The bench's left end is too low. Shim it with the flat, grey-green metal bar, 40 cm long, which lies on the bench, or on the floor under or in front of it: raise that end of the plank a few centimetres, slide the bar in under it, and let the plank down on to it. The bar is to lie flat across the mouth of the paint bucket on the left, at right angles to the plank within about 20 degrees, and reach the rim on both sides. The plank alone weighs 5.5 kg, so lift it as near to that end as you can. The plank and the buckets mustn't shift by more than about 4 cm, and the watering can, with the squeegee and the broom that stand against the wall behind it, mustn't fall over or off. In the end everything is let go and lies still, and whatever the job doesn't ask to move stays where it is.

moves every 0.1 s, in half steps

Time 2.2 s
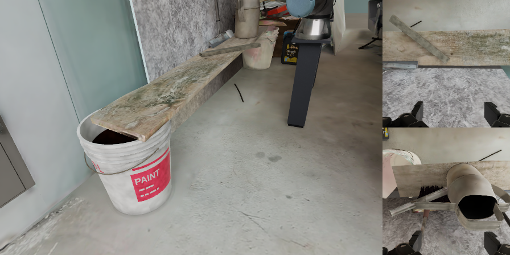C531 R634468740458589518454497411087 L551467578459589521455500411088

L505514509499498498487
L507528517501494497487
L517560536499488494487
L524588553498480492490
L533620571498474492500
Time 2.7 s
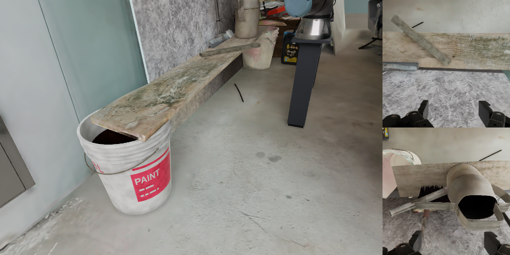C531 R634468740458589518454497411087 L552473582460590519459501409075

L540644585497468490500
L548660595497464490500
L554668598496462493500
L558674601494460494500
L562674601495458496500
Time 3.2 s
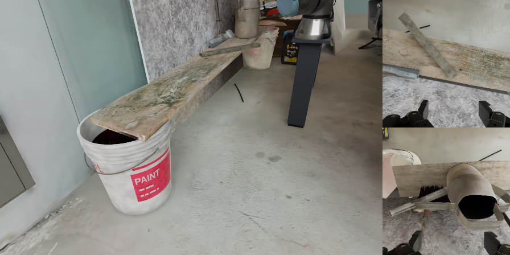C531 R634468740458589518454497411087 L559496596462592510476501403075

L567674601495458498500
L570674599496458500500
L574674597495458503500
L577674595496458505500
L583674592495458507500
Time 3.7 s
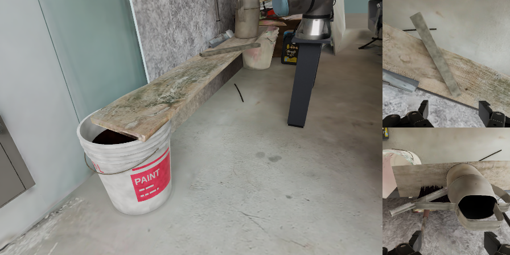C531 R634468740458589518454497411087 L570522612461592499498498400075

L586672590496458509500
L589672587497458511500
L591672583498458513500
L592670580499458514500
L595668577499458514500
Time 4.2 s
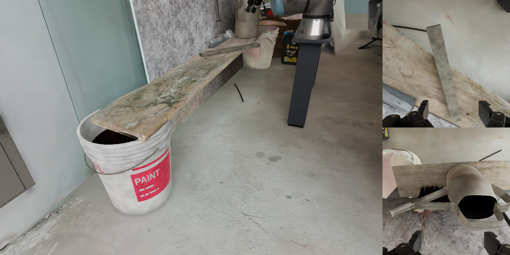C531 R634468740458589518454497411087 L582545624458590489518497402075

L587654567500462513500
L580638557502466512500
L564610545502474512500
L551586536503480510500
L534558525501488506500
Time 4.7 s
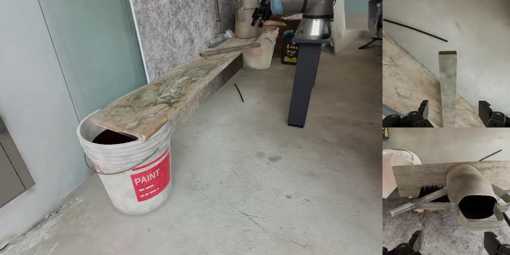C531 R634468740458589518454497411087 L594567633455587481536499407075

L520534517502492504500
L512518510
L506508506
L504504503
L502502504
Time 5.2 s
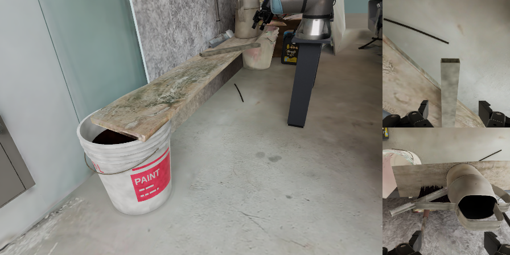C531 R634468740458589518454497411087 L596570635454587481539500408075

hold
hold
hold
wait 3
L487528493
L474556489
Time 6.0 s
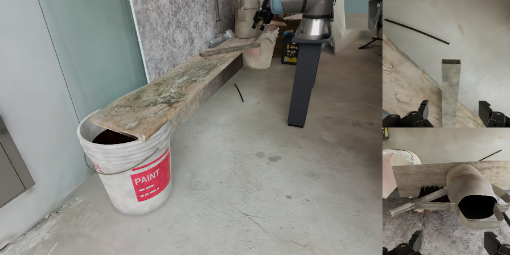C531 R634468740458589518454497411087 L596571635454587481539500408075

L462582484
L453598480
L450598479
L453594480
L458582479
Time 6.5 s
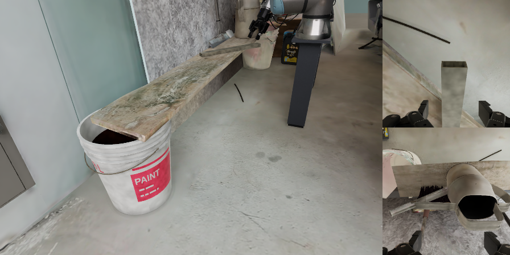C531 R634468740458589518454497411087 L590585633454587481539500408075

L461572482
L467560484498502501486
L472552485498502501486
L480536488498500501460
L486524491498500501460
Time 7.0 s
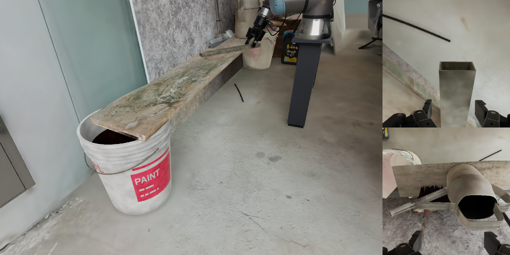C531 R634468740458589518454497411087 L585593631454587481538500408063

L492514493498500501460
L495508496500500500460
L496504497500500500460
L498502496500500500460
L501496493500500500460
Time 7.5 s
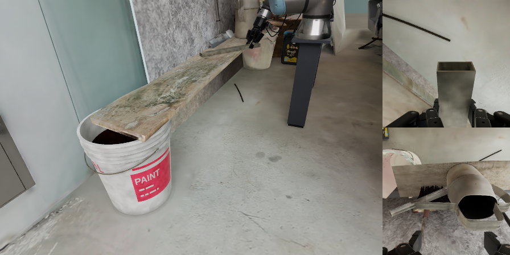C531 R634468740458589518454497411087 L585594631454587481538500408041

L501498493500500500460
L501498493
L500498496
hold
hold
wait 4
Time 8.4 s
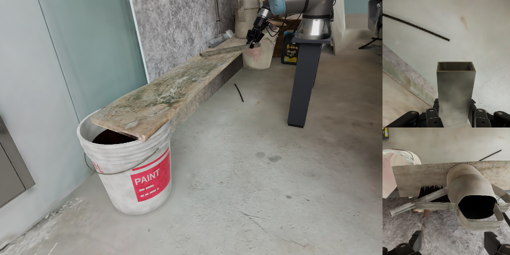C531 R634468740458589518454497411087 L585594630454587481538500408041

R499510485494500501460 L500482500499500503490
R496520471488498502460 L499464498
R492542441475496504460 L495424491497504504490
R489560415466494504490 L491390487497508506490
R485582390453492505460 L481358472497512506490
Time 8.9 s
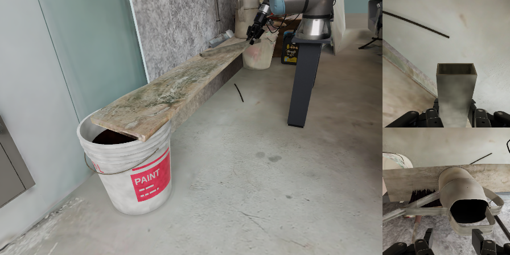C531 R633471736457589512455490411059 L584588630453586481538500407042

R480598372445492507460 L472336460497514506490
R476610361436490507460 L460326442497516504490
R473616354431490507460 L451324429497518504490
R471620350429488508463 L439332410499516503490
R469620351427488507478 L430342397499516503490
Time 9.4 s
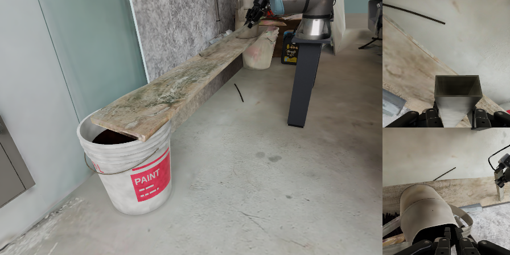C531 R630487716454587482461462416010 L579563623449585484530500405042

R466620350425488508490 L419360380499512503490
R464618350423488509493 L409376367499508503490
R462612346423488509500 L403398354
R459610345421488510500 L396416347499500503490
R456602340421490508500 L393436339497496504490
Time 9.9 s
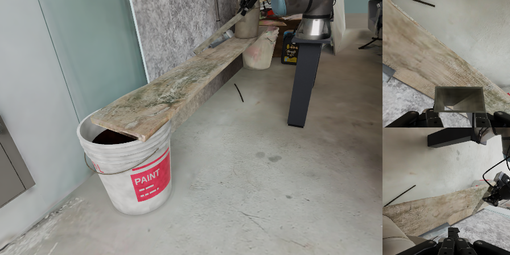C531 R624507692453568444469428438000 L564543601448584486526500403042

R455598338421490508500 L390452334498492505490
R452590336422494507500 L388466331497490506490
R450584332421494505500 L387476329497488508490
R445578332423498504500 L388486326497486508490
R441572332425500503500 L388494326496486509490
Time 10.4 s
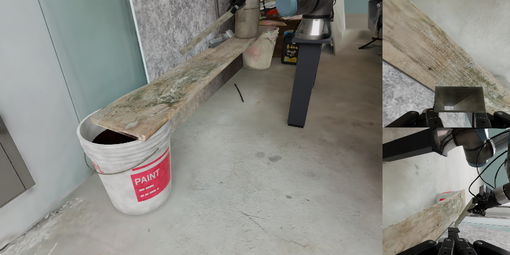C531 R616520667453538420474408471000 L548538577446582483531500405042

R436570332429502499500 L389500323496486509490
R433568334433504497500 L389506323495486512490
R429572336438508494500 L390510321495488512490
R429574339442510492500 L392514322494488514490
R428582341447512490500 L393516319492490515490
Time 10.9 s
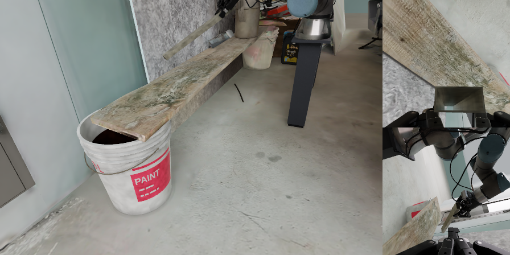C531 R605530643451509413473404505000 L531539551443579477538500407042

R428586346451512488500 L395518318492490515490
R430596349455514488500 L397518317491492518490
R430604354459514487500 L397516317491494521490
R433614359464516487500 L400516315490498523490
R436620362467516488500 L403516316489500526490
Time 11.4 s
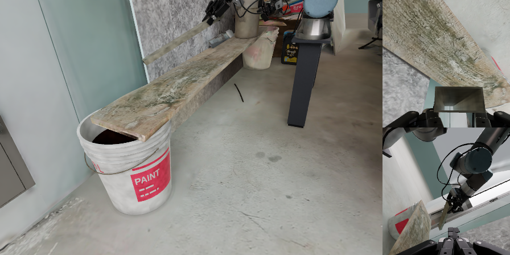C531 R594544621445492417469410529000 L515541524436572472541500409042

R440626364468516490500 L407516314487502527490
R443630367470518491500 L408516313486506530490
R448636371471518493500 L411518310485508531490
R452640374472520494500 L414518308485510533490
R453644380470520495500 L419520308485514533490
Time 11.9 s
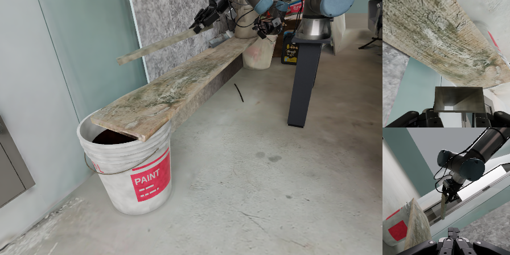C531 R584564601437482424468417546000 L501544496426560470538501408042

R455646384469520496500 L421522307486516534490
R450648388467522497500 L425524307485518533490
R448648392464524501500 L428528307487518532490
R437646398462526502500 L432532307488520529490
R430646401459528504500 L434536306490522528490
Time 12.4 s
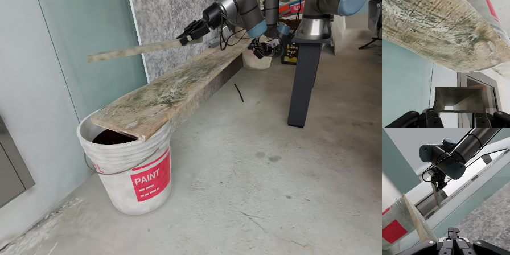C531 R576585584429470437474427563000 L489547468415545474530501405042

R417640406456528503500 L438542309492522524490
R407634409453530505500 L440548308493522522490
R391622413450530504500 L445556310495522516490
R379614417447532503500 L446562312497522511490
R369596422445532502500 L450570311497522508490
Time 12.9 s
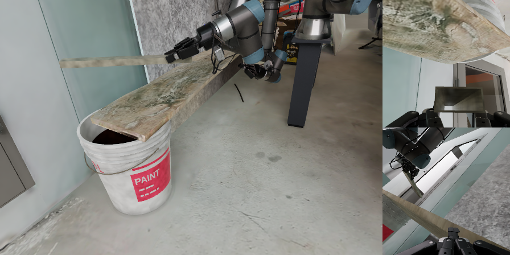C531 R560604571421456458488444582000 L480555439408535483519500402042

R360582427443532503500 L452574315500522504490
R355560434445530502500 L455582316498522501490
R351542441444530500500 L459586318500520500490
R351522450447528498500 L462594321499520498490
R351506458449528498500 L467600325500520496490
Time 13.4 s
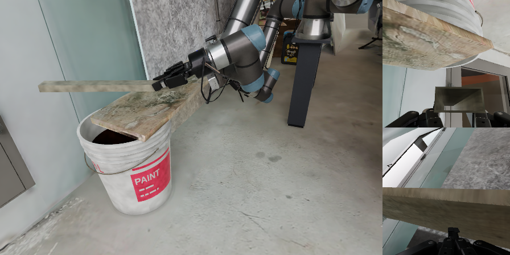C531 R537613561417447485503470595000 L472567412406534493508500400042

R358488471451526497500 L473608329500520496490
R364476481452524496500 L479614335500522496490
R381466493459522495500 L486610354501520497490
R397462502465520494500 L494604372500518500490
R421466508472516494500 L499586403500514500490
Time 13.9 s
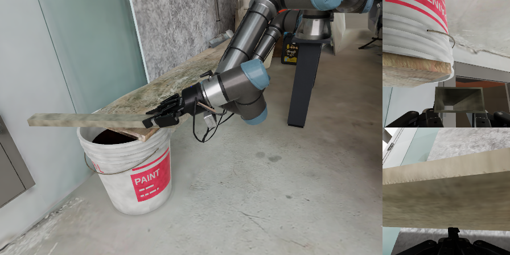C531 R517610559415448508514492599000 L469583388407536502497500400042

R440470511479512495500 L503570428501510502490
R462480509486508496500 L505548454501506502490
R479488507492504497500 L504532473
R488494504 L504518486
R495498503 L502512495
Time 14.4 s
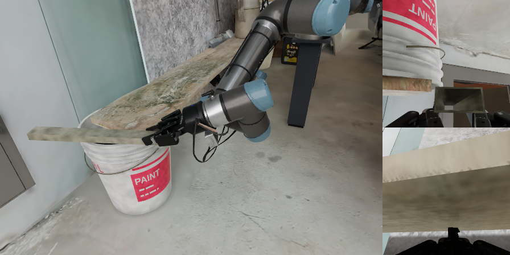C531 R511607559415450515518499598000 L469589381407535506494501400042

L501506497
L502506499
L500504500
hold
hold
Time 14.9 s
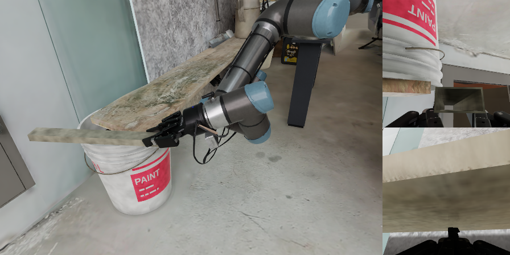C531 R511607560415450516518500598000 L469590380407535506494501400042

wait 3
R500494500 L500500500
R500486500 L501502502499500498490
R501478502 L502504504
R498466501499500503500 L502504504498500496490
R498462501 L502498504
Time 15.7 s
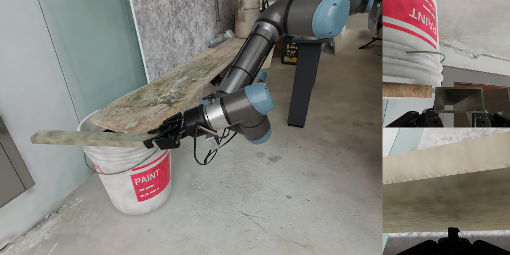C531 R511606560415450516518499598000 L470592381407536506494501400042

R499462503 L500496504
R499462503 L500498504498502496490
R499462503497500504500 L500498504
R499462503 L500498504
R498460501 L500498504500500496490
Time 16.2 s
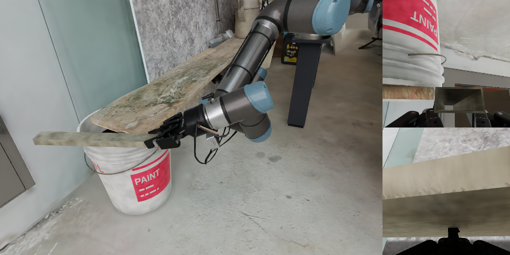C531 R512603561415451516518499598000 L470592382408538506493500400042

R497452499 L502498504
R495446498497500506500 L502498504
R494438497497500506500 L501498502
R495432498497500506500 L499498503498500496490
R492426497495500507500 L498498501
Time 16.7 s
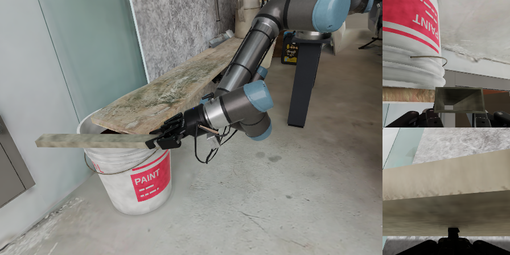C531 R512603561414451515518498598000 L470593382408539506494501400042

R491418496494500510500 L499498503
R488416495494500510500 L499500503
R487410493494500510500 L499500503498500496490
R486396491492500511500
R486390491491500514500 L498498501
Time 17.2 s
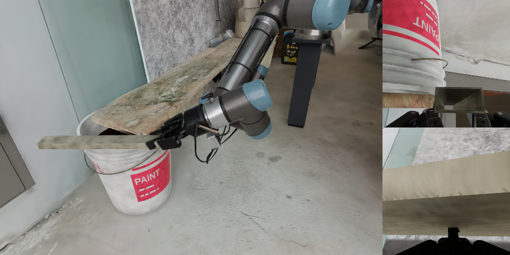C531 R513602562413452515518497598000 L471594383409541506493500400042

R484396491491500514500 L503498514501504497490
R485394490491500514500 L505496527499508498490
R483396489491500514500 L508496537499510498490
R483396489491500514500 L507494544500512500490
R482396487491498514500 L509494547500512500490
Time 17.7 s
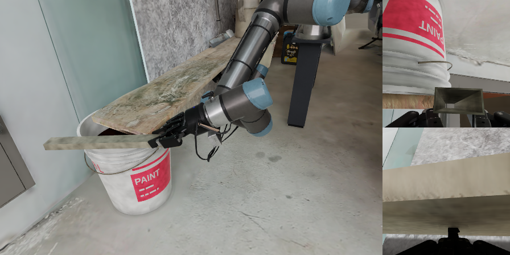C531 R513603562413453515519497598000 L472595386410543508491500400042

R484392486491498516500 L505494552500514500490
R484390483492498515500 L503496557501516502490
R486388482492496515500 L497494558501518502460
R484388483492496515500 L498494569501520502460
R484388483491498516500 L499498580501522502460
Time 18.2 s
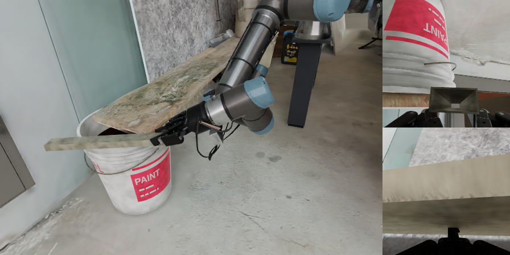C531 R513603563413453516520497598000 L473595388410543510488499401044

R486388482491496516500 L493498585503524501490
R486388482491496516500 L491500595503526501490
R487388484491496516500 L492504608503528501490
R488390481491496518500 L488504615504530503490
R500500500500500500500 L500500500500500500490
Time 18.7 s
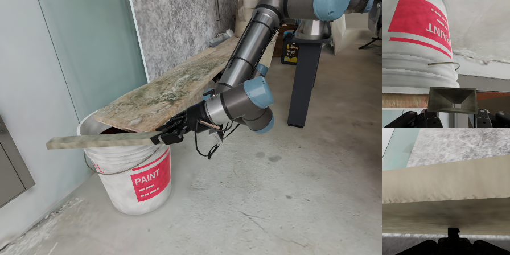C531 R513603565413454517520497598001 L473595390411543512486498401045

R500500500 L500500500500500500490
R501498502 L503500492
L503502494
L503502494
R498496501 L503500496
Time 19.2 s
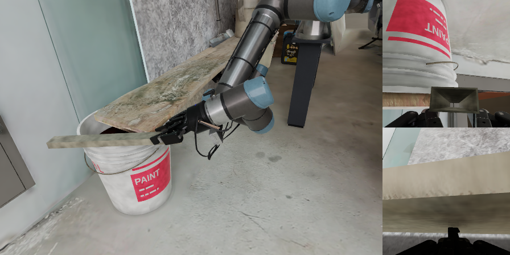C531 R513604565413454516520497598000 L473594389410543512486498401043

R497492499
R499492498
R499494498
R499496498
hold
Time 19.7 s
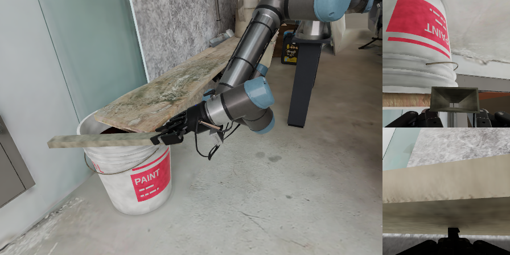C531 R513603565413454516520497598000 L473595389411543512485498401043

hold
L494500489
L490498481
L482496466
L477492456
L477492456
L479492457
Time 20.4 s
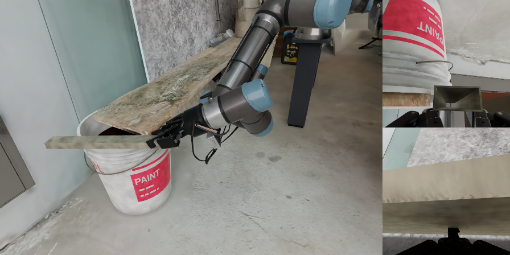C531 R513603565413454516520497598000 L471594384411543512485498401041

L485492467
L491494478
L493496488
L496496493
L498498496
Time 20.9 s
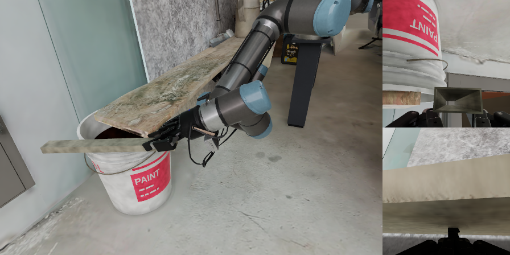C531 R513603565413454516520497598000 L469594381411543512485498401041

hold
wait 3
R500492500 L500498500
R502486499 L500498500501498502490
R503478501
R503472501498500501500 L500496500502496504490
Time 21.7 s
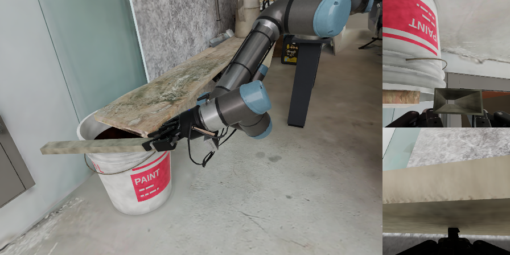C531 R513603565412454516520496598000 L469593380410543512486498401041

R500464500
R499458498 L501498502502496504490
R500450500497500504500
R499444498497500506500 L499498503502498504490
R498436496495500507500 L499498503502498504490
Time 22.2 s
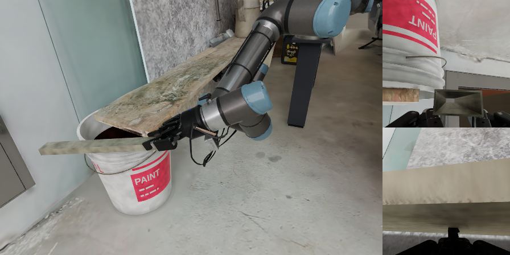C531 R514603565412456515520495598000 L469593380409541510488499401041

R495430496496500509500
R494428494494500510500 L499498503500498504490
R494422492494500510500 L498496501
R491416491494500510500 L498496501500498504490
R491408491492500511500 L498496501500498504490
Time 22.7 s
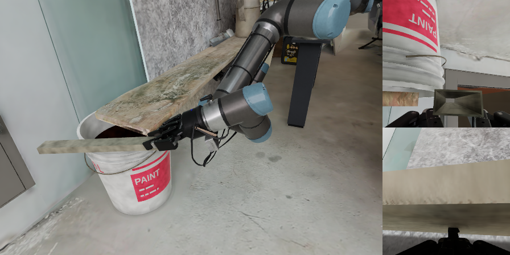C531 R514602565412456515520495598000 L469593381408539510489499401041

R491404491492500511500 L498496501502496504490
R490398489493500513500
R490392489491500514500 L500498500502496504490
R490384489491500514500
R489386488491500514500 L503502501
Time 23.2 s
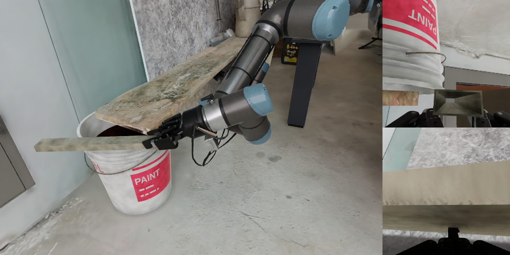C531 R514601565411457515520495598000 L469592381407537508491500400041

R489388488491500514500 L504502503
R487388489491500514500 L504500503
R487384489491500516500 L503500505
R485376488491500516500 L502496504
R485372490491500516500 L501490502
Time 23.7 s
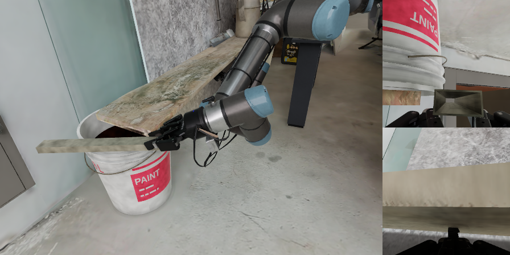C531 R515603565411458515520493598000 L470593382407537508492500400041

R485378488489500517500 L503490514498502501490
R485380488489500517500 L507490526498506501490
R485376488490500519500 L509490538498508501490
R485372488490500519500 L511490546500510500490
R485372490490500519500 L513490550500512500490
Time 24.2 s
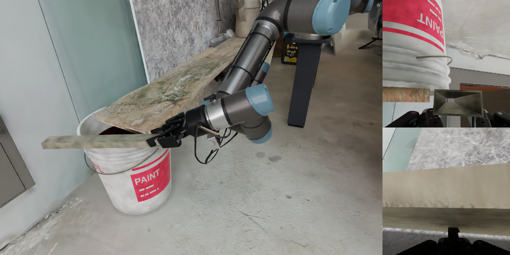C531 R515603565410458515520493598000 L471593386407536510489500401041

R485372488488500520500 L512492544500510500490
R485374488488500520500 L510492545498510501490
R485382488489500517500 L509492547498510501490
R485384488489498517500 L508492550498512501490
R485386485491498516500 L505498556501514502490
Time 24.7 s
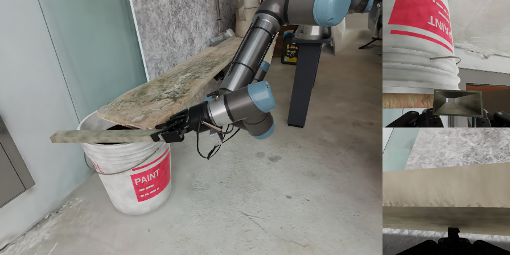C531 R515602566411458517521494598001 L473593391408537513486500401041

R485386485491498518500 L502498560501516502490
R488382481491496518500 L498494553501514502490
R487384480491496518500 L496496552501514502490
R488384477491494518500 L493496551501514502490
R489382474492494520500 L490498553501514502490
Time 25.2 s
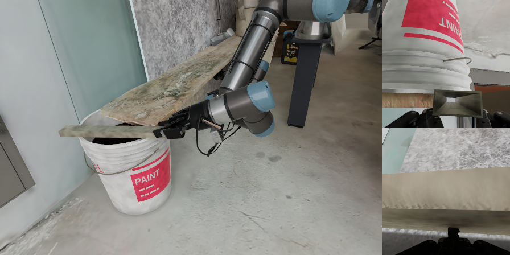C531 R514602569411459518522494597001 L474594397409537518481500402042

R490380472492494520500 L489496556501514502490
R490382469492494520500 L488500558503516501490
R490382469492494520500 L489500551503514501490
R491378466492492520500 L487498552503514501490
R492376463493492522500 L486496550501514502490
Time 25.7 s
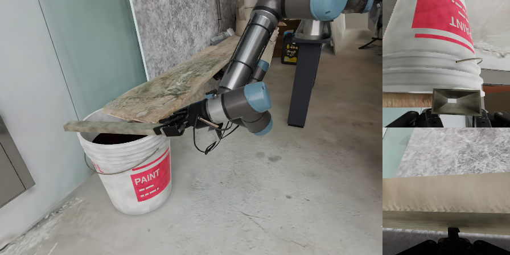C531 R514603570411459519523494597000 L473595402410537522476500403042

R492372463493492522500 L483494554501514502490
R493374465493492522500 L482496564501516502490
R500500500500500500500 L500500500500500500490
R500500500 L500500500500500500490
R501498506 L500498478
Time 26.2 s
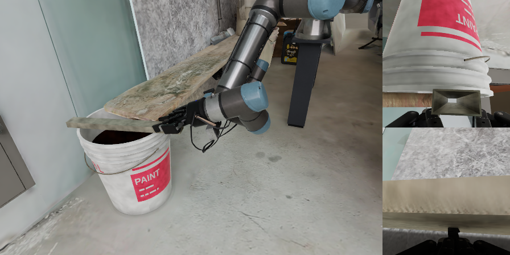C531 R514603572411459519524494597001 L472595406410536525473500404042

R502496508 L500498475
R502496508 L501500477
R502496508 L501502486
R501496506 L500500491
R500496504 L502500495
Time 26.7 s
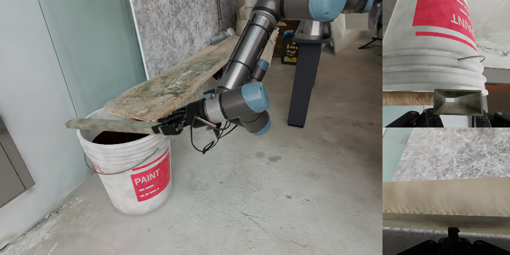C531 R515603572410460518523494597000 L472594404410536524474499403041

R500496504 L501502497
R499496503 L501502497
R499496503
R499496503
R499496503
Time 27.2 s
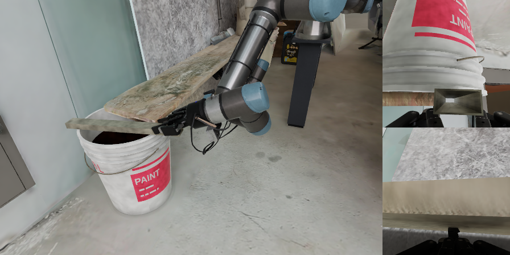C531 R515603572410460518523494597000 L472595403410536524474499403041

R499496503
R499496503
R499496503 L495500503500506500490
R499496503 L491500505500512500490
R499496503 L487500509501516502490
R499496503 L483500511503520501490
R499496503 L483502511503522501490
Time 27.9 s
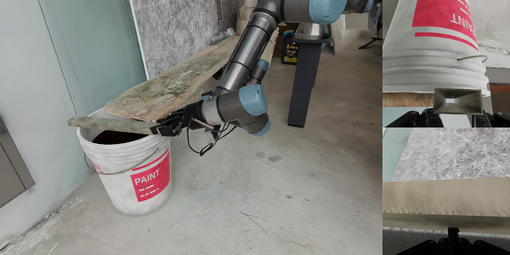C531 R515603572410460518523494597000 L471595404411536529469500405041

R499496503 L481502512503522501490
R499496503 L487500509501518502490
R499496503 L490500507501512502490
R499496503 L494498506500508500529
R499496503 L496500502500504500529
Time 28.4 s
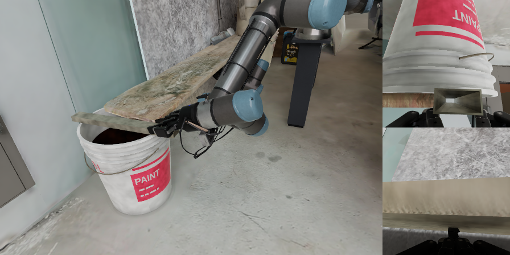C531 R515603572410460518523494597000 L469595405414536536461500408041

R499496503 L496500502500502500529
R499496503 L498500501500502500529
R499496503 L498500501500500500527
R499496503 L499502503500500500512
R499504503 L527502490
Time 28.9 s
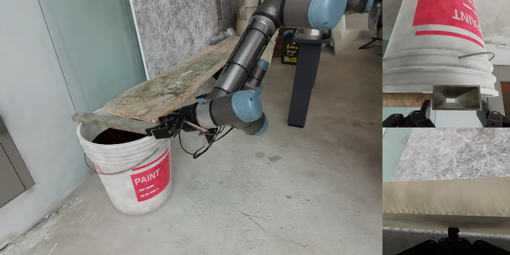C531 R515603572410460518523494597000 L469595405414536537460500408070

R499510503 L552502479
R499518503 L574476470
R499526503 L588444461
R501524515498500505500 L575438483486500507500
R503522528497498508500 L557440510471500513500
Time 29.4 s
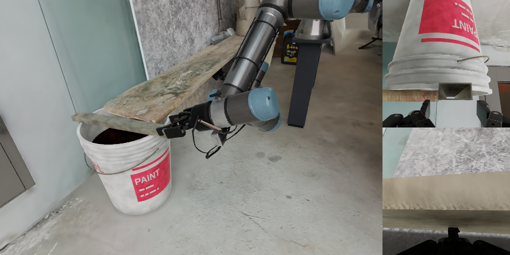C531 R514604572411458519523495597000 L479592402414536537460499408070

R506518537497496511500 L546454548452500521500
R508512545496494514500 L538468577437500526500
R508512550495494516500 L537486605426500530500
R509510552495494516500 L539498622420500533500
R508504541496494514500 L544510635417498532500
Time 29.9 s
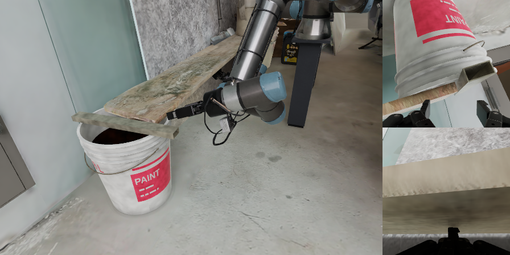C531 R515604578414453518521499598000 L484589411410535527462470413070

R508498528497496508500 L549516644417496532500
R507492517 L553520653417494532500
R506488511 L558522657416494533500
R503482505 L560520661416492533500
R502480504 L563520663416492533500
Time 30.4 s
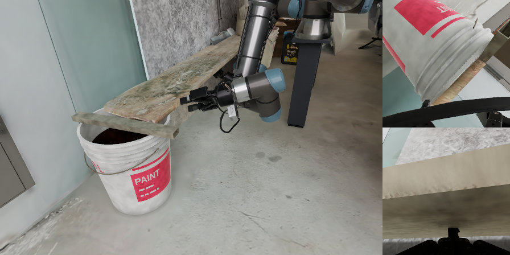C531 R516603581415450517519500598000 L492593436404526510473426438070

R501480502 L567520666417492532500
R499476503 L569516665419492531500
R500500500500500500500 L500500500500500500500
L500500500500500500500
R497500499 L488496468515502494500
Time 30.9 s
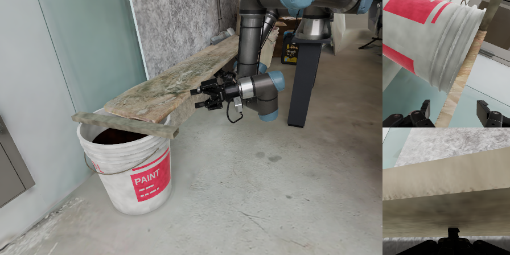C531 R516603581415451516519500598000 L498596452402518502483410459070

R497510499 L488494468515500494500
R499510498 L493490479508500498500
R502510499 L496492488
R504510500 L499492494
R506508499 L500492496
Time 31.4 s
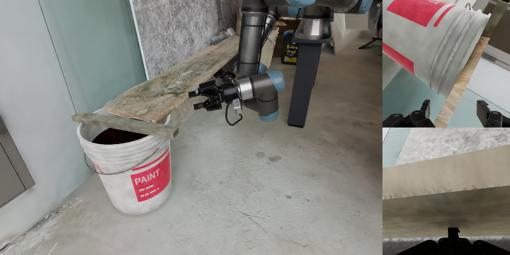C531 R516603581415450517519500598000 L497596449402520503481413455070

R506508499 L498492496
R506508499 L499494498
R506508499
R504508500
R504508500
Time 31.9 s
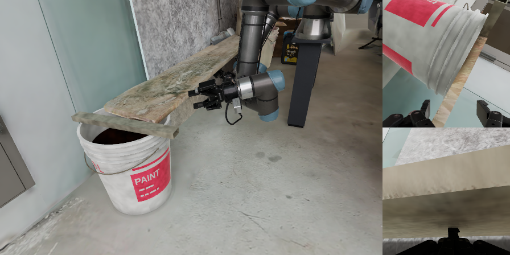C531 R516603581415450517519500598000 L497595449402519503481413455070

R504508500
R504508500
R504508500 L514504531487498505500
R504508500 L527508560472496510500
R504508500 L540510589458496515500
R504508500 L548516608450494517500
R503506501 L554516619445494520500
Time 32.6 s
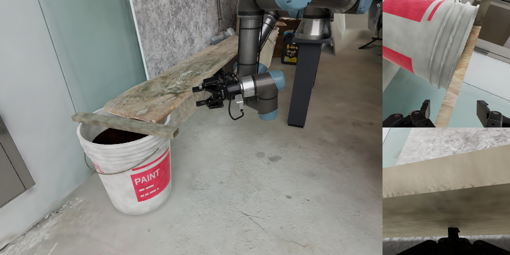C531 R516604581415450517519500598000 L500596458401514499487406469070

L555514622443494521500
L545514614445494520500
L534512607448494521500
L496510579460496514500
L464508555473496510500
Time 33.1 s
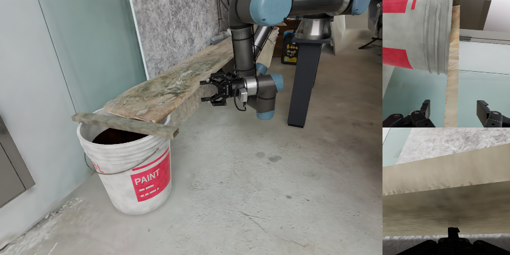C531 R517604581415450516519500598000 L505597474400502493498400495070

L437508531487498505500
L422506514495498503500
L421506505498500501485
L426506501500500500485
L445506499499500498460
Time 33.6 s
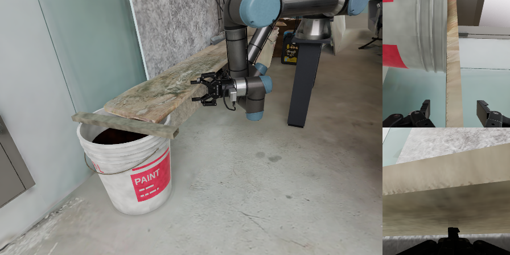C531 R517604581415450516519500598000 L495597476400500492500400499066

L463504499499500498460
L479502500500500500460
L488500499500500500460
L493500499500500500460
L497500499500500500469
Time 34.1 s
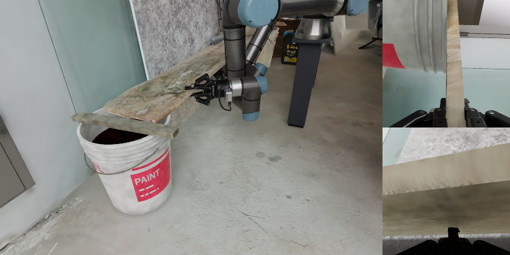C531 R517604581415450516519500598000 L492597476400500492500400500024

L498504501500500500476
L500504500499500498477
L500504500499500498477
L500504500499500498477
L500504500
L500504500
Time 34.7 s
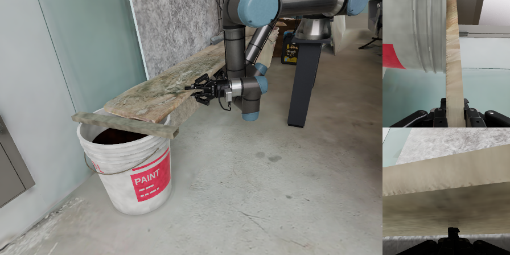C531 R516604581415450517519500598000 L491597476400500492500400500024

L500504500
L500504500
L500504500
L500504500
L500504500
L500504500
L500504500
L500504500
L500504500
L500504500
R500498500 L502502499
R500494500 L503498501
R500490500 L504494500
R500486500 L504490500
R500484500 L507486501
R500482500 L509482500
R500480500 L510478502
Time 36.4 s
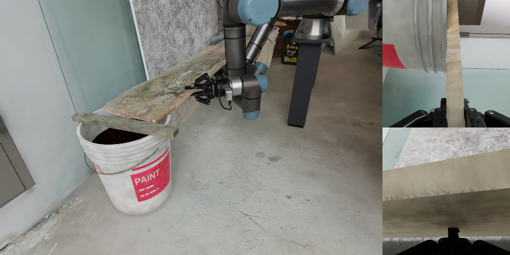C531 R517603581415451516519500598000 L492597476400502492498400500024

R500476500 L510476502
R497478499 L508478503
R497480499 L507482501
R497482499 L505486502
R497484499 L505490502
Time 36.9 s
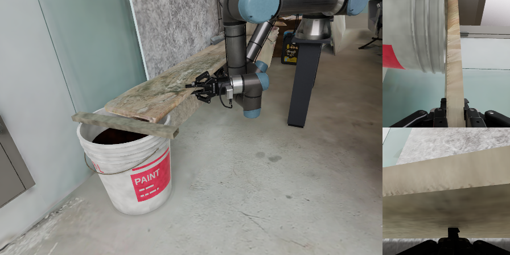C531 R517602581414451516519499598000 L492595476400502492498400500024

R497484499 L504490503
R496484500 L504492503
R496484500 L504492503
R496484500 L504492503
R496482500 L504488503
R496478497 L503482501
R496472497 L503476501
R496468497 L503470501
R496464497 L502466499
R495464496 L502464499
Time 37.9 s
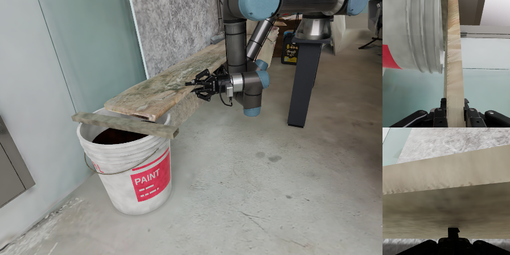C531 R517600581414451516519499598000 L492593476400501492499400500024

R497464495 L502466499
R497466495 L504468498
R497470495 L504476498
R497474495 L504482498
R497478495 L504486498
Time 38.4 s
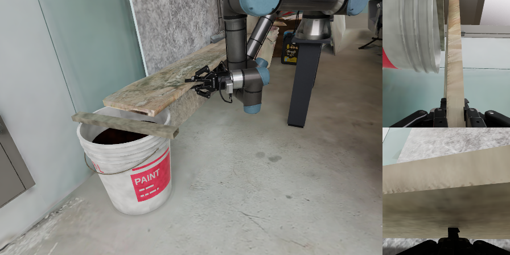C531 R517598581414451516519499598000 L492589476400501493499400500024

R497480495 L503490496
R497482495 L503490496
R497482495 L503492496
R497482495 L504492498
R497482495 L504492498
R495480491 L501490493
R495478487 L501486488
R492476477 L498484479
R489474467 L497480468
R487476459 L495482460
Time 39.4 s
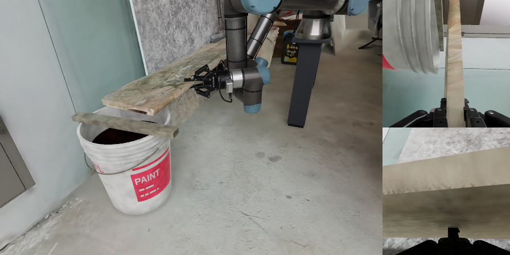C531 R516597580414452517519499598000 L492588475400501493499400500024

R486478453 L494486454
R487484455 L493492456
R486484453 L494494454
R486486453 L493494452
R486486453 L493494452
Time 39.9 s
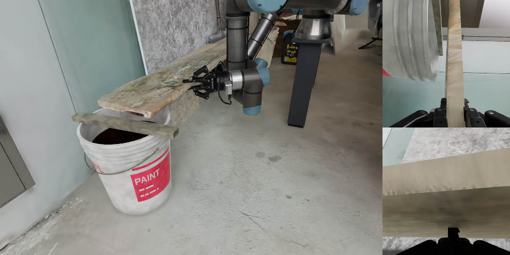C531 R515596574414451517519499598000 L491587469400501493499400500024

R488486456 L494494458
R487486459 L495494460
R500500500500500500500 L500500500
R500500500
R498498501 L507500510
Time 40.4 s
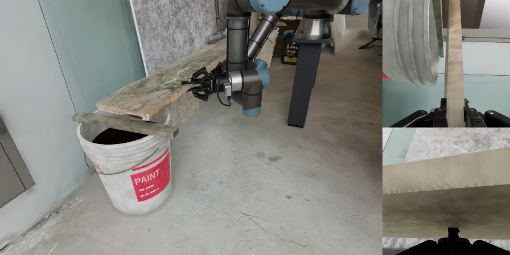C531 R514597571414452517519499598000 L490588467400502493498400500024

R495496498 L510496511
R494494497 L511494512
R495494496 L510494511
R498494496 L500496504
R498494496 L494494494
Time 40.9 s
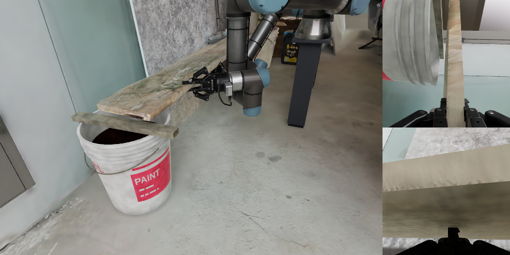C531 R513597572414452517520499598000 L490588467400502492498400500024

R501494497 L487496484
R501494497 L489496483
R501494497 L493496483
R498494496 L504496491
R497492495 L513494502
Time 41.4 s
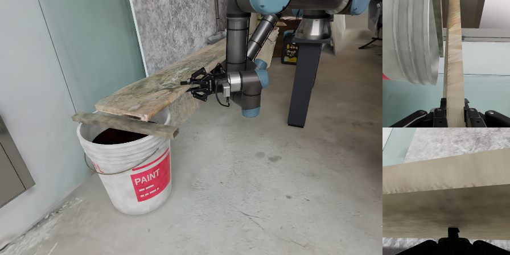C531 R513597571414452517520499598000 L489588466400501494499400500024

R497492495 L516494514
R497492495 L516494514
R497492495 L512492514
R497492495 L508492516
R497490495 L505492513
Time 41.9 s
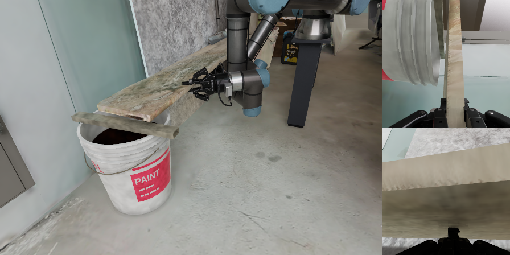C531 R513598571414452517520499598000 L490589467400502491498400500024

R497490495 L504490512
R497490495 L503490510
R497490495 L503492510
R497490495 L503492510
R496486493 L503490510
R496480488 L502488508
R493478483 L501488506
R493474479 L500486500
R492474472 L499486494
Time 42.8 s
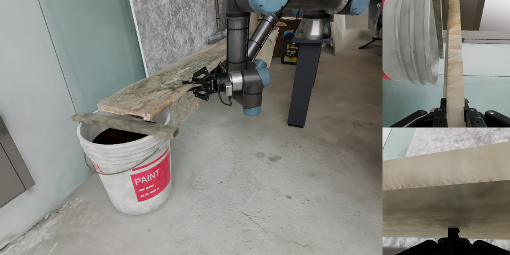C531 R512597571414452517520499598000 L490588467400502492498400500024

R500500500500500500500 L500500500500500500490
hold
R504500503 L503500510
R502500504 L504500512
R499498503 L508498511
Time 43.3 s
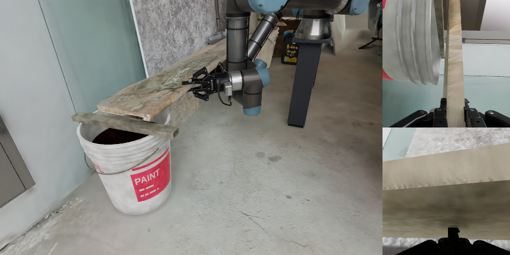C531 R513598571413453517520498598000 L490589467400503491497400500024

R496496502 L508496520
R496494502 L508494519
R496492502 L500494509
R500492500 L494494497
R503492501 L490494485
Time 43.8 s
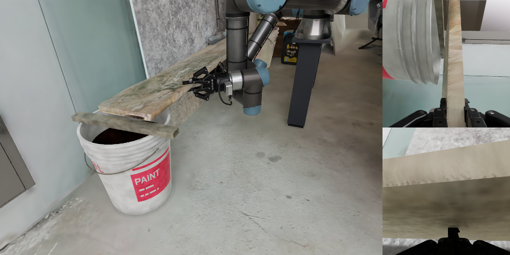C531 R512598571413453517520498598000 L490589468400503491497400500025

R503492501 L489494483
R505492509 L494494494
R505492518 L503494501
R501490515 L511494512
R500490513 L511494512
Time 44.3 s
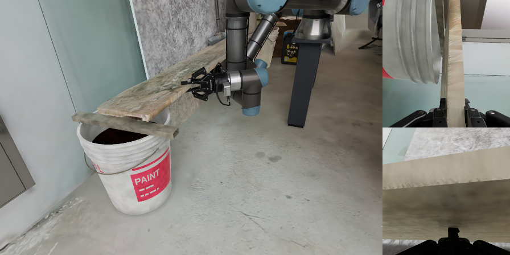C531 R513598572413453516520498598000 L489589468400503492497400500026

R498490510 L511492512
R496488509 L509492513
R495488507 L506492511
R497486506 L505492509
R497486506 L505492509
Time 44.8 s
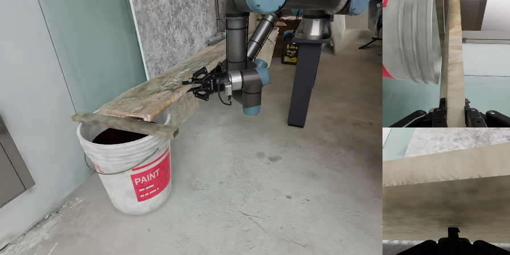C531 R514599573413453517520498598000 L490589468400503491497400500026

R496486505 L503492510
R496486505 L504492507
R495486503 L504492507
R495486503 L503492505
R495486503 L503492505
R495494503 L503492505
R495502503 L503492505
R495510503 L503492505
R495516503 L503492505
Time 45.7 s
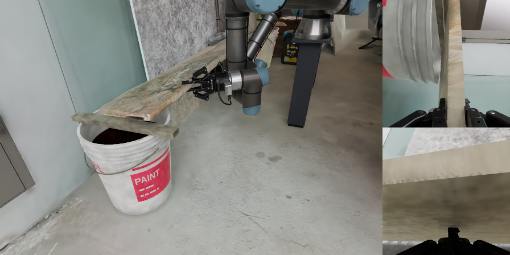C531 R513599573413453517520499598000 L490589469400503491497400500027

R497516515500506504500 L503492505
R501516527500510504500 L503492505
R503514535501512506500 L503492505
R504512541501516506500 L503492505
R504510546502516508500 L503492505
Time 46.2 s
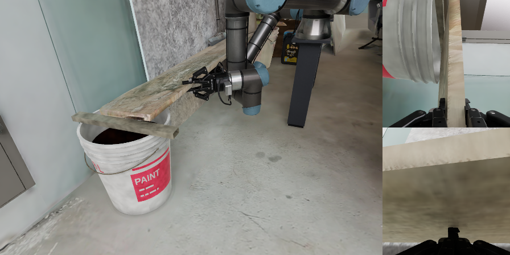C531 R513600577416450521524499597000 L490589469400503491497400500027

R504508546502516508500 L503492505
R504508546502516508500 L503492505
R503508544502516508500 L503492505
R504508541501516506500 L503492505
R503508537501514506500 L503492505
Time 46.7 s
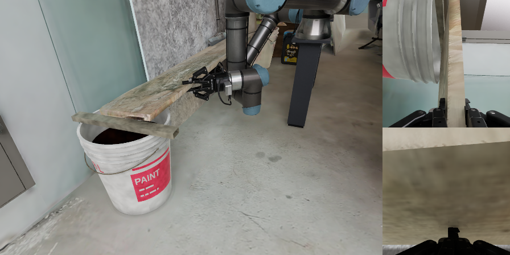C531 R513600583420446527532500595000 L490589469400503491497400500027

R502504526500510504500 L503492505
R502498517499506503500 L503492505
R501494511 L503492505
R501492506 L503492505
R500490504 L503492505
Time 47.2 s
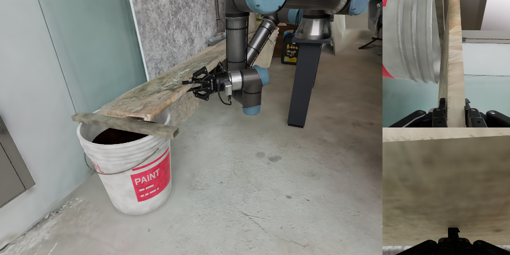C531 R513600586422445530535501594000 L490589469400503491497400500027

R501488502 L503492505
R500486500 L503492505
R500484500 L503490505
R498480501 L503490505
R497478499 L503490505500504504490
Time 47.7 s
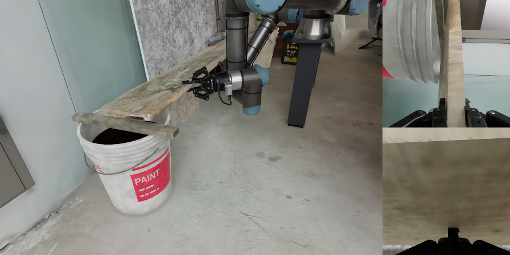C531 R514599586421446530535500593000 L490589469400503491497400500027

R497476499 L503490505
R497474499 L503490505
R497472499 L502490504
R499472498 L502492504
R498472496 L502492504
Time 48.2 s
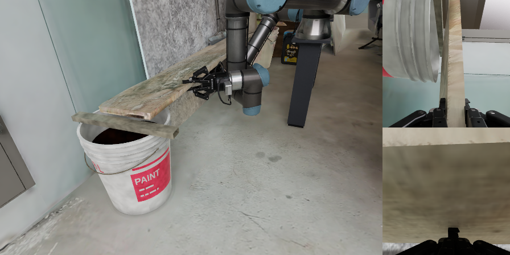C531 R514598586421446530536500593000 L490588469400502492498400499026

R498472496 L502492504
R498472496 L502492504
R498474496 L502492504499502503490
R498476496 L502492504
R498474496 L502492504
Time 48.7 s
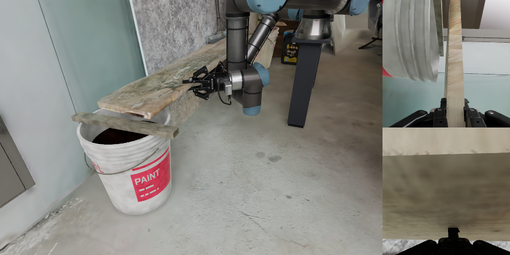C531 R514597586421446530536500593000 L490588469400501492499400499024

R498474496 L502490504
R498472496 L501492502
R498470496 L501492502497502504490
R498470496 L501492502
R500500500500500500500 L500500500500500500490
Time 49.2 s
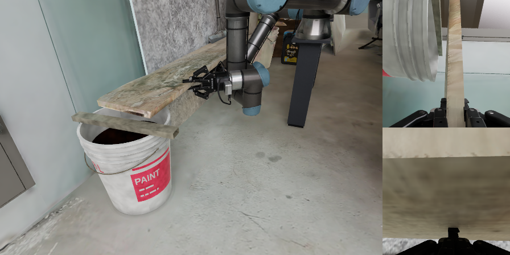C531 R514596587421446530536499593000 L490587469400501493499400500024

R500500500 L500500500
R497502499 L502502499
R496500497 L504502500
R495498498 L507498501
R495506498 L507496501
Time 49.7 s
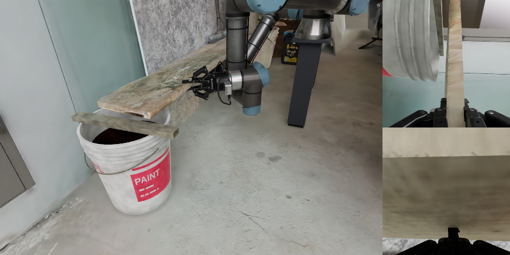C531 R514597587421447530536499593000 L490588469400502493498400499024

R496504497 L505494502
R507502496 L503494501
R509502495 L500492500
R512500496 L497492499
R512500496 L497502499
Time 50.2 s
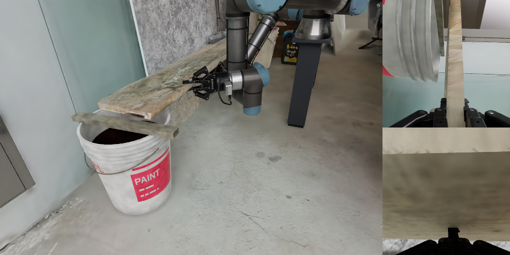C531 R514598587421447530536499593000 L490588469400502492498400499024

R511510494 L497512499
R506520494 L499522498
R503518494 L502520499
R502514495 L504514498
R502508495 L504504500
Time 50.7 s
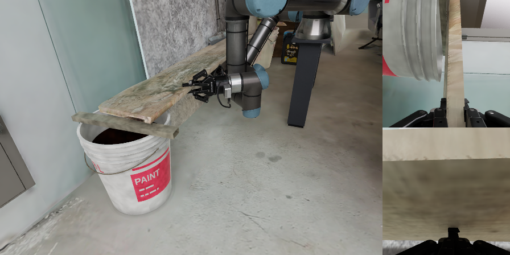C531 R515600587421447530536499593000 L490591469400502493498400499024

R502504495 L504498500
R502502495 L504496500
R502502495 L504496500
R502502495 L504496498
R503502496 L504496500
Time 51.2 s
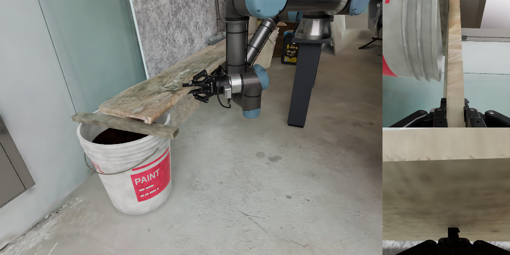C531 R514600586421446530536500593000 L490592469400502493498400499024

L504496500
L504496500
L502496499
L502496499
L502496499
L502496499
L502496499
L502496499
L502496499
L502496499
R498496501 L502492499
R498492501 L502488499
R498490501 L502484499
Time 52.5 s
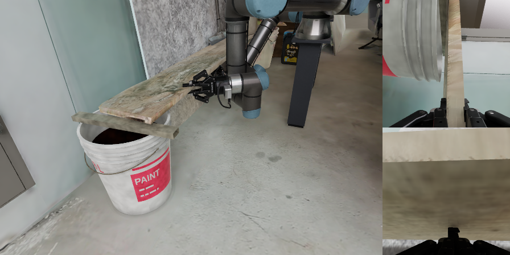C531 R515600586421446530536499593000 L490592469400502493498400499024

R498486501 L502480499
R498482501 L500476500
R498482501 L498474501
R498480501 L498474501
R497478499 L498474501
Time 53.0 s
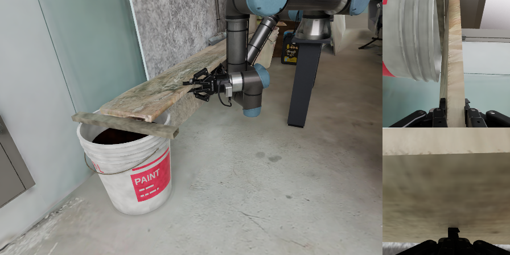C531 R515599586421447530536499593000 L491590469400502492498400499026

R497476499 L498476501
R497476499 L498476501
R497480499 L498482501
R497482499 L498484501
R497484499 L498488501
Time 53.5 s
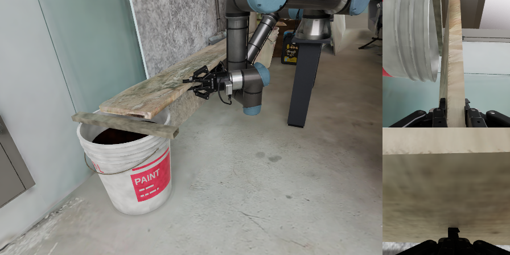C531 R515598586421447530536498593000 L491587469400501492499400499026

R497486499 L498490501
R497488499 L498492501
R497488499 L498492501
R497488499 L498492501
R497488499 L498492501
R497486499 L498492501
R497484499 L498492501
R497482499 L498494501
R497480499 L498494501
R497478499 L498494501
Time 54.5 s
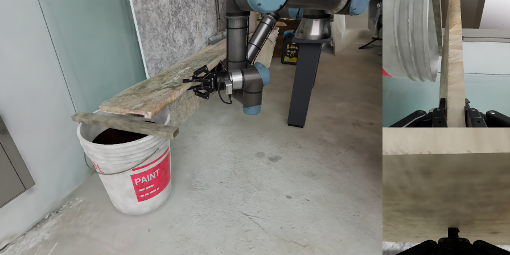C531 R515598586420447530536498593000 L491587469400501492499400499026

R496476497 L498494501
R494476494 L497494499
R494476492 L498496496
R493476486 L496498493
R491478482 L496498488
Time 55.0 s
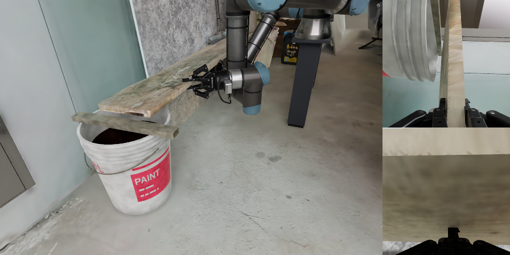C531 R515597586420447530536498593000 L490586469400501493499400500026

R490478476 L495500482
R500500500500500500500 L500500500
R500500500 L500500500
R504500512 L500500504
R507500521 L503500514
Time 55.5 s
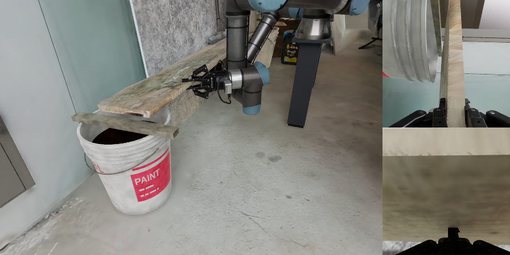C531 R515597586420448530536498593000 L490586469400501492499400499027

R504496520 L506498524
R502492517 L509496534
R500490509 L507496530
R500488513 L510496540
R501488511 L504496529
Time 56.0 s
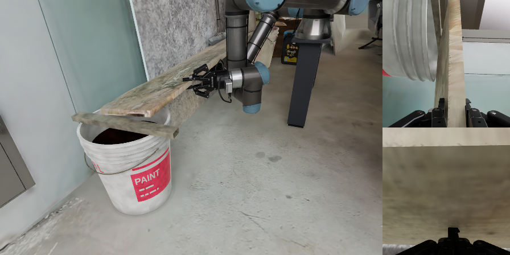C531 R516598589420448530537498593000 L491586470400501491499400499029

R503486505 L495496512
R503488501 L491498496
R502488499 L488498481
R500488500 L490500481
R502490508 L496500488
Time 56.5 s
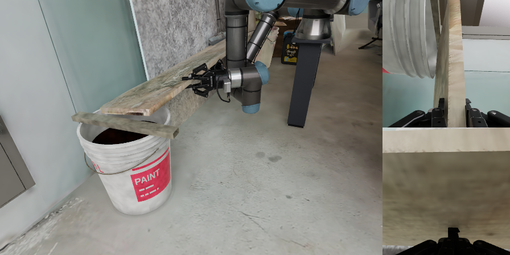C531 R516598590420448530536498593000 L490586471400501494499400500029

R502490508 L499500489
R499490507 L503500492
R499490507 L503500492
R497490504 L503500492
R497490504 L503500492
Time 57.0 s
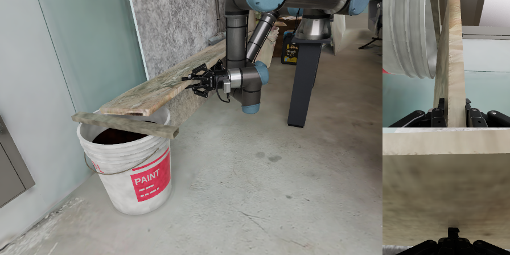C531 R517598590420448530536498593000 L490586471400501494499400500029

R497490504 L503500492
R496490502 L503500492
R496488502 L503500492
R496484500 L501500493
R496484500 L501500493
R495480498 L502500495
R494480497 L502500495
R494478497 L502500495
R493478495 L503500494
R492476493 L504500495
R492474493 L504500495
R492474493 L504502495
R492474493 L503502494
R492472493 L502502495
R493470495 L502502495
R493468495 L502502495
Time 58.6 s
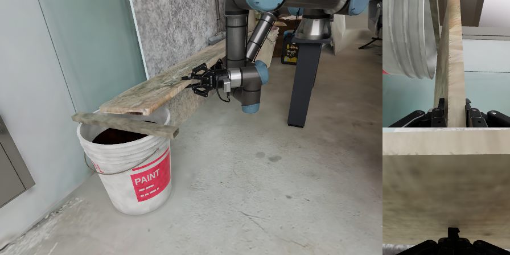C531 R517598590420449530536497593000 L490585471400501493499400500029

R493468495 L501502493
R494468494 L501504493
R494468494 L502504495
R494468494 L502506495
R494472494 L502506495
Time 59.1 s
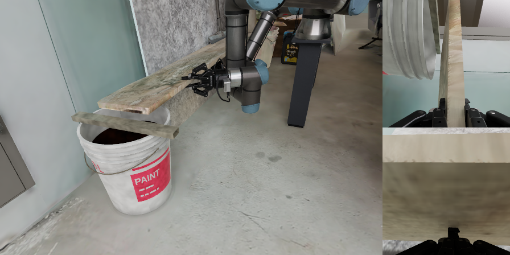C531 R517596590420449530537497593000 L490585471400500493500400500026

R494474492 L502506495
R495476491 L502506495
R495476491 L502506495
R495476491 L502506495
R496476493 L502506495
R496476493 L502506495
R496476493 L503506496
R500500500500500500500 L500500500500500500490
hold
L501500502
R497500499 L504500503
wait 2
R499498498 L501500502
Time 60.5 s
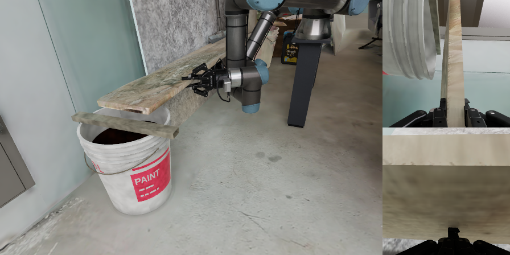C531 R516596590419449530537497593000 L490585471400501493499400500025

R502498499 L498498501
R504498498 L497498499
R505498497 L495498498
R505498497 L495498498
R505498497 L496500497
R503496496
R502494495
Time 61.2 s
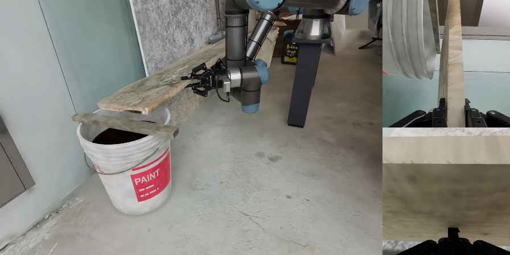C531 R517596591419449530537497593000 L489585471400500493500400500027

R499494494
R499494494
R499494494
R499494494
R499494494
R499494494
R499494494
R500494496
R500490496
R500486496
R500482496 L500500496
R499478494 L500500496
R497476490 L498500492
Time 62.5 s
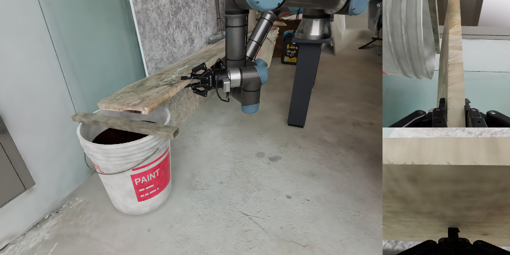C531 R517596590419450530537496593000 L489585471400500494500400500027

R497474486 L499502489
R493476479 L496502484
R491478471 L495504478
R490478464 L494504472
R490480460 L493506470
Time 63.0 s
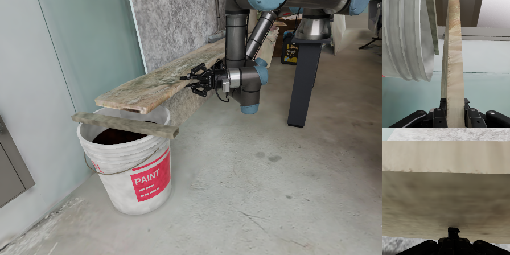C531 R516595589419450531537497593000 L489584469400499493501400500025

R489484458 L495506469501500497475
R491490457 L494506467502500499476
R492490459 L494506467502500499477
R492490459 L493506465500500500477
R494490463 L493506470
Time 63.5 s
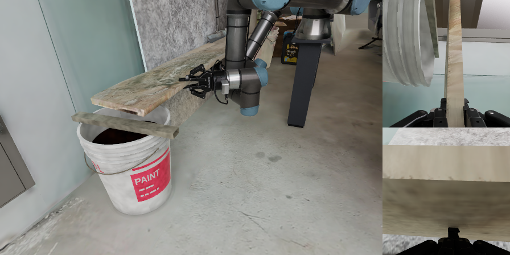C531 R515594584419450531537497593000 L487584465400500494500400500024

R494492463 L496508471
R495492464 L494508467
R496492466 L493508465
R496492462 L493508461
R495492464 L495508464
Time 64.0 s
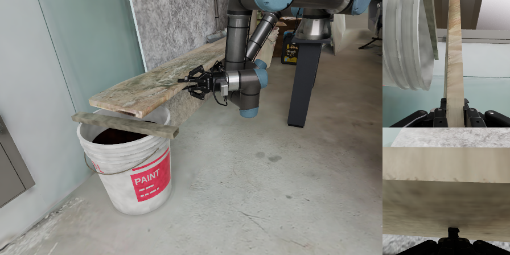C531 R514594581419450531537497593000 L486584463400499494501400500024

R493492465 L497508468
R492490463 L497506468
R495490464 L498506470
R497492472 L499508476
R496492475 L498508479
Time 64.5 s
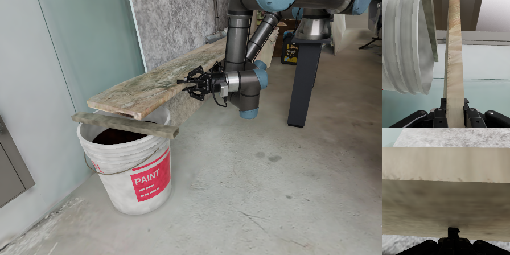C531 R513594578419450531537497593000 L486584460400499494501400500024

R498492474 L498508474
R497492472 L497508472
R498490474 L499508476
R497492477 L499508480
R498492479 L497508477
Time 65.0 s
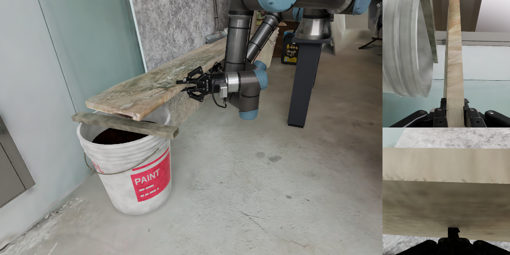C531 R513594576419449531537497593000 L485584458400499494501400500024

R499492480 L497510477
R498494483 L499510480
R498494483 L500510482
R499494485 L501510484
R498494483 L501508486
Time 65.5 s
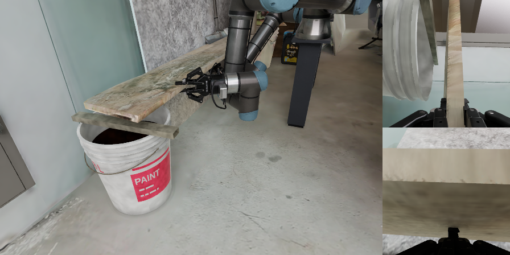C531 R512594574419449530537497593000 L485584456400499494501400500024

R498492483 L501508488
R497492481 L501508488
R497492481 L501508488
R498492483 L501508488
R497492486 L502508490
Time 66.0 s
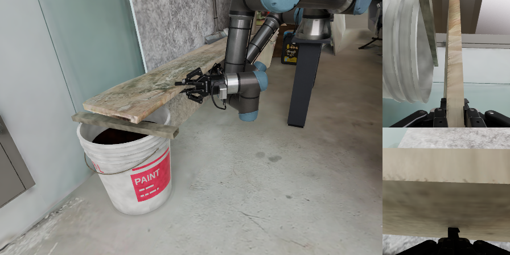C531 R512594572419449531537497593000 L484584455400499494501400500024

R499492489 L501508493
R500492491 L502510495
R501494493 L502510495
R500500500500500500500 L500500500
L500500500500500500490
L501500502
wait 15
R500504500 L501502502
R500508500 L501506502
R503514501 L502512499
R504520503 L502518499
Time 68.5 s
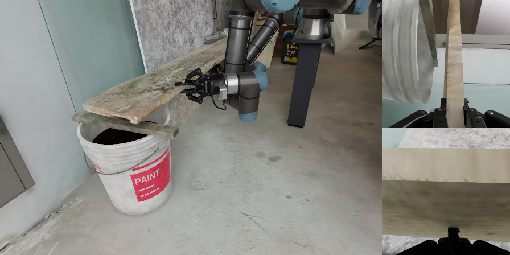C531 R512594572420449531537497593000 L484584454400499494501400500024

R505526504 L504526498
R506530503 L505530497
R505530502 L505532497
R505528502 L505532497
R503524501 L505526497
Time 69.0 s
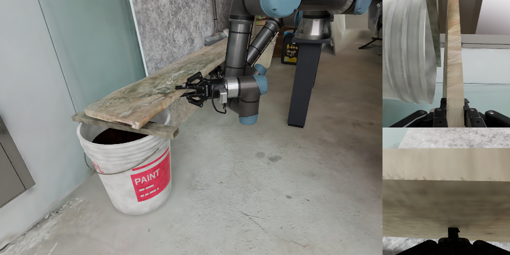C531 R512597572420449531537497593000 L485588454400499494501400500024

R503522501 L505524497
R503522501 L505524497
R503518501 L504520498
R503518501 L504518498
R503518501 L504520498
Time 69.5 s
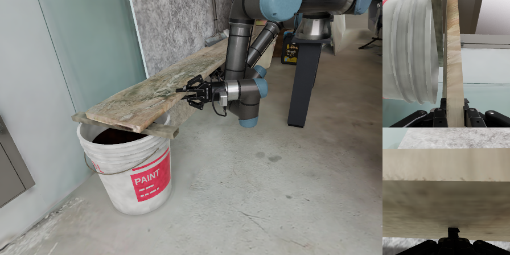C531 R512599572420449531537498593000 L485590454400499494501400500024

R504518503 L505520497
R504518503 L505518497
R504520503 L506516499500500500537
R504522503 L506514499500500500537
R504524503 L504512500500500500537
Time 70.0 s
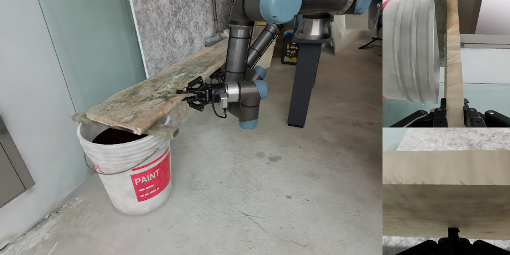C531 R512600572420449531537498593000 L485592454400498494502400501026

R505524504 L504510500502500499537
R505524504 L504510500501500497531
R506524506 L503516501503500496518
R506524506 L502516499
R506524508 L502514499
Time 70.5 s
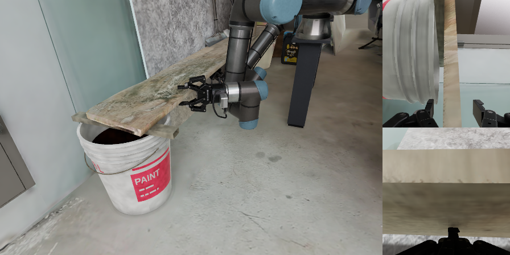C531 R513601572420449531537498593000 L485592454400498494502400501060

R505524509 L503510501
R505526509 L502504499
R506526511
R506526511
R506524511
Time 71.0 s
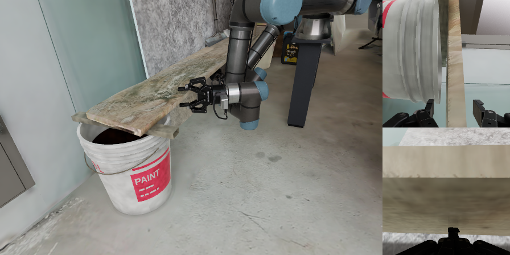C531 R513602573420449531537498593000 L486593454400499494501400500061

R506526511
R506526511
R505524509
R505522509
R505520509
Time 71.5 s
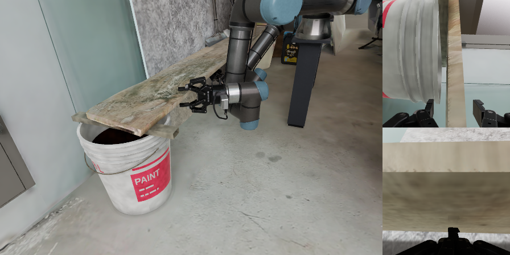C531 R514603573420449531537498593000 L486593454400499494501400500061

R505518509
R500500500500500500500 L500500500
R500500500
hold
hold
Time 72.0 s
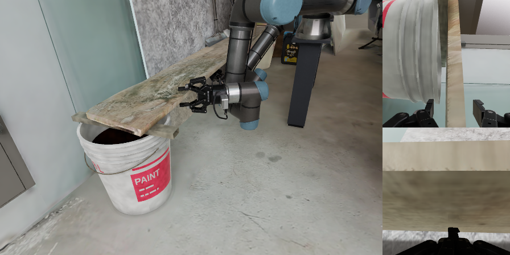C531 R514603573420448531537498593000 L486593454400499494501400500061

hold
R500504500
R501506502
R501506502
R501506502
R501506502
R501504502
hold
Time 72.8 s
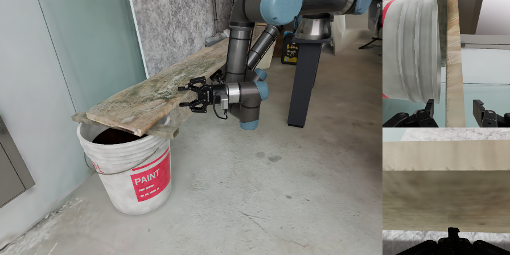C531 R514603574420449531537498593000 L486593454400499494501400500061

hold
hold
hold
hold
R499496498
R509502491504494503500 L512500501500500500515
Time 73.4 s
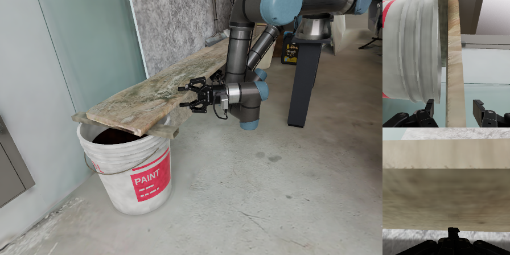C531 R514604574420449531537498593000 L486593454400499494501400500061

R519506481506490503500 L525500500500500500515
R542518469515480503500 L538500503500500500515
R561528457520474503500 L545500504500500500515
R593536449530464502500 L549498503500500500505
R620544446539456502500 L549496503
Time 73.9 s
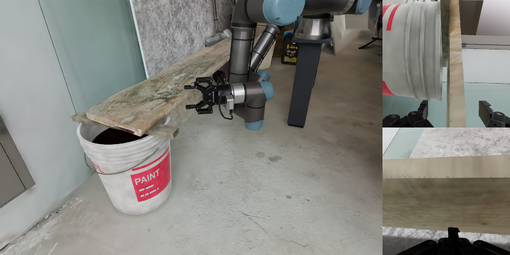C531 R521607569418445518527490596000 L491594454400499494501400500076

R644540456549450499500 L551494502
R661536467555446498500 L550494501
R670518492560448493500 L550494501
R675502510562450492500 L550494501
R671474532562454492540 L549494503
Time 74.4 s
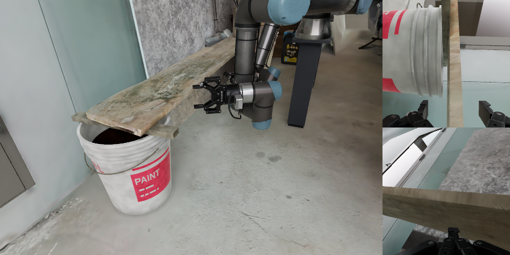C531 R543611565418447480501463593000 L499594454400500494500400500076

R665454547560458493540 L549494503
R648436558555462493540 L549494503
R632424562549468494540 L551494502
R605428558540474495540 L551494502
R582434549531480495540 L550494501
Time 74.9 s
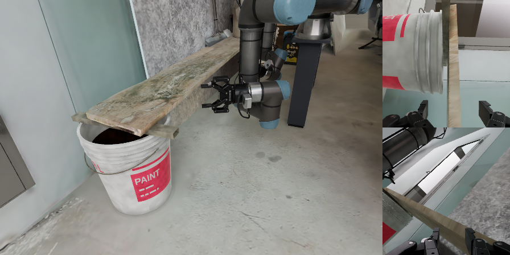C531 R564601573423459452483439578040 L507594455400500494501400500076

R554454535520486496540 L537494501
R534472523512492498540 L525494500
R518486513506496499529 L513494500
R510494506504498500514 L506494499
R504498503 L502494499
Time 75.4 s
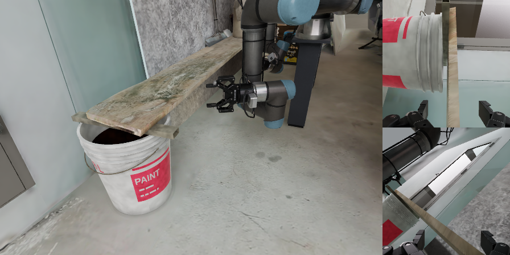C531 R570597576425464445479434572080 L511594455400499494501400500076

L500494500
L500494500
L498496501
hold
hold
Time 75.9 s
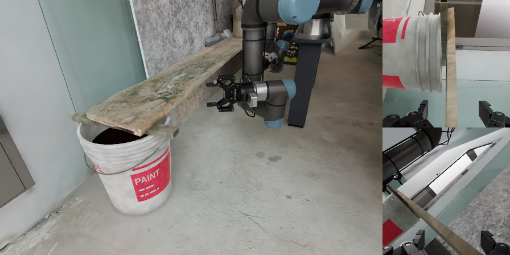C531 R570597576425464445479434572080 L511593455400499494501400500076

hold
hold
hold
hold
hold
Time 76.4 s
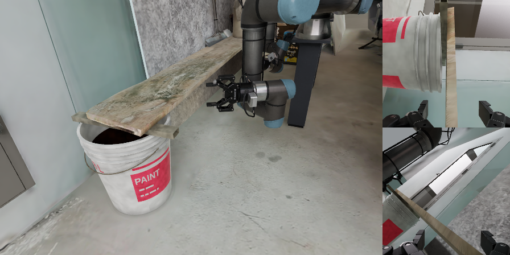C531 R570597576425464445479434572080 L511593455400499494501400500076

hold
hold
hold
hold
hold
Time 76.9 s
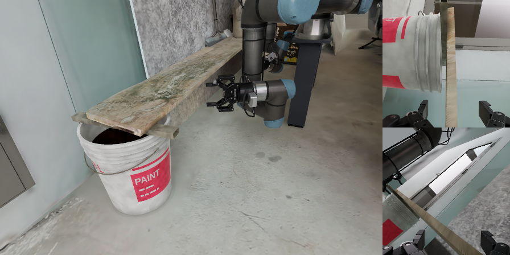C531 R569597576425464445479434572080 L511593455400499494501400500076

done
